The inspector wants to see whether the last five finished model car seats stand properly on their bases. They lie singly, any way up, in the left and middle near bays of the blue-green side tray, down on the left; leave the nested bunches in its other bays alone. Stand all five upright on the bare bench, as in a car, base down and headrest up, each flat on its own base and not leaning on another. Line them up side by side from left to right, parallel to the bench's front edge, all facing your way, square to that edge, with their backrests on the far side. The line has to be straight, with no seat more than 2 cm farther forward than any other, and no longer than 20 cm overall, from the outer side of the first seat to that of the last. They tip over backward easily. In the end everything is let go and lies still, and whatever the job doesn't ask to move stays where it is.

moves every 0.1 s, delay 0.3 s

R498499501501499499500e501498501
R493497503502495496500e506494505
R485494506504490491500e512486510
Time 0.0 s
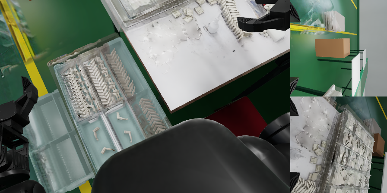C572 R570629362439558554566499575094e614640270 L406630306465526590593500536095e454660196

R476493508506486486500e516479515
R469493507507482483500e519472518
R461494505508478482500e521466521
R457498502508475481500e521459522
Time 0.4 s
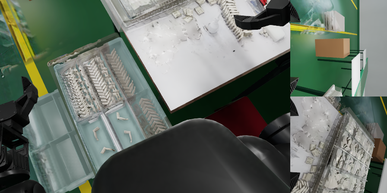C572 R564626364439561551555486582094e617634274 L406630306465526590593500536095e454660196

R453504496508473480500e520453524
R452510490507471481500e517447524
R454517482505470482500e512443524
R459523476502472483500e507440523
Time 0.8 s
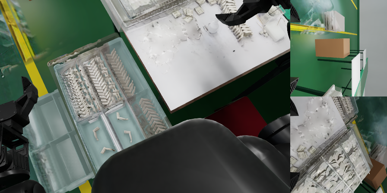C572 R542624363441573536509462592094e625614284 L406630306465526590593500536095e454660196

R465528470500473485500e501438522
R474529468498475488500e496438518
R483531466495479489500e491439516
R490528466494482491500e486442514
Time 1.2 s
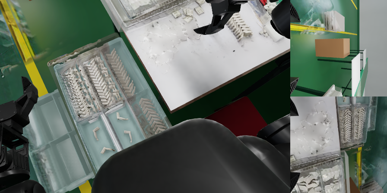C572 R526633351447583516463460584094e627590293 L406630306465526590593500536095e454660196

R497524469494486493500e483446510
R502519475494490494500e481451508
R504515479494493495500e480458506
R505512483494495496500e481465504
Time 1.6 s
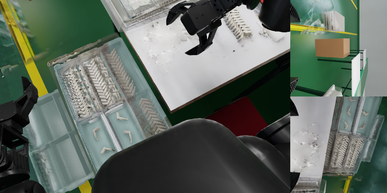C572 R521642338454589498440471575094e623569298 L406630306465526590593500536095e454660196

R505508487495497497500e483472503
R505505493497499498500e487480501
R504503497e493489500
R502502500e497496500
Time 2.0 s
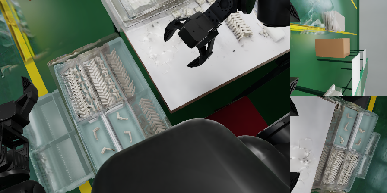C572 R522647330460591488433480571094e616555300 L406630306465526590593500536095e454660196

hold
hold
hold
hold
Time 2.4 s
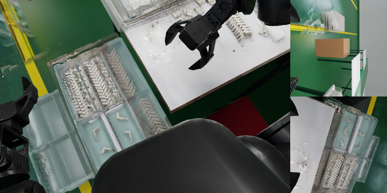C572 R523647329461591487432481571094e613550300 L406630306465526590593500536095e454660195

L501502500499501502492
L502504499498502503492
L503509499495504507473
L504513499492505510476e468491478
L505517498490507513460e461486475
L505518497490508515467
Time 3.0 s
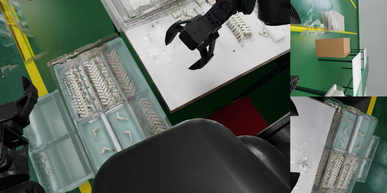C572 R523647329461591487432481571094e613550300 L406631306466527590594506533085e449658192

L507520498490508515465
L507520498490508514477
L507520498490509514485
L507519498490510514493
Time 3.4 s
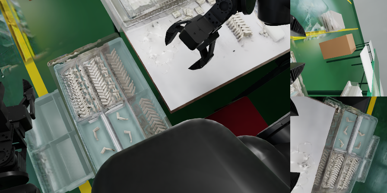C572 R523647329461591487432481571094e613550300 L409638305470534589593532519037e434651182

L507520497490510514500
L506519497490510515500
L507520497490510514500e466468496
L506518498491510514500
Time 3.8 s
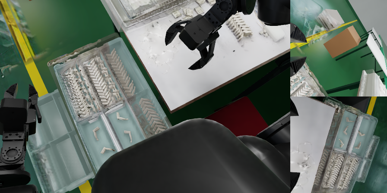C572 R523647329461591487432481571094e613550300 L411645305474542587586552501027e420641176

L505517498492511514500
L506517498492511514500
L506519498491511514500
L506518498492512514500
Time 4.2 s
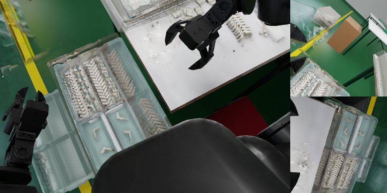C572 R523647329461591487432481571094e613550300 L414653304478548585572567481027e408629175

L505517498492512514500
L505518498492512513500
L506517498493512513500
L505518497492512513500
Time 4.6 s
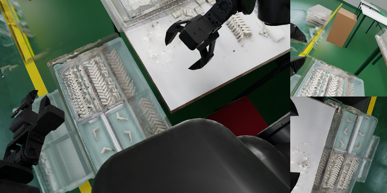C572 R523647329461591487432481571094e613550300 L417660303482555582553575461027e401619177

L506519497492513512500
L504518498493513513500
L503518497493513513500
L504518497494513512500
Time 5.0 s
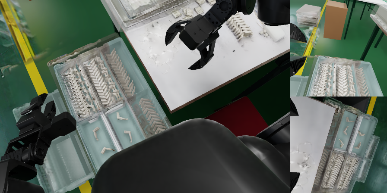C572 R523647329461591487432481571094e613550300 L419666303487560579533578446027e398615179

L503518497494513512500
L503519497493514512500
L503518498494514512500
L502517498495514511500
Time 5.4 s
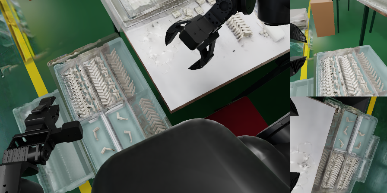C572 R523647329461591487432481571094e613550300 L422674301491566574503575433027e397613180

L503518497495514511500
L502517498495514511500
L503517498495515511500
L504516499495515511500
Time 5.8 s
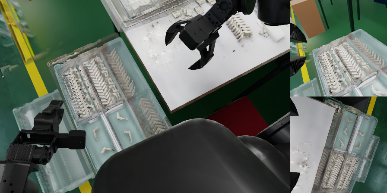C572 R523647329461591487432481571094e613550300 L424681300496571570476567430027e396612182

L504517499495515510500
L505516499496515509500
L503516499496515510500
L504517499496516510500
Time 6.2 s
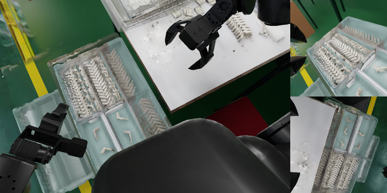C572 R523647329461591487432481571094e613550300 L427688299500576565451556434027e396613185

L504516500497516509500
L504516500497516509500
L505516499497517509500
L506516500497517508500
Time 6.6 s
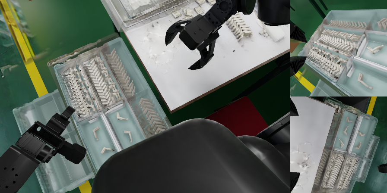C572 R523647329461591487432481571094e613550300 L429695298504581559429544445027e396614189

L505516500497516508500
L505515500498517507500
L505515499498517507500
L504516499498517508500
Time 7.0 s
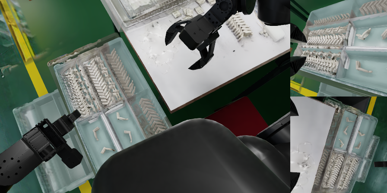C572 R523647329461591487432481571094e613550300 L431702298508584554414533461027e396616194

L506516500498518507500
L505516500498517506500
L505516500498517506500
L506516499498518506500
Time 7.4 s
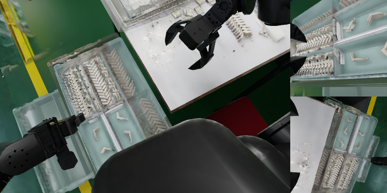C572 R523647329461591487432481571094e613550300 L433708297513587548404523484027e396617200

L506516499499518506500
L505516499499518506500
L506516498499518505500
L506516499499518505500
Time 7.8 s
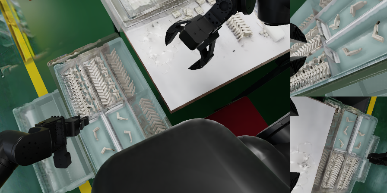C572 R523647329461591487432481571094e613550300 L436715297517589542401514510027e398619207

L505517497499519505500
L506516498499519504500
L505516498499518504500
L506516498500518504500
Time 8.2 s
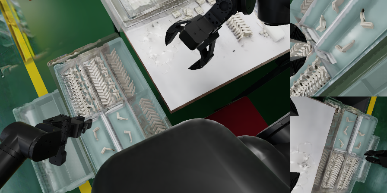C572 R523647329461591487432481571094e613550300 L438722296521591536407507537027e399620213

L505516498500517503500
L504514498500515502500
L503510499500512502500
L502505499500506502500
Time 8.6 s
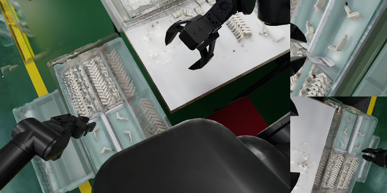C572 R523647329461591487432481571094e613550300 L441729295525592529420503560027e401620218

L502504500500505501500
L502506500500507501500
L502507500500508501500
L502506500500507501500
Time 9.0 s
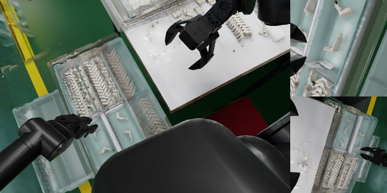C572 R523647329461591487432481571094e613550300 L442732294527593525429501571027e402620221

L501505500500505501500
L502504500500505501500
L501503500500503501500
hold
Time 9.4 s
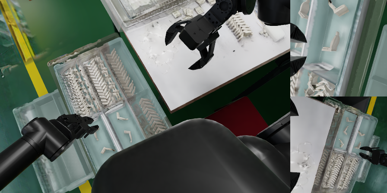C572 R523647329461591487432481571094e613550300 L443735294528593522436501577027e403621223

hold
hold
L498506500502499501500
L497513498504498502500
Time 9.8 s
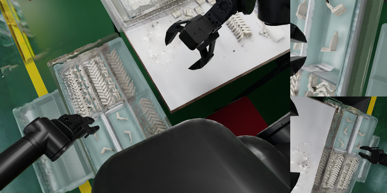C572 R523647329461591487432481571094e613550300 L443735294528594522437500578027e403621223

L497526494503498502500
L496534493502498502500
L499525494
L501520495
L500522500
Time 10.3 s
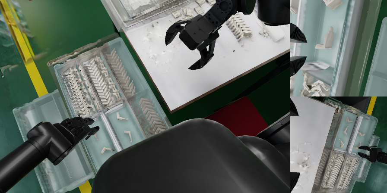C572 R523647329461591487432481571094e613550300 L441744294524593528435494576027e405625223

L500522498
L500519496
L500512498
L501508497
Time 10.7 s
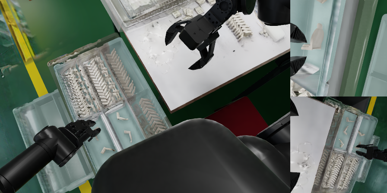C572 R523647329461591487432481571094e613550300 L441752293523593528435493576027e409630224

L501504498500500500473
L501503498500500500473
L501502499500500500482
L500502499500500500492
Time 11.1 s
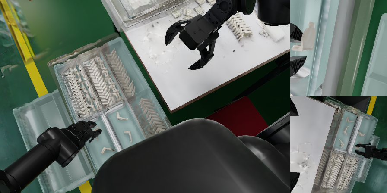C572 R523647329461591487432481571094e613550300 L441755293523593528435494576014e411631225

L500501498500500500492
L500502498500500501492
L500495498
L500489497
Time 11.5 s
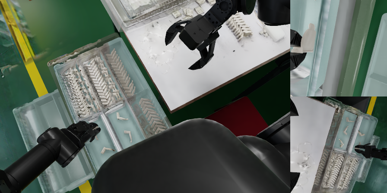C572 R523647329461591487432481571094e613550300 L441755294524593528435493576009e411631225

L499474499
L499462501500498499492
L502455504501495497492
L504453505502492496492
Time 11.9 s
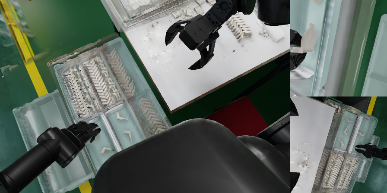C572 R523647329461591487432481571094e613550300 L441748292523593528435494575009e407627222

L510458507503489494492
L515463509504486493492
L520468509504484492492
L524471508503484490492
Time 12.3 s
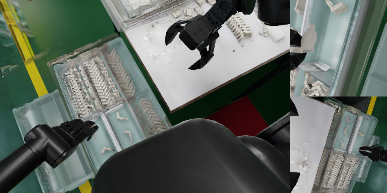C572 R523647329461591487432481571094e613550300 L443733294524591532426496567009e402622218

L525472509502484490492
L524472510502484490492
L525472510503485489492
L524473509503485489492
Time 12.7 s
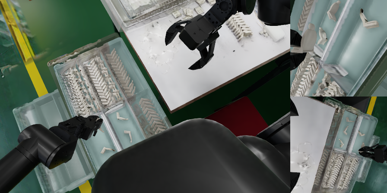C572 R523647329461591487432481571094e613550300 L453718299527586544411505545009e400622213

L524473508502485489492
L524472509502485488492
L524472509502486488492
L524473508502486488492
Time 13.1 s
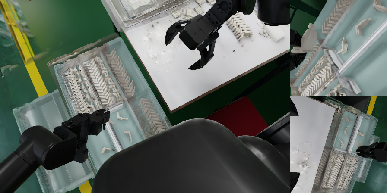C572 R523647329461591487432481571094e613550300 L462708303528580553405516527009e401624210

L525473509502486487492
L527473508502487486492
L527472509502488486492
L527472508502488485492
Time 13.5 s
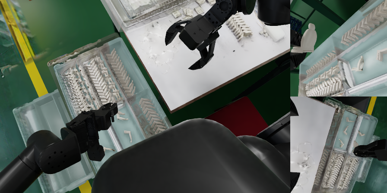C572 R523647329461591487432481571094e613550300 L472695309529571563406534505009e403628207

L527472509502488485492
L527473508501488485492
L528473509501489484492
L528475509501489484492
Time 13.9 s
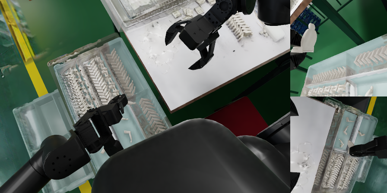C572 R523647329461591487432481571094e613550300 L482684314531563572416553490009e408634206

L529477509501489484492
L531478509501490484492
L531480511501490484492
L531480512501491483492
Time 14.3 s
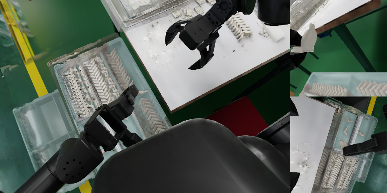C572 R523647329461591487432481571094e613550300 L492674318531554578431569480009e415641207

L527485511501492484492
L521489510501493487492
L517493508500495490492
L510496505500497494492
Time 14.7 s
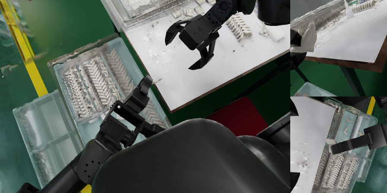C572 R523647329461591487432481571094e613550300 L504666324532544584452584474009e426649209

L507498506500497495492
L507499507500497494492
L507499507501497494492
L505500506500498495492
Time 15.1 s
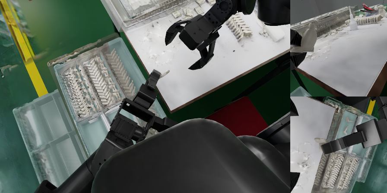C572 R523647329461591487432481571094e613550300 L509664327532540586463589473009e433653210

L505500505500498496492
L502500503500498497492
L503502503500499497492
L503502505500499497492
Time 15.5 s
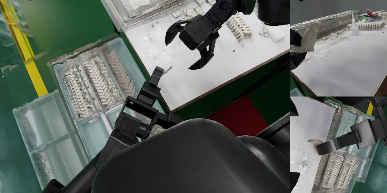C572 R523647329461591487432481571094e613550300 L512663330532537588470591473009e438655211

L502502505500498497492
L501501503
hold
hold
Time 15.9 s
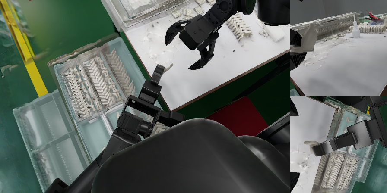C572 R523647329461591487432481571094e613550300 L513663331531535588474593473009e440655211

hold
R500502500500500500477
R499504500500499500477
R498508499500499500460
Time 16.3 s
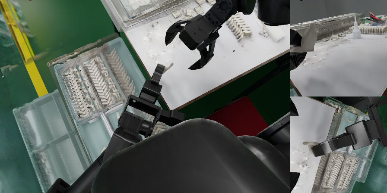C572 R523647329461591487432481571094e613551300 L513663332531535588474593472009e440655211

R496511500500500501460
R496512499500500501460
R495512499500499500468
R494512499500499500481
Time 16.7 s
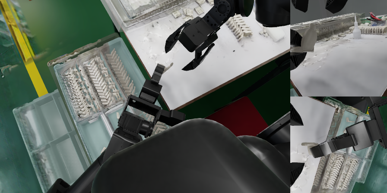C572 R522651329460591486432481571047e612552302 L513664332531535588475593472009e440655211

R495512499500500500491
R497509499 Le495498504
R498505500 Le495497504
R499502501501500500477
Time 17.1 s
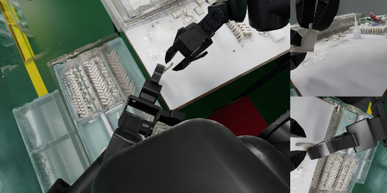C572 R520656328460591485432481571023e610553305 L513663332531535588475593472009e440655212

R499500501501500500478
R499500500500500500486
R500500500500500500495
R500500500500500500495
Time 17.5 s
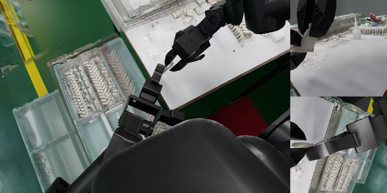C572 R520657328460591486432481571005e609553306 L513663332531535588475593472009e440655212

R500499500500500500495
L499501500500500500518
L499501500500500500518
L499501500499500500515
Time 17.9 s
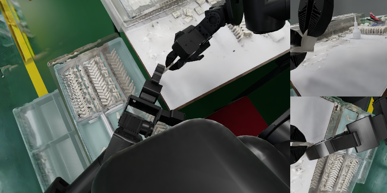C572 R520657328460591486432481571005e609553306 L513663332531535588475593473010e439655212

L501500500500501500506
hold
hold
hold
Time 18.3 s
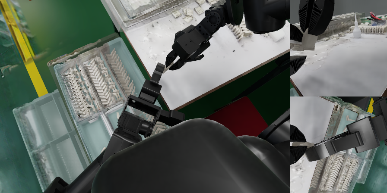C572 R520657328460591486432481571005e609553306 L513664332532535588475593472025e439655212

hold
R500501501 L499499499
R501501503 L499499498
R504501506501496500495 L499497496
R505501508503493500495 L498497493
R507502507505490499495 L497497491
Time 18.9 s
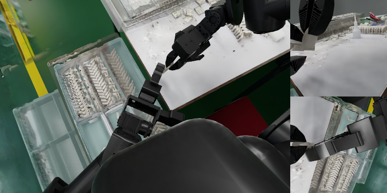C572 R520657329460591486432481571005e609553306 L512664331532535588474593473025e438655212

R509503503506485499495 L497498490
R510503502506483499495 L496498491499500501500
R510503502506483499495 L496500490
R510503503506483499495 L495501492499500502500
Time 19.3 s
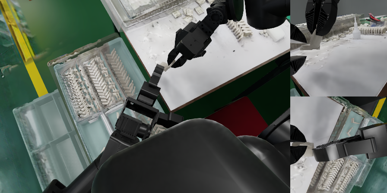C572 R523658331464592486419476554005e609554306 L511662328532535588474593473025e436654210

R510503503505483499495 L495504492
R509502503506483499495 L494505494499501503500
R509502503506483499495 L494507495499501505500
R508502503505482499495 L493507496499501505500
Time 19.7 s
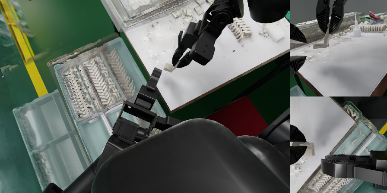C572 R527659331468593485409474532005e608555307 L509663326531537588472592471025e434654208

R508502504505482499495 L493507496498501505500
R508502503505482499495 L492507496498501505500
R508502502505482500495 L493506497499502505500
R508502503505482500495 L492507497499502505500
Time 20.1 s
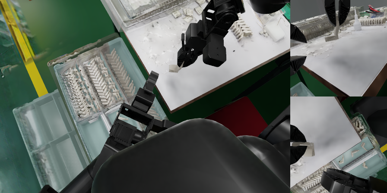C572 R531660332473595484404473505005e606555309 L506666324529542586466589469025e431652207

R509501503504482499495 L492507497498501505500
R508501503504482499495 L493507496498501504500
R508502503504482500495 L494507496499502504500
R508502502503482500495 L493508496498502505500
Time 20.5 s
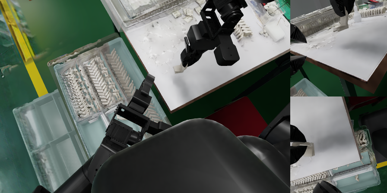C572 R535661333477596484406474477005e604556311 L502669322527546585459585467025e428651207

R507501502503482499495 L492507496498501505500
R507501502503481499495 L492506497499501505500
R507501502503481500495 L493508496498502505500
R508502502503482500495 L493508497498502505500
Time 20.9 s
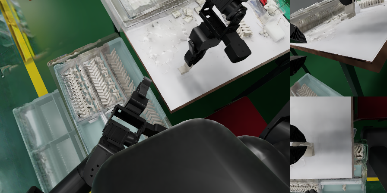C572 R539662334483597484418477448005e601556313 L498673321526550583452581466025e425649207

R507501501502482500495 L493508497498501504500
R507501499501481500495 L494509497498501504500
R507502500502481500495 L494511498498502505500
R507502499502481500495 L494511498498502505500
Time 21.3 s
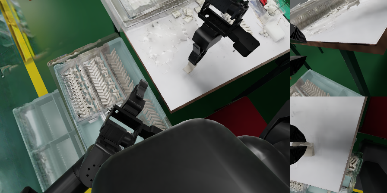C572 R543662335488598484436480426005e599557314 L496676319524554581446577465025e423647207

R507502498501481499495 L494511498498502505500
R507502499500481499495 L495512498498502505500
R508502499500481500495 L494512499498501505500
R508502498501482500495 L494511498498502505500
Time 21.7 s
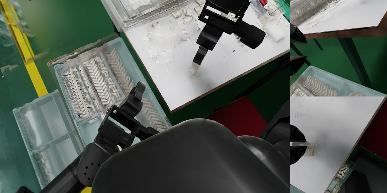C572 R546663336493598484459482411005e600558314 L493680319523558578440572464025e421646207

R508502499501482500495 L494511498498502504500
R509502499500481500495 L494512499498501504500
R509502498499481500495 L495512498497502505500
R510503498499481499495 L495511498497502505500
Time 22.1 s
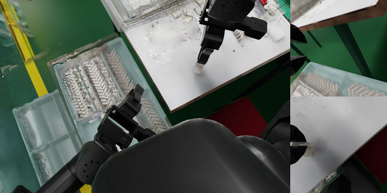C572 R549664337498599484485483402005e601558313 L491684318521561576435567464025e420645208

R510503499499482499495 L494510499498502504500
R510503499499482500495 L494512498498502505500
R510502500499481500495 L494512499498502505500
R511503499498482499495 L495511499498502504500
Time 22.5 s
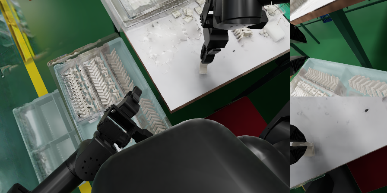C572 R553665337503598483513483402005e603557312 L489689317519565573430561463025e419644209

R511503499498482499495 L495511498498502504500
R510504500499485500495 L494511498498502505500
R509506501499489500495 L494512498497502505500
R506507500499495499495 L494511499498502504500
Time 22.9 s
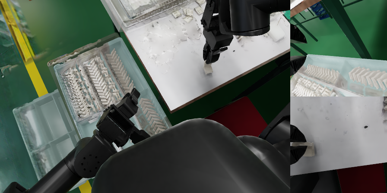C572 R557666338507598482539481410005e604556310 L487693317517569571426556464025e418643211

R504508501 L495511499498502504500
R503506501 L495511498497503504500
R502504501 L495511498497503505500
R501502501500499500517 L494510499498502505500
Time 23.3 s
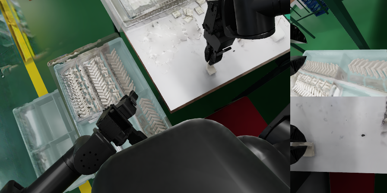C572 R558668337509598482545480413005e605556310 L484698316515572568421550464025e417642212

R501501501500499500517 L495511499498502504500
R501498501500500500514 L496510499498502504500
R501496502501500500506 L497510499498503504500
R500491503 L497511499498503504500
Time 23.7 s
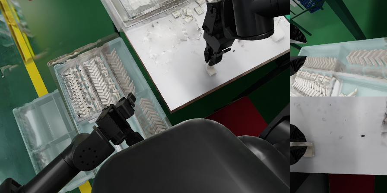C572 R558669338509598482546480413017e605556310 L482702315512575564417544465025e416641214

R499488502 L496511499498503504500
R499486503 L496511499497503504500
R499488502 L497509500498502503500
R497490501500499501500 L497508500498502503500
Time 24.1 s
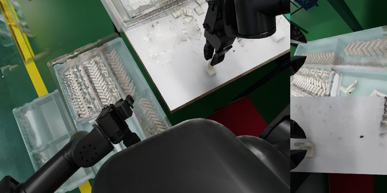C572 R558665339508598483546481413021e605554309 L479707315510579561413537467025e416641215

R494491499500499502500 L497510498497503504500
R490493498500498504500 L496510499497503504500
R487495497500497506500 L496511499498503504500
R487495496500497506500 L496511499498503504500
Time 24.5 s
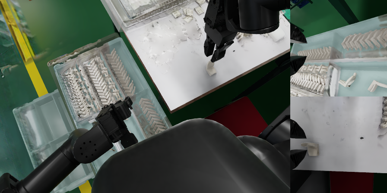C572 R556661339506598483547482414021e606553307 L477711314508581558411532468025e416640217

R488495496500497505500 L497511499497503503500
R487495497501497506500 L497510499497503503500
R488495497501497506500 L497509499498503503500
R489496497501497505500 L498509499498503503500
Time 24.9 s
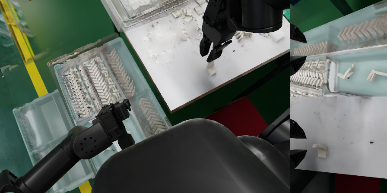C572 R550659337499599483552486416021e608553306 L475715313506584554408525470025e416639219

R488496497501497505500 L497510499498503504500
R487495496501497506500 L497510500497503504500
R487495497501497506500 L496511499497503503500
R487496497501497506500 L496510499498503503500
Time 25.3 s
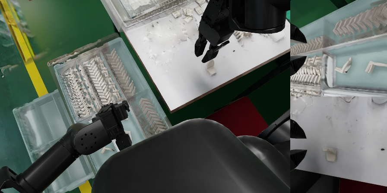C572 R545657336491598484557492418021e611554305 L473719313504586551406520473025e417639222

R488496497501498505500 L497510498498503503500
R488495496501498505500 L498510499497504503500
R487495496501497506500 L496510500497504504500
R487495497501497506500 L496510500497503504500
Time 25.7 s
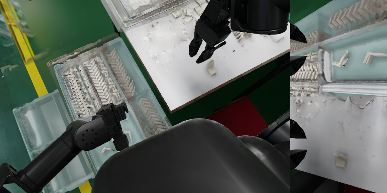C572 R541655334484598484560497420021e613555304 L471723312502588547404515476025e417638224

R488496497501497505500 L497510499497503503500
R489496497501497505500 L497510499498503503500
R489496497501498505500 L497509499498503502500
R492497498501498503500 L499506499498502501500
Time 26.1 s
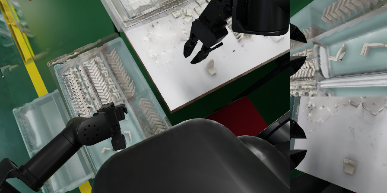C572 R535653333477596484563502422021e614557303 L469727312500590543402509480025e418638227

R493497498501498503500 L499505501499501502500
R492496499502498503500 L500505500499502502500
R492497498501499503500 L500505499498502502500
R493497498501499503500 L499505500
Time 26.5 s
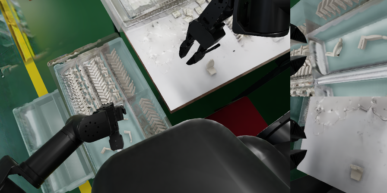C572 R531651332471595485565508425021e616558302 L467731311498591541402506482025e419637229

R494497498501498503500 L500504500499502501500
R494498499501498503500 L500504499
R496499499 L500503501499502501500
R496499499501499501500 L501504500
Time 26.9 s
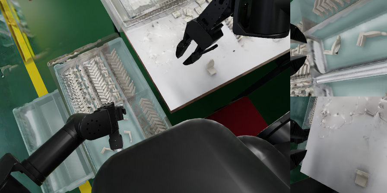C572 R528650331467593485566512426021e616559302 L466732311497592539401504484025e420637230

R496499498501499502500 L501503500
R496499498 L501503499499501501500
R497499499500499501500 L500503499
R496499499500499502500 L501502500499502501500
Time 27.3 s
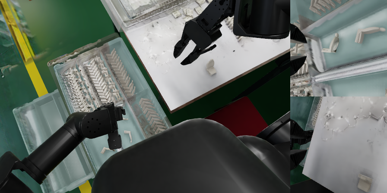C572 R527649330465593486567514427021e617559302 L465733311497593538401503485025e421637231

R496499499 L500503500
R497499500501499501500 L501503501
R496498499501499502500 L500503500499501501500
R497499499 L502502500
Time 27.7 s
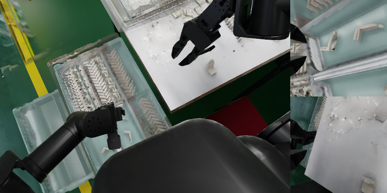C572 R525649330463592486567516428021e617560302 L465735311496593536401501487025e421637232

R498500499 L502501500
R497500499501499501500 L501502499
R497499499 L500502499500501501500
hold
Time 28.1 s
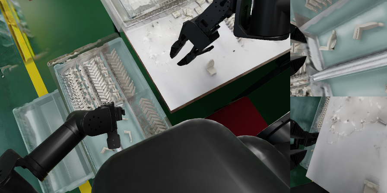C572 R524648330461591486567518428021e617560301 L465735311496593536401501487025e422637233

hold
hold
L502500500
hold
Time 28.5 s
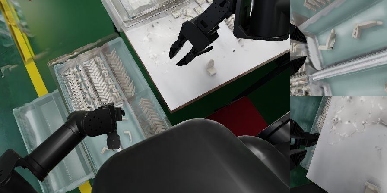C572 R523648329461591487568519429021e617560302 L464736310496593536401500488025e422637233

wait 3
L501507500
L502513501500499500500
L502525499
L502534498499498499500
L501524496
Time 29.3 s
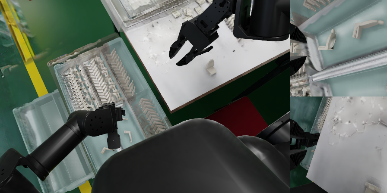C572 R523648329461591486568519429021e617560302 L465738311495593536401499488025e424638233

L500518497
L500521499
L500521497
L500518496
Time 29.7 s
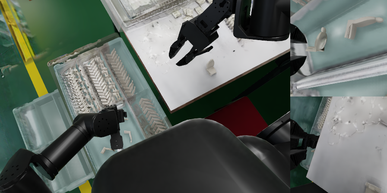C572 R523648329461591486568519429021e617560302 L465748311495593536401500486025e429641235

L500512498
L501509498
L501504499500500500475
L501502499500500500475
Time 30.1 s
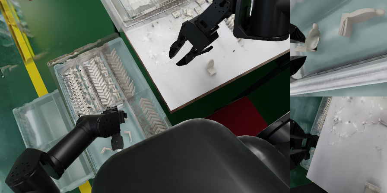C572 R523648329461591486568519429021e617560302 L465754311495593535401500486025e432642236

L501501498500500500483
L501501498500500500492
L501501498500500500492
L500501498500500500492
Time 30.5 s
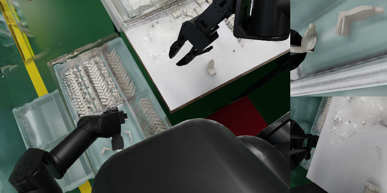C572 R523648329461591486568519429021e617560302 L465755311495593536401500486009e433643236

L500495498
L500488499
L499472501500499499492
L499459504
L501450506504497496492
L505446505507495494492
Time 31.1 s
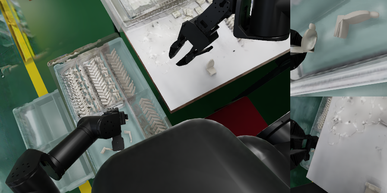C572 R523648329461591486568519429021e617560302 L466748309495594535401500486009e428641233

L509447505509492491492
L516450504510491488492
L519453502510490487492
L520454503510490487492
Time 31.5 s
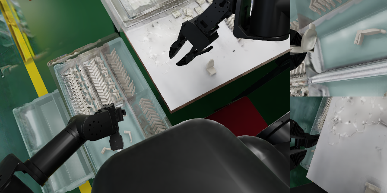C572 R523648329461591486568519429021e617560302 L467730312499591543403508479009e420638227

L521454503510491486492
L520454503510491486492
L519455503509491485492
L520454503509491485492
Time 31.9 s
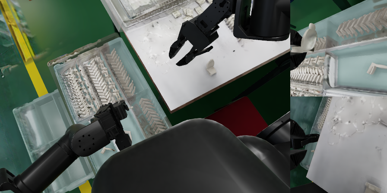C572 R523648329461591486568519429021e617560302 L476708314508581558411533467009e415639217

L519454503508491485492
L520454503508492484492
L521457505508493484492
L524460506508494483492
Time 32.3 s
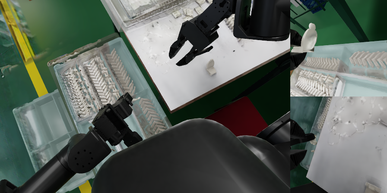C572 R523648329461591486568519429021e617560302 L484689316516569570425555463009e416641210

L532463510508494483492
L536467512507494483492
L535474512506496483492
L528482512505497486492
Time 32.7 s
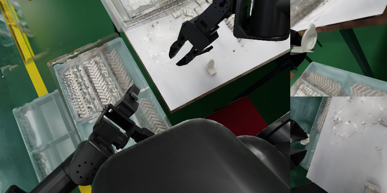C572 R523648329461591486568519429021e617560302 L493675319522557579442573464009e420645208

L521489511503497490492
L513493507502498494492
L510495507502498494492
L510496509502498494492
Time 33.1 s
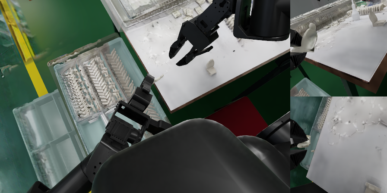C572 R523648329461591486568519429021e617560302 L506666325529545585460586468009e430651210

L510496509502499494492
L507497508502499495492
L505498506501498496492
L505499504501499497492
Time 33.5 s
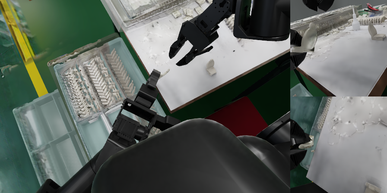C572 R523648329461591486568519429021e617560302 L510664328531540586467590470009e434653211

L504499505501499497492
L503501507501499497492
L504501507501500497492
L501501505
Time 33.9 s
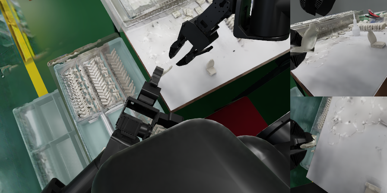C572 R523648329461591486568519429021e617560302 L512664330531537588472592471009e437654212

L500500503
L500499502
L500498501
L500498501
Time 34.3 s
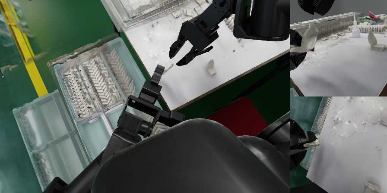C572 R523648329461591486568519429021e617560302 L513664331532536588474592472009e438655212

L500499501
L500499501
L499499501
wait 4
R500502499
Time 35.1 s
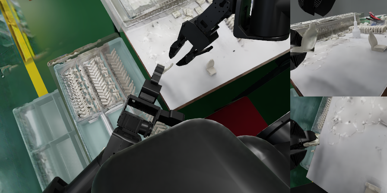C572 R523648329461591487568519429021e617560302 L513664331532535588474593472009e438655213

R499505498
R497510497
R496512496499500501500
R496513496
R497510498
R497509499
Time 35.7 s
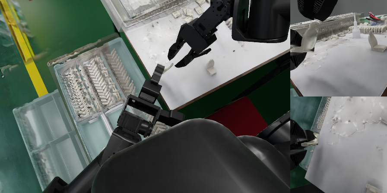C572 R522651328460591486567519429021e616560303 L513664331532535588474593472009e438655213

R495510500
R497508499
R498505500
R499502501500501500478
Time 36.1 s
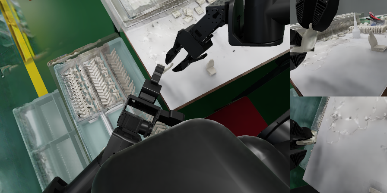C572 R520656327460590486568519429021e614560305 L513664331532535588474593472009e438655213

R500500501500501500478
R500499501500500500486
R500500500500500500495
R500500499500500500495
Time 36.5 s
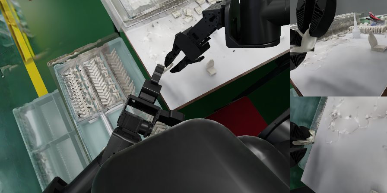C572 R520657327460590486567519428005e612560306 L513664331532535588474593472009e438655213

R500500500500500500495
L500500500500499500518
L500500500500499500518
L500500500500500500515e498499502
L502501499500501499506e498499502
hold
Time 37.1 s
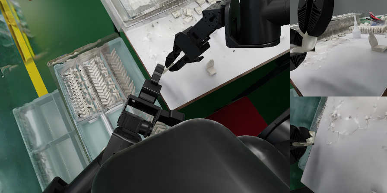C572 R520657327460590486567519429005e612559306 L512664332531535588474593472022e438654213

hold
hold
hold
R502500503499502500495 L499499497
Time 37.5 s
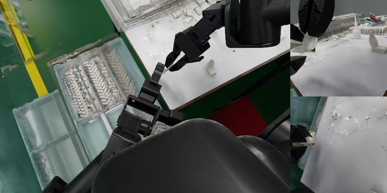C572 R520657327460591486567519429005e612559306 L513664332532535588475593473025e438654213

R504500506499503499495 L498497494
R505501507498506498495 L497496492
R505502506496508497495 L497497491
R505501505495512496495 L495498489499500502500
R505501504494516495495 L495499488499501503500
R505501502493517495495 L495501489500503504500
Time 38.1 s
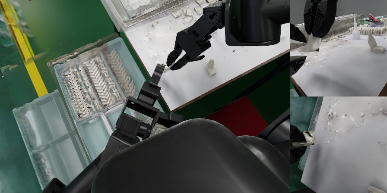C572 R522658329461591486560513421005e611558306 L511662328532535588474593473025e436654211

R505501502493517495495 L494503489500504506500
R506501503494517495495 L492505491500505509500
R506501503494517495495 L493506492500506511500
R505501502494517495495 L492507492500506512500
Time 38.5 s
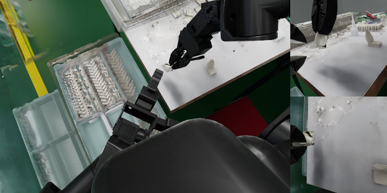C572 R524658329465592485541501409005e608556308 L510663324533538587468591473025e432652209

R505501503494517494495 L493507492500507511500
R506501503494517494495 L493507492500508511500
R506501503495517495495 L492507492500507511500
R505501502495517495495 L492507492500507511500
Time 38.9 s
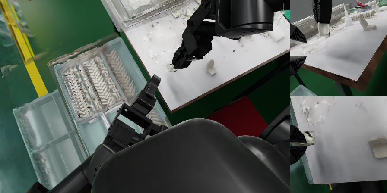C572 R526659330468594485516489402005e604553309 L507667320534544583451584476025e425649209

R505501502495518494495 L493507492500508511500
R506501503495518494495 L492507492500508511500
R506502503495517494495 L492507492500508510500
R506502503495517494495 L493507492500508510500
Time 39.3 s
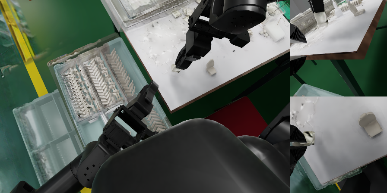C572 R529660330473595485485480403005e599551311 L504671316536552578434573483025e418643211

R507502503495518494495 L493507492500508510500
R508503503495518494495 L493508492500509510500
R508503502496518494495 L493508492500509510500
R508502502496518494495 L495508493500509510500
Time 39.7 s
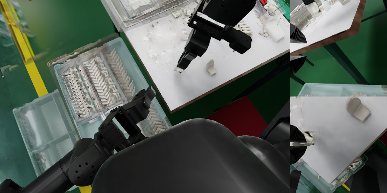C572 R530660330477596484458476412005e595549312 L502675312537558573422562491025e413638212

R508502502496518494495 L496509493500509509500
R508502502496518494495 L496510493500509509500
R508502502496518494495 L496511493500509509500
R508502503497518494495 L497511494501510509500
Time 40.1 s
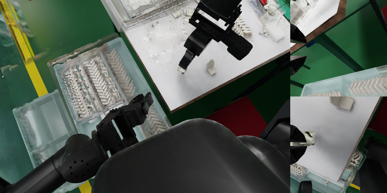C572 R533661331481597484437475426005e592547312 L501678309538563568414551501025e410635214

R508502503497518494495 L497511494501510509500
R507502502497519494495 L496511494500510509500
R507502503498519494495 L497511494500510509500
R508502502498518494495 L499510494501510508500
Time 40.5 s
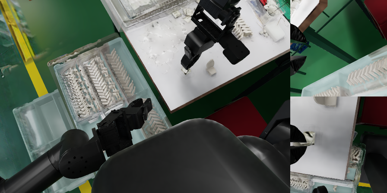C572 R535662331485598484415479451005e589545312 L499684305539569561409538515025e408631218

R508502500497518494495 L500510493500511507500
R508502499497518494495 L499510493500511508500
R508502500498518494495 L498509495501511508500
R507502500498518494495 L500510493500511507500
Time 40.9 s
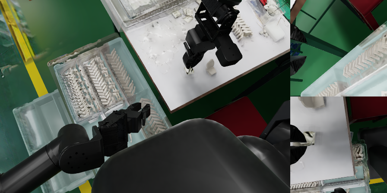C572 R538662332489598484404486477005e587543311 L498689301539574554408527529025e407628222

R507502499498518494495 L499510493500511507500
R508502499498518494495 L499510493501511507500
R508502499498518494495 L499510494501511507500
R507502499498518493495 L500510493500512506500
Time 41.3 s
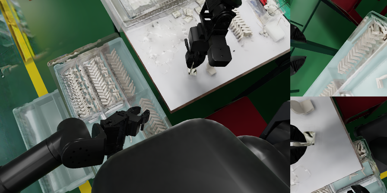C572 R540663332493598484400493502005e585540310 L498693298539578548411518542025e407626225

R507502499499518493495 L499510493500512506500
R507502499499517494495 L498511493500512506500
R507502498499517494495 L499511493500512506500
R506502499499518494495 L499510493500512506500
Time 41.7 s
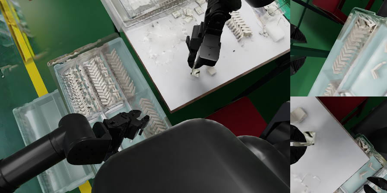C572 R543664333498599484405504532005e583538309 L497699294539582541420509559025e408623230

R506502499499518494495 L500510493500512505500
R507502499500518494495 L499510493500512505500
R506501498500518494495 L499511492500512505500
R506501498500518494495 L499511493500512505500
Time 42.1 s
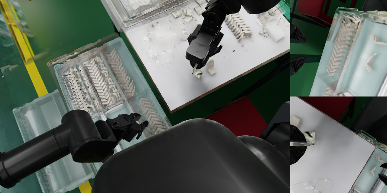C572 R545665333502598483417511554005e580536308 L497703292539585534429504571025e409621234

R506502499501517493495 L499511492500513505500
R505502500501516494495 L499511493500513504500
R504503499500515495495 L498511492500513504500
R503502499500510497495 L499507495500508503500
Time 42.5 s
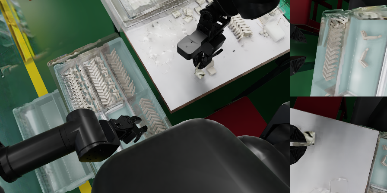C572 R548665333507598483439517577005e577534308 L496708288539589526445499584025e410619238

R501504499500506498495 L500507495500509503500
R502506500500506498495 L499510493500512503500
R501505500500504498495 L499507495500508502500
R500504501 L499505496500506502500
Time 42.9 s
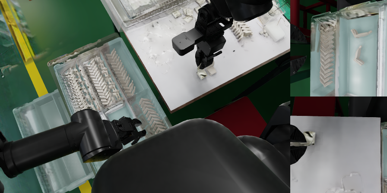C572 R550667333509598482452520585005e574534308 L496712285538590520459497591025e411617241

R499504501 L501504497500506501500
R499503501 L500507495500509502500
R499503501 L499510493500512503500
R499502501501500501517 L499511492499514503500
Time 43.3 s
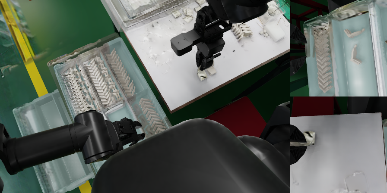C572 R551669333510598482455521587005e573535309 L495714283537591516467496594025e412615244

R499501501501500501517 L498511492499513502500
R499498500500500500514 L497511493500513502500
R499496500499500500506 L497512491500513502500
R499496500 L499508494500509502500
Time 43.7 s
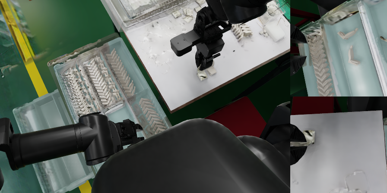C572 R550669333510598483454520587018e573535309 L495719280536593508488496599025e414613247

R498493502 L499507495499508502500
R498491503 L500508495499510501500
R498490503 L498509495500510501500
R499492502 L498507495500508501500
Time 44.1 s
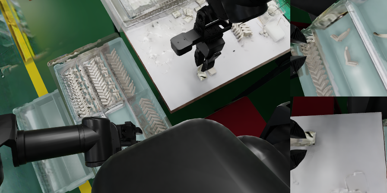C572 R550667333510598482454521587021e573534308 L495723277535594502503497600025e416611250

R498493502 L499505495499507500500
R498494501 L500505496499508500500
R498494501500500501500 L499506497500507501500
R497495501501499502500 L499505497500506501500e501505498
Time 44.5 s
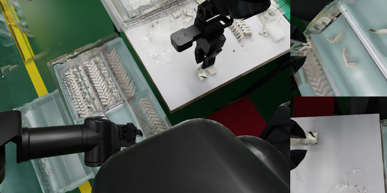C572 R550664334510598482454520587021e574532307 L494726274534594497515498599025e418611252

R496496500 L499504497499505500500e499506497
R496496499500499502500 L501504496499504499500
R496496499 L500504497500504500500
R497497499499500502500 L500504496500504500500
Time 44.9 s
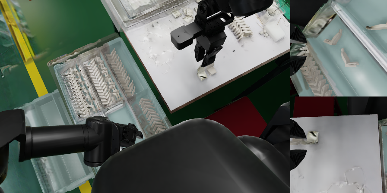C572 R549662334509598483454519587021e575532306 L494728273533594494523498597025e419611252

R497498498499499503500 L501503497499504500500
R496499499500499503500 L500503497499504500500
R496498500 L500503499500504500500e499506497
R496498499500499502500 L500503498500504500500e499506496
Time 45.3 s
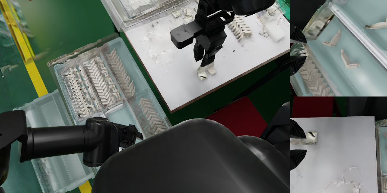C572 R548661334506598482452518586021e576531305 L493730272533594491529499596025e419612252

R495498498500498503500 L501504496499503499500
R495498498500499503500 L500503497499504500500
R495498499500499503500 L499504497499504500500
R496499499500499503500 L502503497500504500500
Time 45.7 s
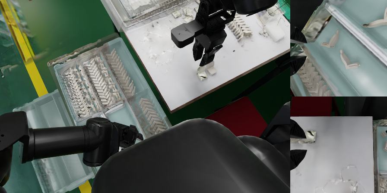C572 R546660334504598483450517585021e577531304 L493731272533594490534499594025e419613252

R496499498500499503500 L500504497500504500500
R497499498 L501502497499503500500
R498499499
hold
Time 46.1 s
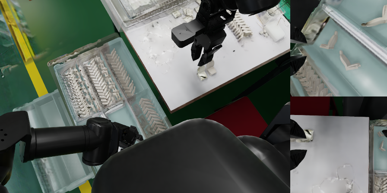C572 R545659334501599483449515585021e579531304 L493732270532594487539499592025e420613252

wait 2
L501503498500503499500
L501505497500506499500
L500515496499508500500
L502522495499510500500
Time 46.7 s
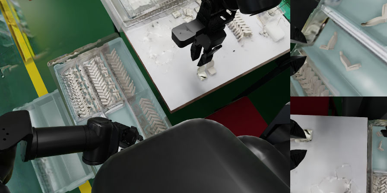C572 R544659334500599483449515584021e580531304 L493733270532594486541499591025e421614253

L500531495499507500500
L499536497
L499524497
L501518498
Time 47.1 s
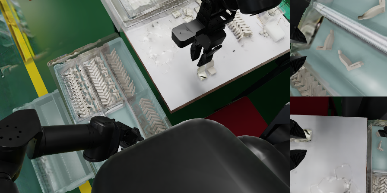C572 R544659334500599483448515584021e580531304 L494741269531593482552499585025e425618254

L501520501e513511500
L500520499e513511500
L500517498
L500512499
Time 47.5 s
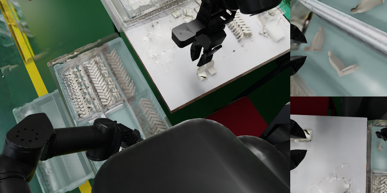C572 R544659333500599483448515584021e580531304 L494751269530593481552500585025e430624253

L501508499
L501503500500500500475
L501501499500500500475
L501500499500500500483
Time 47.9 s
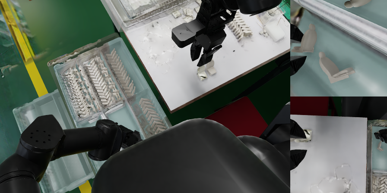C572 R544659333500599483448515584021e580531304 L493755268530593481552500585025e433627253

L501500499500500500492
L501500500500500500492
L501500500500501500492
L501494499
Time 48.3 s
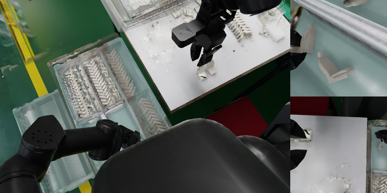C572 R544659333500599483448515584021e580531304 L494755268530593481552500585009e433627253

L500488499
L498473501500499500492
L498462502
L500458504501495500492
L501459504502491500492
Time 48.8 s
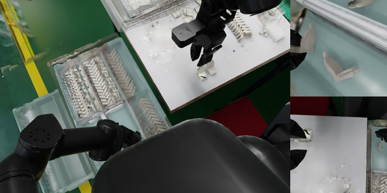C572 R544659333500599483448515584021e580531304 L494750267530593481552501585009e431623254

L501466505502487499492
L501472507502483499492
L501477509502481500492
L503478512501482499492
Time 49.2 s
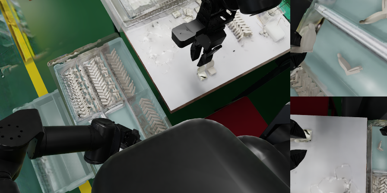C572 R544659333500599483448515584021e580531304 L494735269532594486541500591009e423615254

L503478514501482498492
L502479515502481498492
L503480513501481498492
L503480513501481497492
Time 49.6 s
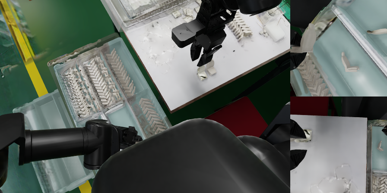C572 R544659333500599483448515584021e580531304 L493726273534594497514498599009e417613250

L503480514501481496492
L502480513501481496492
L502480514501481496492
L503480514500482495492
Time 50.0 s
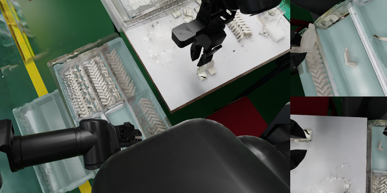C572 R544659333500599483448515584021e580531304 L494718279536593509486496599009e412614244

L502480514500482495492
L501480515501481495492
L502480514501481494492
L501480514500482493492
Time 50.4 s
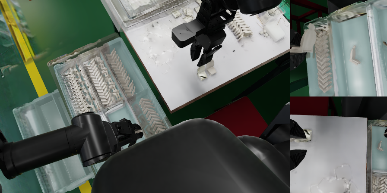C572 R544659333500599483448515584021e580531304 L494709285537590521456497590009e410618238

L500481514500482493492
L500481515501482493492
L501481513500482492492
L500480514500482491492
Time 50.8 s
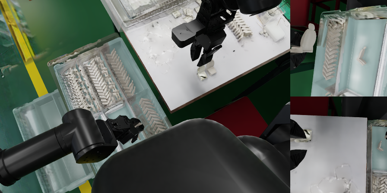C572 R544659333500599483448515584021e580531304 L494702290538587532434502575009e408622232

L500480514500483491492
L500481514500483491492
L500481514500483491492
L500482513500483490492
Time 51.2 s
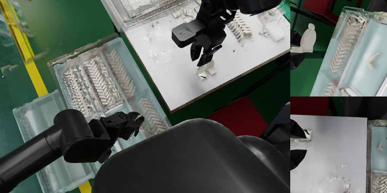C572 R544659333500599483448515584021e580531304 L494693296539582542418511555009e407624227

L500481513500484489492e500511483
L499482512500484489492
L499481513500484489492
L500482512500484489492
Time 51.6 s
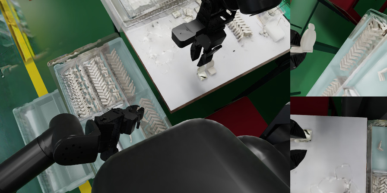C572 R544659333500599483448515584021e580531304 L495685302540575553409524534009e407628221

L501482513500485488492
L503484512499485487492
L505486514500485488492
L510487513500486487492
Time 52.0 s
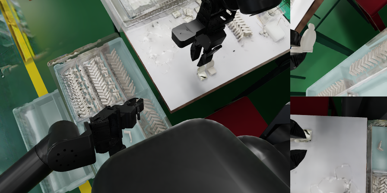C572 R544659333500599483448515584021e580531304 L495679307539569561409537516009e408632216

L514487512500487486492
L515488513500487486492
L515489513500487486492
L514490514500487485492
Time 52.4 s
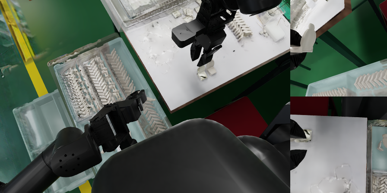C572 R544659333500599483448515584021e580531304 L499672313537560571417556496009e413638213

L513491514499488485492
L514490513499488485492
L514489514500488484492
L514491513500489484492
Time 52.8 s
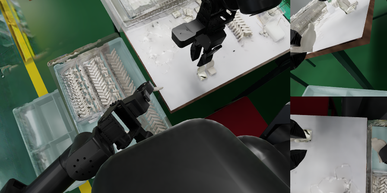C572 R544659333500599483448515584021e580531304 L505667320536552578433573483009e422646211

L507496508500494491492
L506498508500495492492
L505497512500493490492
L507498510500493490492
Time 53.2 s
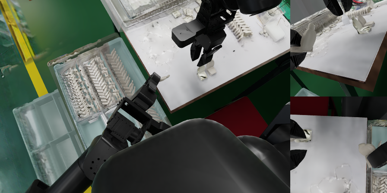C572 R544659333500599483448515584021e580531304 L509664324535544583450583476009e431652211

L504500509500494492492
L503502507500496493492
L502502507501496494492
L502502507500496494492
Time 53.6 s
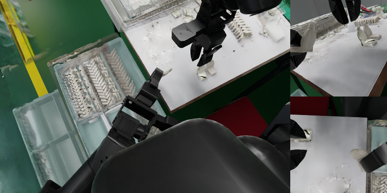C572 R544659333500599483448515584021e580531304 L512663328533539586464589473009e437655210

L502502505500498496492
L500502505500498497492
L500503505500497496492
L501501503500498497492
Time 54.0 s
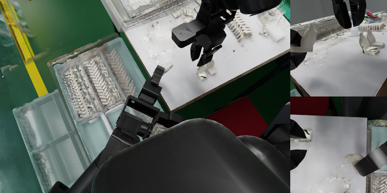C572 R544659333500599483448515584021e580531304 L513663330532536588471592473009e441656209

Le498499503
Le497498503
hold
L498501501
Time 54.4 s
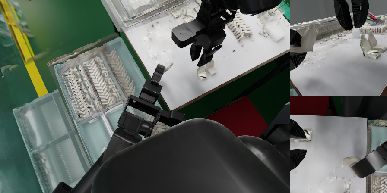C572 R544659333500599483448515584021e580531304 L513663331532535588475593472009e442656209

L498501501
L498501501
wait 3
R498499500500499502500
R495498499501497503500
R491497498502496506500
R487496497502494508500
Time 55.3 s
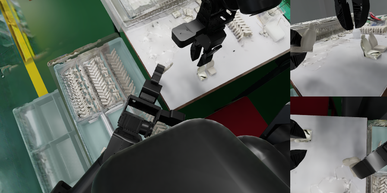C572 R544659333499599483447514584021e581531304 L513664332532535588474593472009e442656210

R488496497501494508500
R491497498501496506500
R491497498502496507500
R488495498502494508500
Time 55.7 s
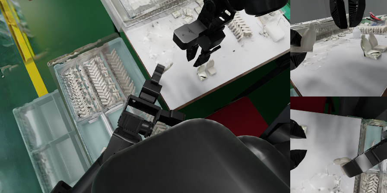C572 R539657332489598485439506579021e586532303 L513664332532535588474593472009e442656210

R487495497501494508500 Le495498504
R489496499501496507500 Le494497505
R489496499502496507500
R488496499502495508500
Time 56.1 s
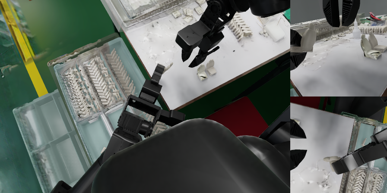C572 R534656331481597485433498574021e590533302 L512664332531535588475593472009e442656210

R487496497502494509500
R490496499502495507500
R490496499501495507500
R488496499502495508500
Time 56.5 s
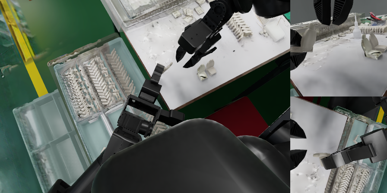C572 R528654330469594485428487568021e595536302 L513664332531535588474593472009e441656211

R488497500502496507500
R490499499501496506500
R491500500501497505500
R492506499501498503500
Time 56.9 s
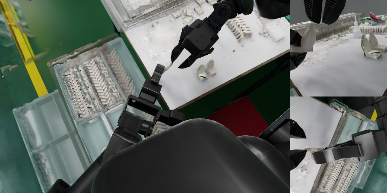C572 R524652329462591485425479563021e598538303 L513664332531535588474593472009e440656211

R492511499 Le496498504
R493513498 Le495497504
R496509499
R498506500
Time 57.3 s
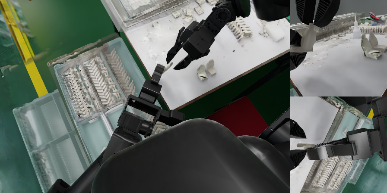C572 R521655328458589484424475560021e599541305 L513664332531535588475593472009e440655211

R498505501
R499503501500500500478
R500501501500500500478
R500500502501500500486
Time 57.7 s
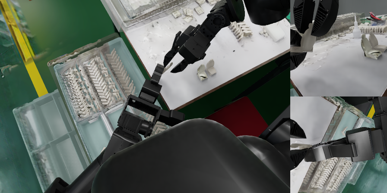C572 R519658327457589484424475560017e597543307 L513664332531535588474593472009e439655212

R500500500500500499495
R501501500500500499495
R501501500500500499495
L500500500500500500518
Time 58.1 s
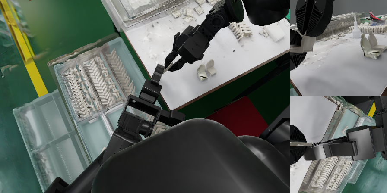C572 R519657328457589484425474560005e597543307 L513664332531535588474593472009e439655212

L500500500500500500518
L500500500500500500515
L501500500500500500507
hold
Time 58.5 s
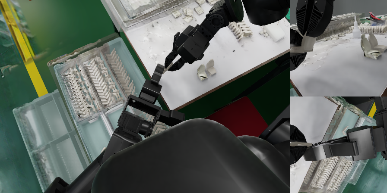C572 R519658328458589484424475560005e597543307 L513664332531535588475593472019e439655212

hold
hold
hold
R501500503501498501495 L500498496
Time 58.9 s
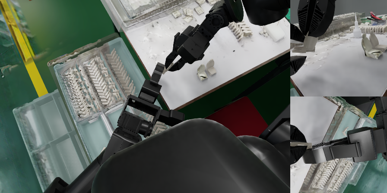C572 R520658328458589484424475560005e597543307 L512664332531535588474593472025e439655212

R503500506501497500495 L498497493
R504501507502495500495 L497497491
R504501506504493500495 L496499491
R504502504505489500495 L494501490
R504501503506485499495 L493501488499500501500
R505502503507484499495 L492505488498501503500
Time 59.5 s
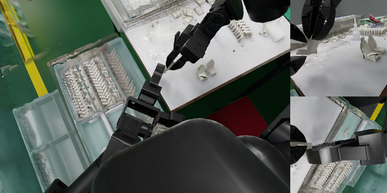C572 R521658329460590484420474553005e596544308 L512662329532534588475593473026e438655210

R505502502507483499495 L491507490498501504500
R505501501507483499495 L490509491498501506500
R505501502507483500496 L490510492498502507500
R505501502506483500495 L490510493498502507500
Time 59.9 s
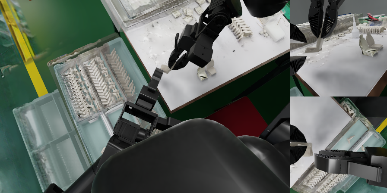C572 R523659329465592483408470526005e595545309 L510663324532537587471591472026e434654207

R505502502506483499495 L489510493497502506500
R504502502506482499495 L490510493497502506500
R504501502505482499495 L489511493498502507500
R505501503505483499496 L490511493498502507500
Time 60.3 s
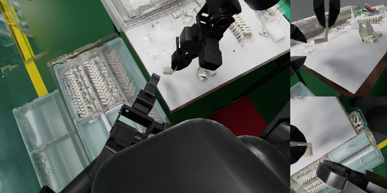C572 R525660329469594483405469502005e594545310 L507666321531542585463588470026e430652206

R505502502506483499496 L490511493498502507500
R505502501505482500495 L490510493498503506500
R504501501504482500495 L489511493497503506500
R504501503504482499495 L488511493497502507500
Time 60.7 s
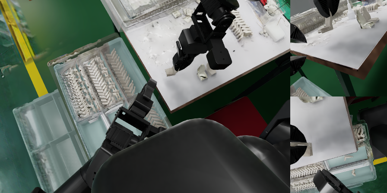C572 R528661329475595483409471470005e591546312 L504671318530548582453582469026e426649206

R504501502504482499495 L489510493498502507500
R504502502504482500495 L490510493498503506500
R505502501504482500495 L489510493498503506500
R504501501504482499495 L489511493497502507500
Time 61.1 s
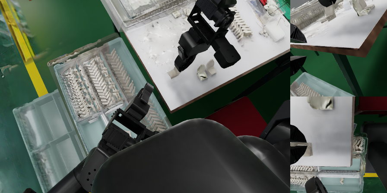C572 R529662329480596482419474448005e589547313 L501674315529553579445577468026e423647205

R504501500503482499495 L489511492497502507500
R504502499502482500495 L490509493498503506500
R505502499502482500495 L489510493498503506500
R504502499502481499495 L489511493497503506500
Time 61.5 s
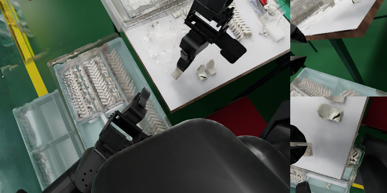C572 R532662329486597482439478424005e587548315 L497679312527559576436570468026e419645205

R504502499502481499495 L489511492497503506500
R504502499502481500495 L489510493497503506500
R505502499501482500495 L489511493497503506500
R505502498501482500495 L488510493498503506500
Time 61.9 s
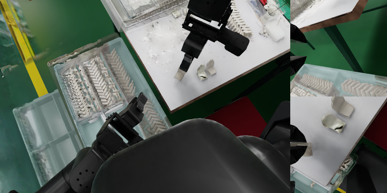C572 R533663329491598482459480411005e586548315 L494682309526563573430565469026e416642205

R505502499501482499495 L488511492497503506500
R504501499500482500495 L489511493497503506500
R504502500501481500495 L489510494497504506500
R505502499501481500495 L488511493497504506500
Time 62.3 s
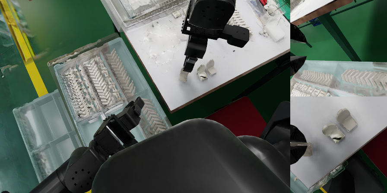C572 R536664329497598482485482403005e586548315 L491686306525568569424558470026e413640205

R506502498500482499495 L487511494498503506500
R506502499499482499495 L488512493497503506500
R506502500499482500495 L487512493497503506500
R507503500499483500495 L487511493497503505500
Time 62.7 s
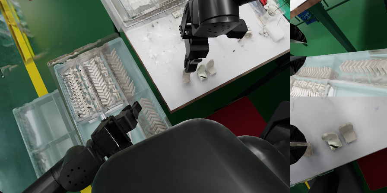C572 R538665328503598482517482403005e586547315 L488690302524573564417550474026e411637205

R507504499499484499495 L487512492497503505500
R505503500500490499495 L490508496498502504500
R503504501500495500495 L491508496498502504500
R503506502500495500495 L489509494497503505500
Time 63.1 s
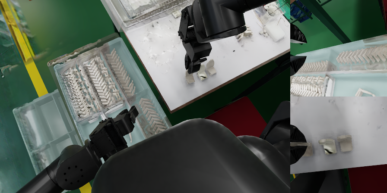C572 R540666328508598482540480410005e585547315 L485694299522577560413543477026e409635205

R504508501500496500495 L487511492496504506500
R504505501 L490507496498502504500
R502503501 L493504499
R501502501 L492507496498501503500
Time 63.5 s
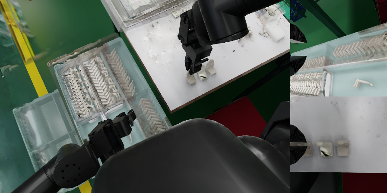C572 R541668328509598482545480413005e585547315 L482697297521580556409537480026e408634206

R501503501 L489510494497503505500
R500502501500500500517 L487511493497504505500
R501501501500500500517 L487511493497504505500
R501498503500500500514 L488511493497504505500
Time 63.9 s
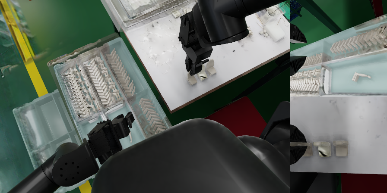C572 R541669328509598482546480413006e585547315 L481700295520583553407533483026e407633207

R500496503501500500506 L488510493497504505500
R500497504 L490507495498502503500
R500494504 L490507496498502503500
R500490504 L489510493497504504500
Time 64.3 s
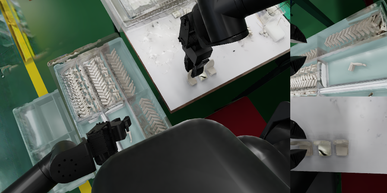C572 R541668328509598482546480413021e585547315 L477703292518586548404526488026e406631208

R499487504 L488511493496504505500
R499487504 L488511493496504505500
R499492503 L492506497498503503500
R497494503499500502500 L493506496498503502500
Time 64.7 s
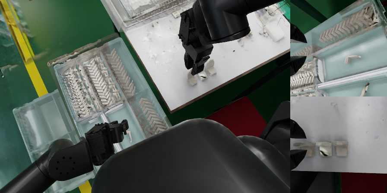C572 R541665329509598482546480413021e585545314 L475706289516588544403522492026e405630208

R495492503498500503500 L491509494497504503500
R493491506499500504500 L489510493497504504500
R491492506499500505500 L490510494497504504500
R490493506498500505500 L490510493497505504500
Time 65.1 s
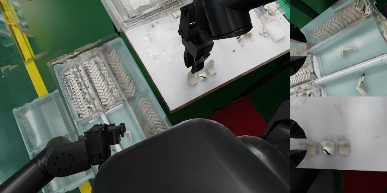C572 R539661329507598480547479414021e586544312 L471710286515591539401517498026e404629210

R490493506498500505500 L490510494497505504500
R489493506499500505500 L490509494497504504500
R492494505499500504500 L492507496498503503500
R495496505 L492507496498503502500
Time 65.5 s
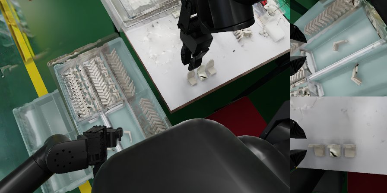C572 R535658330502597476549479415021e588544312 L468714283513593534401512504026e404628211

R497498504500501502500 L492507496498504503500
R497498503 L492507496498503503500
R498498503 L494506497498502502500
R499498503 L494505497498503502500
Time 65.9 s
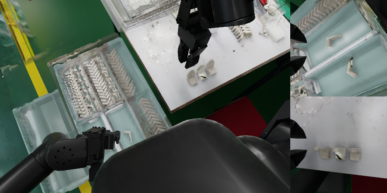C572 R533657330498597475550479416021e589545312 L466717281511595530401508510026e404627212

R499499503 L494505498498503502500
R499499503 L494505498
R499499502 L495504498499502501500
R499500502 L495504497498502501500
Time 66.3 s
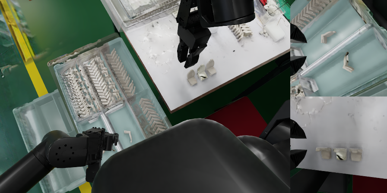C572 R533657331498597475550479416021e589545312 L464719279510596526401506514026e404627214

L494504498499501502500
L496503498499501502500
L496503498
L496503499499501501500
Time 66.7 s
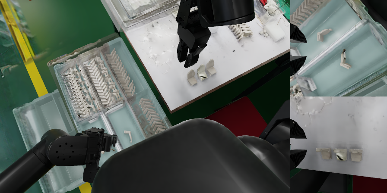C572 R532657331497597475549479416021e589545312 L463720278509597524402505517026e404627215

L496503498
L496503499499501501500
L495503498499502501500
L496503499499502501500
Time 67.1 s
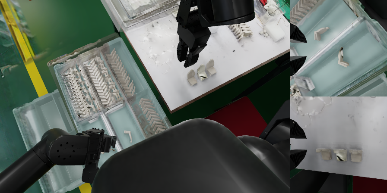C572 R532657331497597475549480416021e589545312 L462722277509597523402504519026e404627215

L496503499
L496503499499501501500
L495503498
L497502500
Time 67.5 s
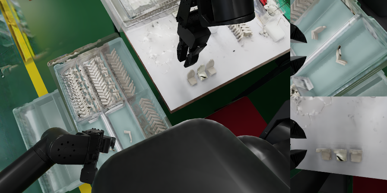C572 R532657331497597475549480416021e589545312 L461723276508597521402504522026e404627216

L498501500
L498501500
L498501500
L498500500
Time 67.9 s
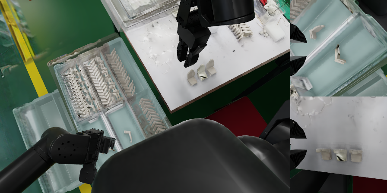C572 R532657331497597475549480416021e589545312 L460724275507598520403503523026e404626217

L495504497498502502500
L492508494496505503500
L492509494496506503500
R500499500 L491509494497506503500
L492509493497505502500
L494507495497504502500
L494506496497504502500
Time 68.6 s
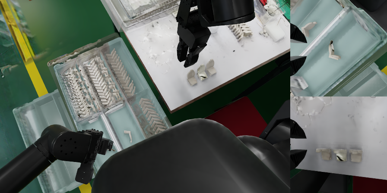C572 R532657331497597475549480416021e589545312 L457727273505599515405501530026e405626219

L494506496498504502500
L493507496498504502500
L495506496497504501500
L495505497498503501500
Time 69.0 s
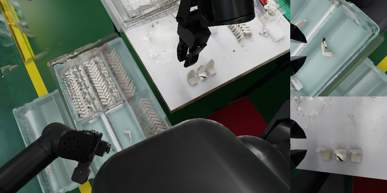C572 R532656331497597475549480415021e589545312 L454730270503599510406500535026e405626221

L495504497498503501500
L497504496498503501500
L497504498499502501500
L497504497499502501500
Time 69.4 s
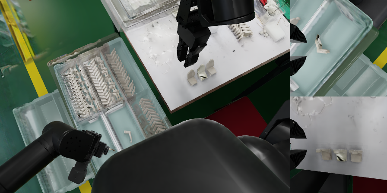C572 R532656331497597475549480415021e589545312 L452732268503600506408500540026e406626222

L497503498499502501500
L498502499
L498502499499501501500
L498502499498502501500
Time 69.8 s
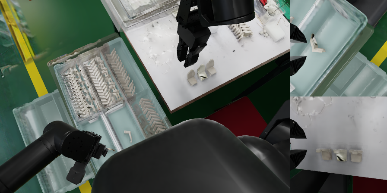C572 R532656331497597475549480415021e589545312 L451734267502600504410500543026e406626223

L498502499
L497502499499502500500
L497503498
L496503499499501501500
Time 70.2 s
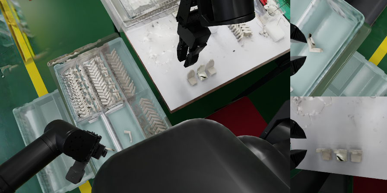C572 R532656331497597475549480415021e589545312 L451735266501600502411500545026e407626224

L498502498499502501500
L498502499
L498502499499502501500
L498502499
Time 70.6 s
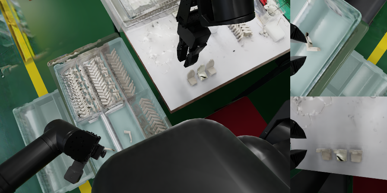C572 R532656331497597475549480415021e589545312 L449736265501600501412500547026e407626225

L499501500
hold
hold
hold
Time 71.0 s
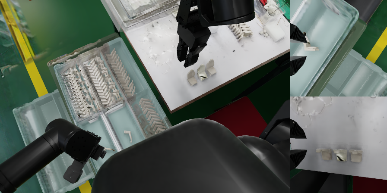C572 R532656331497597475549480415021e589545312 L449737265500600500413500549026e408626225

hold
L500506500
L500513499
L501525497
L502534496
L502522496
L501517496
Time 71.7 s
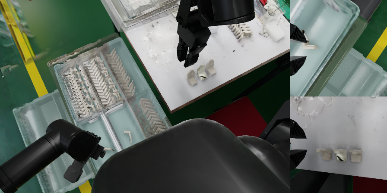C572 R532656331497597475549480415021e589545312 L448744266500600501413499549026e409628226

L501520499
L502520496
L501516497
L501511498
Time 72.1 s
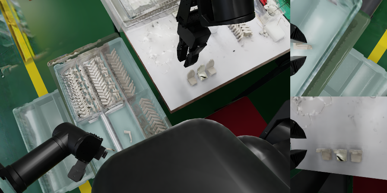C572 R532656331497597475549480415021e589545312 L448751265500600501413499548026e412631227

L501508498
L502504498499499500474
L502502499499499500474
L502501499500500500482
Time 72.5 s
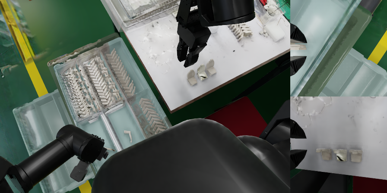C572 R532656331497597475549480415021e589545312 L448756265499600500413499548026e415633228

L501500499500500500492
L501500499500500500492
L501501499500500500492
L501494499
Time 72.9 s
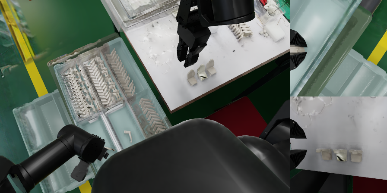C572 R532656331497597475549480415021e589545312 L448756265499600500412500548009e415634228

L501487499
L500471501500499499492
L499458504
L503451509503497496492
L508449512505494493492
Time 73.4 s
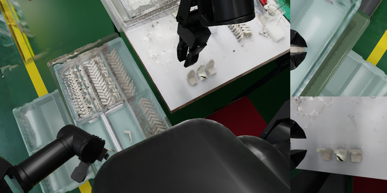C572 R532656331497597475549480415021e589545312 L449748263500600499412501547009e411631226

L515453517506490490492
L524457523506489487492
L529461526506488486492
L530463529505487486492
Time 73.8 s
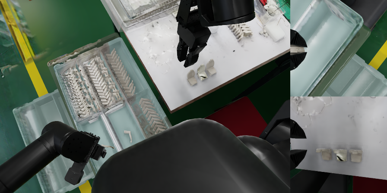C572 R532656331497597475549480415021e589545312 L455729268512599505408509538009e405625221

L531464528504488486492
L531464527504488485492
L531465526503488485492
L531465526502488485492
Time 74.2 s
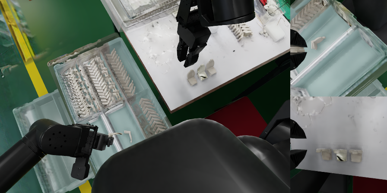C572 R532656331497597475549480415021e589545312 L468713280530594516406527522009e402622218

L533465526502489484492
L534464526502490484492
L535464526501490483492
L534464526500490483492
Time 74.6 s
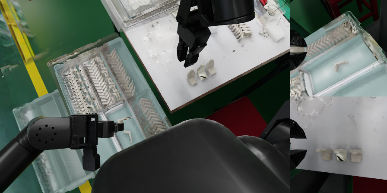C572 R532656331497597475549480415021e589545312 L479701290545586525411544508009e402623218

L534464526499491483492
L533465526499491483492
L534465527499491482492
L534466526498492482492
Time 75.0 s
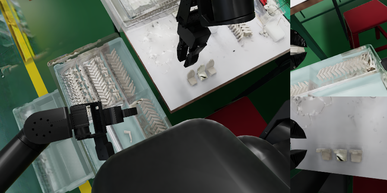C572 R532656331497597475549480415021e589545312 L493686301561572534424565497009e405626220

L535467526498493482492
L535468526498493482492
L527479519498495486492
L518490512499497491492
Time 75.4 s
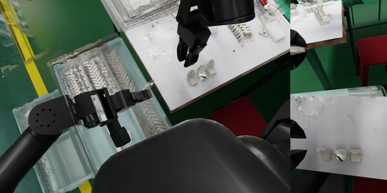C572 R532656331497597475549480415021e589545312 L509669314574553542448584487009e411631224

L512495509499498494492
L510495507499498495492
L508496507499498496492
L507497505499499496492
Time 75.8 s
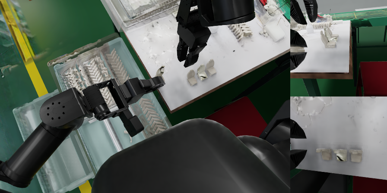C572 R532656331497597475549480415021e589545312 L516665319578544544459590484009e415634227

L506498504499499496492
L506499504500499497492
L507500504500499497492
L506500504
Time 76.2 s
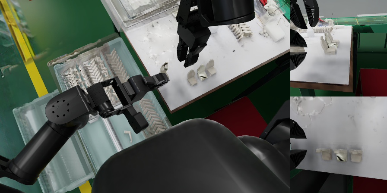C572 R532656331497597475549480415021e589545312 L518664321580540545464592482009e417636229

L503501502
hold
hold
hold
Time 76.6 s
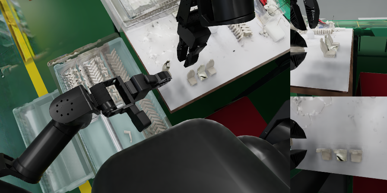C572 R532656331497597475549480415021e589545312 L520664322580538546467592482009e419637229

R499500500499500501500
R497499501499500502500
R492497502499500505500
R487496502497499507500
R488496502497499506500
R489496503498499505500
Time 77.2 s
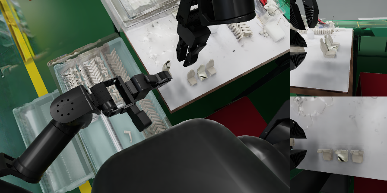C572 R531656331494596474550480416021e590545312 L520664322580538546467593482009e419637229

R487495502498499506500
R487495502498500506500
R488495502497500506500
R487495502497499506500
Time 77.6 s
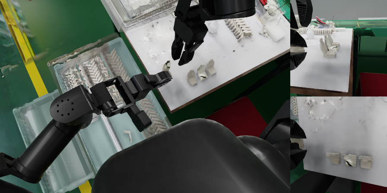C572 R525654332486594469553481418021e592547313 L520664322580538546467593482009e419637229

R488498502498500505500
R490500500498500505500
R493506498499500503500
R495511496
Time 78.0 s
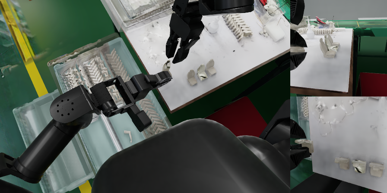C572 R521652332480592466555482418021e592549314 L520664322580538546467593482009e419637229

R496510495
R497508495
R497506496
R498505496
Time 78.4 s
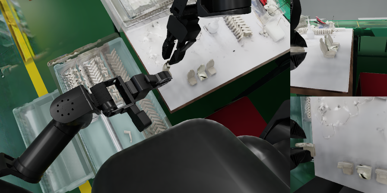C572 R519656331477591466555483418021e591551315 L520664322580538546467593482009e419637229

R498504496
R498503497499499500478
R499501498499499500478
R499500500500500501486
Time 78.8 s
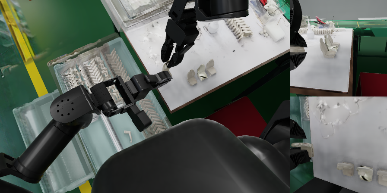C572 R518657330477591466555483418021e590551315 L520664322580538546467593482009e419637229

R499500500500500501496
R499500500500500500495
R499499500500500500495
L500499500500500499518
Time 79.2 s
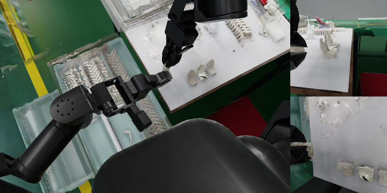C572 R518658330477591465555482419005e590552316 L520664323580538546467593482010e419637229

L500499500500500499518
L500500500499500500515
L500500500500500500507
hold
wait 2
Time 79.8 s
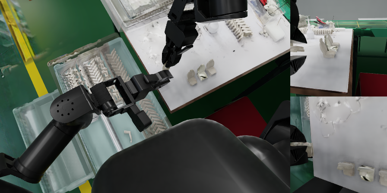C572 R518658330477591465555482419005e590552316 L520664322580538546467593481025e419637229

hold
R502501501 L498499499
R503501502 L497499499
R507502502501500499495 L494498497
R510503502501500497495 L491496496
R512506497502501494495 L488497494500501501500
R513508494503501492495 L487498493501501502500
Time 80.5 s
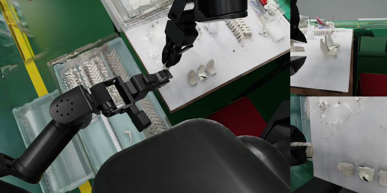C572 R519658331478591466555483419005e590551315 L519663322580537546467593482026e418636228

R511507492503500492495 L488498495
R511507492503500492495 L489501495503502504500
R512508491503501491495 L489506495504504507500
R511508492503501491495 L490506496504504507500
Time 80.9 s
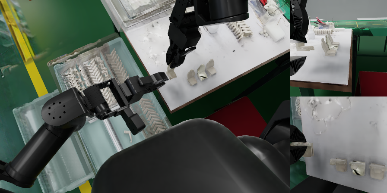C572 R523660329486594470553482417005e588549315 L515663319580538546466592483026e415635226

R510507492504500492495 L490507495505504507500
R511507492504501492495 L489509495506504507500
R511506492503501492495 L490509495505504507500
R508505494503500493495 L492507495504504506500
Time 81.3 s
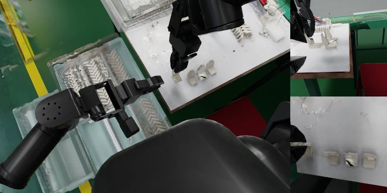C572 R528663326498597477549481415005e581545314 L511666317579544543455589492026e412632226

R505504495502500495495 L494505497503503504500
R506507495501500496495 L492506496503504505500
R507509496502500496495 L490509495505505507500
R505509497 L488510496505505508500
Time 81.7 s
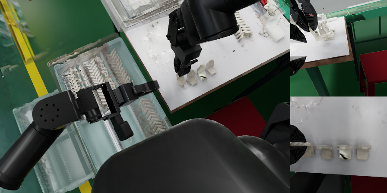C572 R531665325506598481546481413005e576543314 L509669314578548541448585499026e410630226

R503508498 L490509495505505508500
R502506499 L490508495505505507500
R501504500 L490509494505505507500
R501503500500500500517 L490510495505506507500
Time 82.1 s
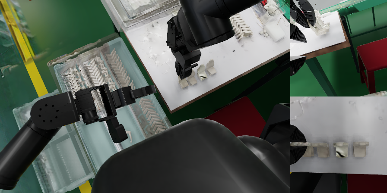C572 R532668324509598483546481413005e574543315 L505673312575554539439579509026e409628226

R501502500500500500517 L491509495504506507500
R501499501500500500514 L491511496504506507500
R501497501499500499506 L492512496505506507500
R501493502 L492513496505506507500
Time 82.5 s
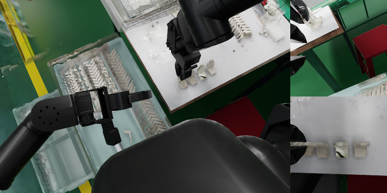C572 R532669324509598483546481413017e574544315 L502677310573559536433571520026e408626226

R500489503 L493512495504506507500
R500488504 L494511496504506507500
R499489504500500501500 L495511496504507506500
R498489503 L495511496504507506500
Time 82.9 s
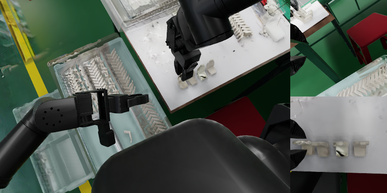C572 R532666324509598482546480413021e574542314 L499682308570563534428564529026e407625227

R497489505499500503500 L495512496504507507500
R495489506498500505500 L495512496504507507500
R495490507497500506500 L496511496504507506500
R494491507496500507500 L496511495504508506500
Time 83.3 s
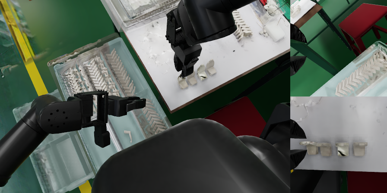C572 R530661326506598480547480414021e577540313 L496687306566569530425553540026e407623229

R494492508497500507500 L496511495504508506500
R494492508497500507500 L496511496504508506500
R493491507497500507500 L496512495503508506500
R494491508497500507500 L496511495503507505500
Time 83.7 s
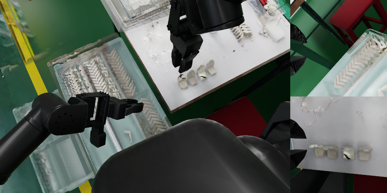C572 R527657328497597475550480416021e582541312 L494693305562573527426544551026e407622230

R494491508497500507500 L496511496504508505500
R494492508497500507500 L496512495504508506500
R494492507497500507500 L496511496503508506500
R494492507497500506500 L496511495503508505500
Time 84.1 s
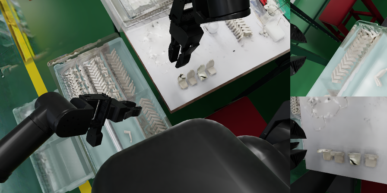C572 R523653330488595470553481417021e587543312 L491698303559577524429535561026e407621232

R494493507497500506500 L495511496503508506500
R495495505498500505500 L495512495503508506500
R497497504499500503500 L497511496503509505500
R499499502 L496512495502509505500
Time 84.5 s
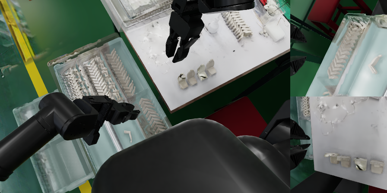C572 R521649332480592466555481419021e590545312 L489702301555581521433527569026e408620233

L495512496503509505500
L494512496503508505500
L495512495502508505500
L496512496502509505500
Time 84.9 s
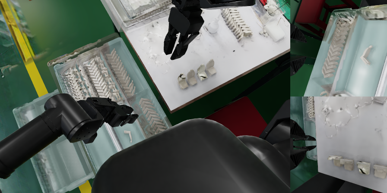C572 R520648333478591465555482419021e591546312 L487708299550585518442518579026e408619236

L495512497502509505500
L494512496502509505500
L494512496502509505500
L494512496502509505500
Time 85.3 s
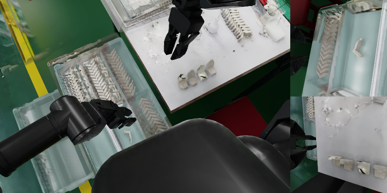C572 R520649333478591465555482419021e591547312 L485713297546588514451512586026e409618238

L495512496502509505500
L494512496502509505500
L494512496502509504500
L494512496501509504500
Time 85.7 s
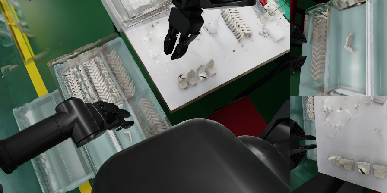C572 R520649333478591465555482419021e591547312 L483718295542590511461507592026e410617240

L494513496501509505500
L494512497501509505500
L494512496501509504500
L494511497501508504500
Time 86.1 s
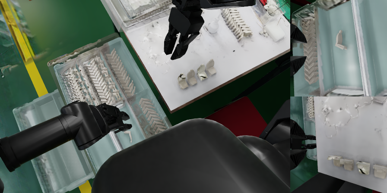C572 R520649333478591465555482419021e591547312 L481723293537593507475503597026e412616243

L494510496501507504500
L496508498501506503500
L496507498500506502500
L496507498500506502500
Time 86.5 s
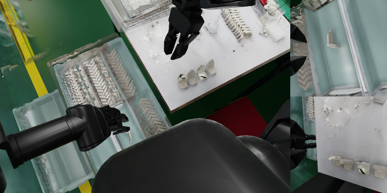C572 R520649333478591465555482419021e591547312 L479727292532594504484501599026e414616245

L496507499500505502500
L497506498500505502500
L497505499501504502500
L497504499501504502500
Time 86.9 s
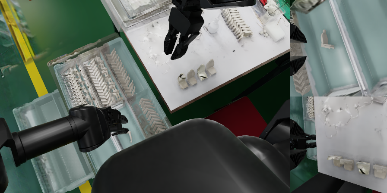C572 R520649333478591465555482419021e591547312 L478730291530595501492501600026e415616246

L498503500500503501500
L498503500500503501500
L497503500501503502500
L498503499500503501500
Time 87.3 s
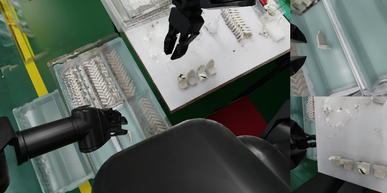C572 R520649333478591465555482419021e591547312 L477732290528596500497501600026e416616247

L498503499500503501500
L497504500500503502500
L498504500500503501500
L498503500501503501500
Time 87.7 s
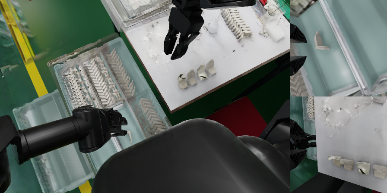C572 R520649333478591465555482419021e591547312 L477734289527596499501500600026e417616248

L497503499500503502500
L498503499
L498503500501502501500e500503498
L497503500501503501500
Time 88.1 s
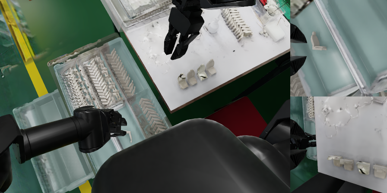C572 R520649333478591465555482419021e591547312 L476735289525597498506501600026e418616249

L499502498
L499501499
hold
hold
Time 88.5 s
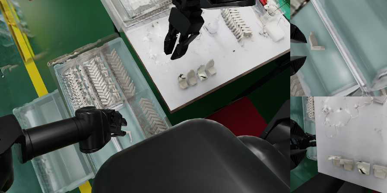C572 R520649333478591465555482419021e591547312 L476736289524597498509500600026e418617249

L499507499
L499513499
L499525498
L500534498500501500500
L500523497
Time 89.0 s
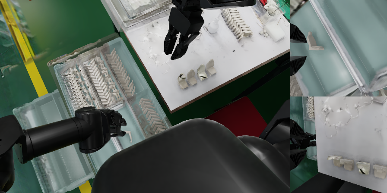C572 R520649333478591465555482419021e591547312 L475740289524597498509500600026e420620248

L500517498
L501519502
L501519500
L501516499
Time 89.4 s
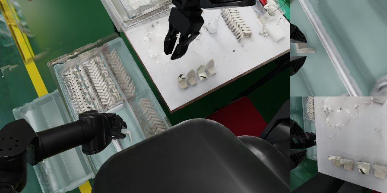C572 R520649333478591465555482419021e591547312 L475748288524597498509500600026e424625248

L501511501
L501508500
L501503501500500500474
L501501500500500500474
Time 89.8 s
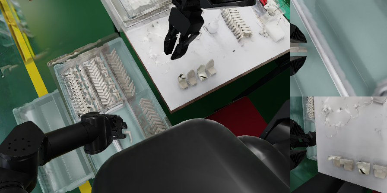C572 R520649333478591465555482419021e591547312 L475755288524597498509500600026e427628248

L501500501500500500482
L501500500500500500492
L501500500500500500492
L501500500500500499492
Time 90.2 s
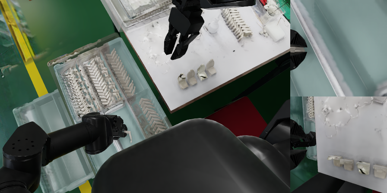C572 R520649333478591465555482419021e591547312 L475756288523597498509500600009e428629248

L501494500
L500488500
L499473502
L499462503
L501456504501495499492
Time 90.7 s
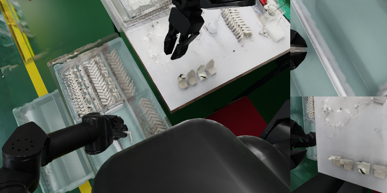C572 R520649333478591465555482419021e591547312 L475753288524597497509501600009e425626248

L502456504501492497492
L504461505502488495492
L504467507502484495492
L508471507501483494492
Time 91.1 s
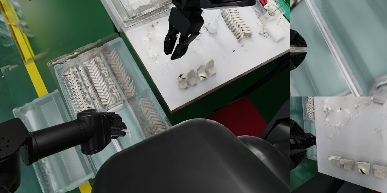C572 R520649333478591465555482419021e591547312 L475736288526597500500500600009e417619246

L510472509501483493492
L511473508501483492492
L510474508500483492492
L510474508500483492492
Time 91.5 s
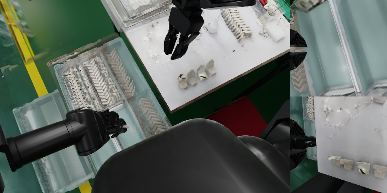C572 R520649333478591465555482419021e591547312 L478725291533594509475500597009e411617241

L510473509500483492492
L510473508499483492492
L510473509499483491492
L510473509499483490492
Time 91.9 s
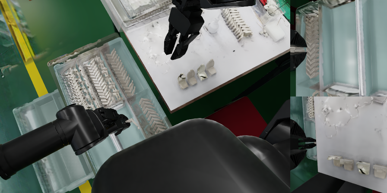C572 R520649333478591465555482419021e591547312 L482716293539591517454503589009e408618236

L508474509499484491492
L508474509498484491492e495501490
L509474509498484490492
L508474510498484489492
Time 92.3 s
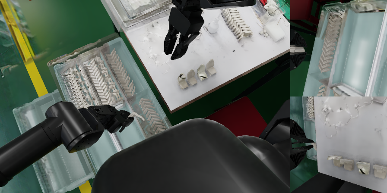C572 R520649333478591465555482419021e591547312 L486704297546585526433514573009e406620230

L508474509498485489492
L507474509498485489492
L508474508497485489492
L508475508497485489492
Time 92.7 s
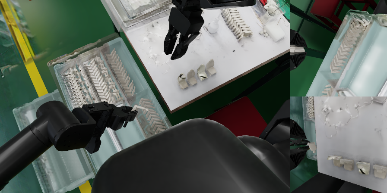C572 R520649333478591465555482419021e591547312 L490693301552578535421528555009e405622226

L508474509497486488492
L508476508496486487492
L509477509496486487492
L512479509496487487492
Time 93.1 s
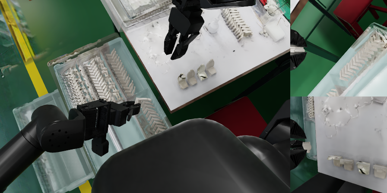C572 R520649333478591465555482419021e591547312 L494684303556571542418542539009e404624222

L514481510496487487492
L518484510495488487492
L522485510495489486492
L522485512495489486492
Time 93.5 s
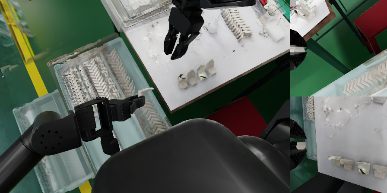C572 R520649333478591465555482419021e591547312 L499674308560561551423561517009e406628218

L521486511495489486492
L521485511495489485492
L521486510494490485492
L513492506497494491492
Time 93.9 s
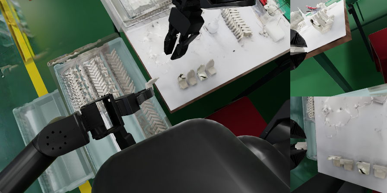C572 R520649333478591465555482419021e591547312 L507669313563553557434575503009e410633218

L510495507497495492492
L511494509496494490492
L513494508497494490492
L507498505498496495492
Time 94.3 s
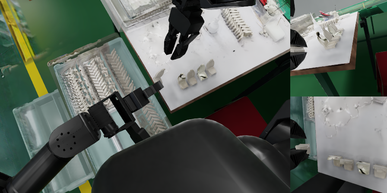C572 R520649333478591465555482419021e591547312 L513665317565546561447585492009e415639217

L505499505498497496492
L505499506498497495492
L506500506498497494492
L505500506498497495492
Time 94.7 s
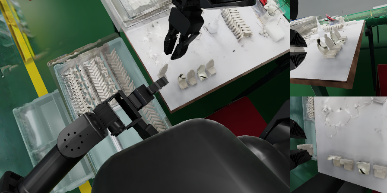C572 R520649333478591465555482419021e591547312 L517663319566541563457589487009e419642217

L503500505499498496492
L504501505499498496492
L504503505498497496492
L503501503499498497492
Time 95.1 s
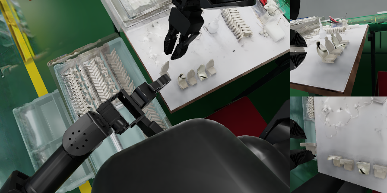C572 R520649333478591465555482419021e591547312 L519663321566538565464592483009e422645217

hold
hold
hold
hold
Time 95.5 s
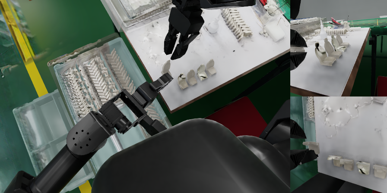C572 R520649333478591465555482419021e591547313 L520664322566536566467593482009e424646217

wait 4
R499502500
R499504500
R497507500
R496510499
R496512497
R496512496
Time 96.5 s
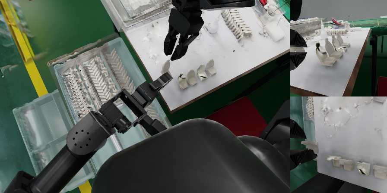C572 R520650333478591465555482419021e590547313 L520664322566536566468593482009e424646217

R496512495
R496511494
R497508494
R497505495
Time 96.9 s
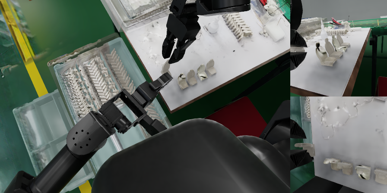C572 R519655332478591465555482418021e589549315 L520664322566536566468593482009e424646217

R497503497499499500479
R498501498499499500479
R499500500500500500486
R499499500501500500496
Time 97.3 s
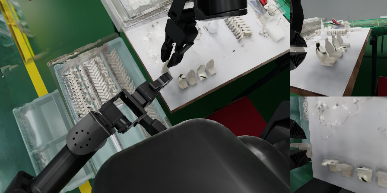C572 R518658330478591464556481419009e587550316 L520664322566536566468593482009e424646217

R499499500500500500496
R499499500500500500496
L500500499500500500518
L500500500500500500518
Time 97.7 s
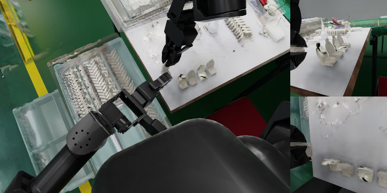C572 R518658330478591464555481419005e587550316 L520664322566536566468593482009e424646217

L500500500500500500515
L500500500500500500507
hold
hold
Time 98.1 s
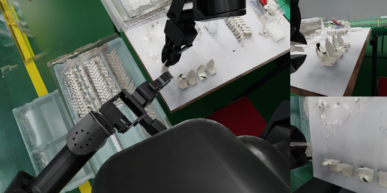C572 R518658330478591464555481419005e587550316 L520664322566536566468593482024e424646217

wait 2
R502500501 L499500499
R503501502 L498499498
R505502503501500499495 L495498496
R507504502501500497495 L492498495
R507506497502501495495 L491496493
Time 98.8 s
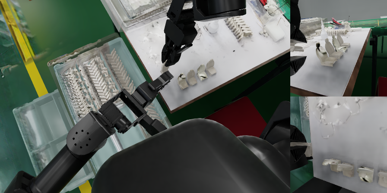C572 R518658331478591464556482419005e587549316 L520663322566536566468593482025e423645216

R506507492503501493495 L490495492
R505507488503501492495 L489496491
R504507488504501491495 L489497491
R503506488504500491495 L490497491
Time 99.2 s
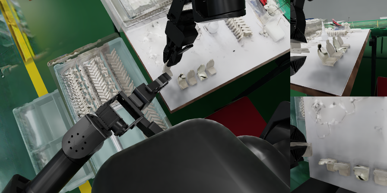C572 R520660330483593468554481418005e584547315 L517662319566535566468593482025e421645214

R502506488503500492495 L490496492
R503506488503500492495 L490496492
R503507488504500492495 L489496491
R503507488504500492495 L489497492
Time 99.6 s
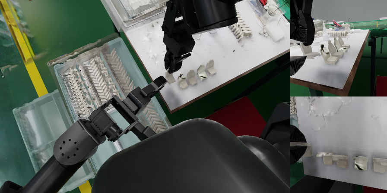C572 R521663325496597475549480415005e575543314 L513660315566536566468593482025e417643210

R504507488504500492495 L489498493
R504508491503500494495 L488499493
R503509493502500496495 L487500493
R503509496 L487500494
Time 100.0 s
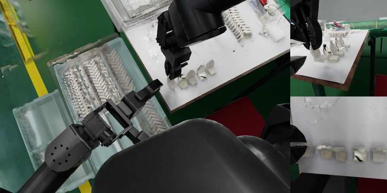C572 R523665321506598481547481414005e568541314 L509658312566536566468593482025e414640206

R503508498 L487500494
R502506499 L487500494
R502505500 L487501494
R501503500500500499517 L487500494
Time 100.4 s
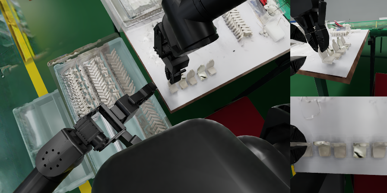C572 R523668319508598483546481413005e564541314 L505658310566536566468593482025e411638202

R501502501500500499517 L487500494
R501499502500501500514 L488500495
R501497502500501500506 L489501496
R500493502 L492501497
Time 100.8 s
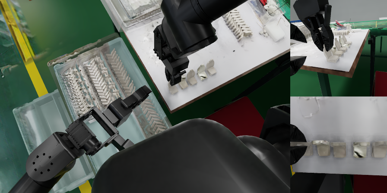C572 R523669319509598482546480414017e563541314 L500658307566536566468593482025e408635199

R500491503 L495500498
R500490503 L498500498
R500490503
R500492503
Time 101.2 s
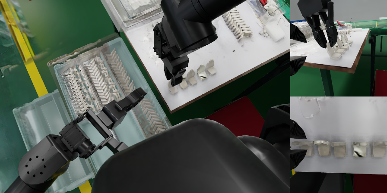C572 R523667320509598482546480413021e563540313 L497658306566536566468593482025e406633197

R501493502
R501493502
R501493502
R501495501
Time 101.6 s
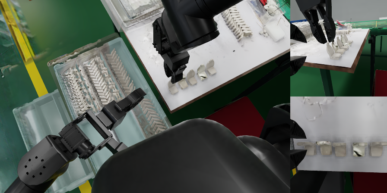C572 R523663321509598483546480413021e564538312 L497658305566536566468593482025e406633196

R501496500500500500509
R501496500500500500509
R501496500500500500507
R501496500
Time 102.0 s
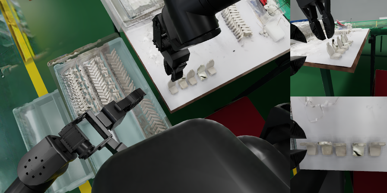C572 R523660321509598483546481413025e565537311 L497658305566536566468593482025e406633196

R501496500
R501497501
R501497500499501500508
R501496500499501500508
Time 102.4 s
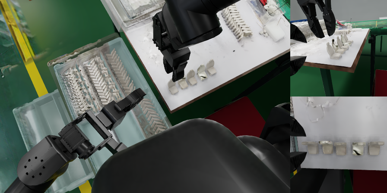C572 R523659321509598483546481413029e566536310 L497658305566536566468593482025e406633196

R501496501500500500506
R501496502
R501496501
R501497501
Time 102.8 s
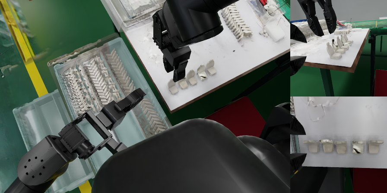C572 R523657321509598482546480414036e566535309 L497658305566536566468593482025e406633196

R501497500
R501497500
R501498500
hold
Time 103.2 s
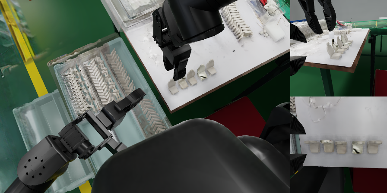C572 R523656321509598482546480414037e566534309 L497658305566536566468593482025e406633196

hold
hold
hold
hold
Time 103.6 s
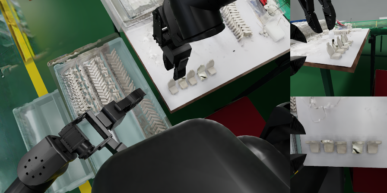C572 R523655321509598482546480414037e567534308 L497658305566536566468593482025e406633196

hold
hold
hold
hold
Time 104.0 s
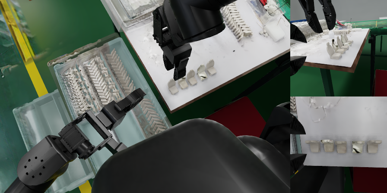C572 R523655321509598482546480414037e567534308 L497658305566536566468593482025e406633196

hold
hold
hold
hold
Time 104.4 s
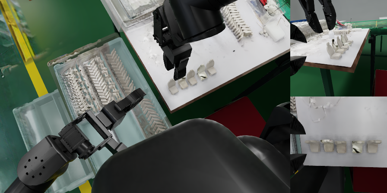C572 R523655321509598482546480414037e567534308 L497658305566536566468593482026e406633196

hold
hold
hold
hold
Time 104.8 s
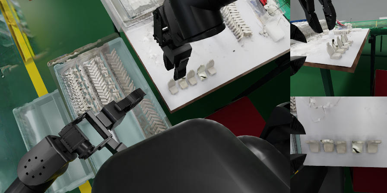C572 R523655321509598482546480414037e567534308 L497658305566536566468593482026e406633196

done
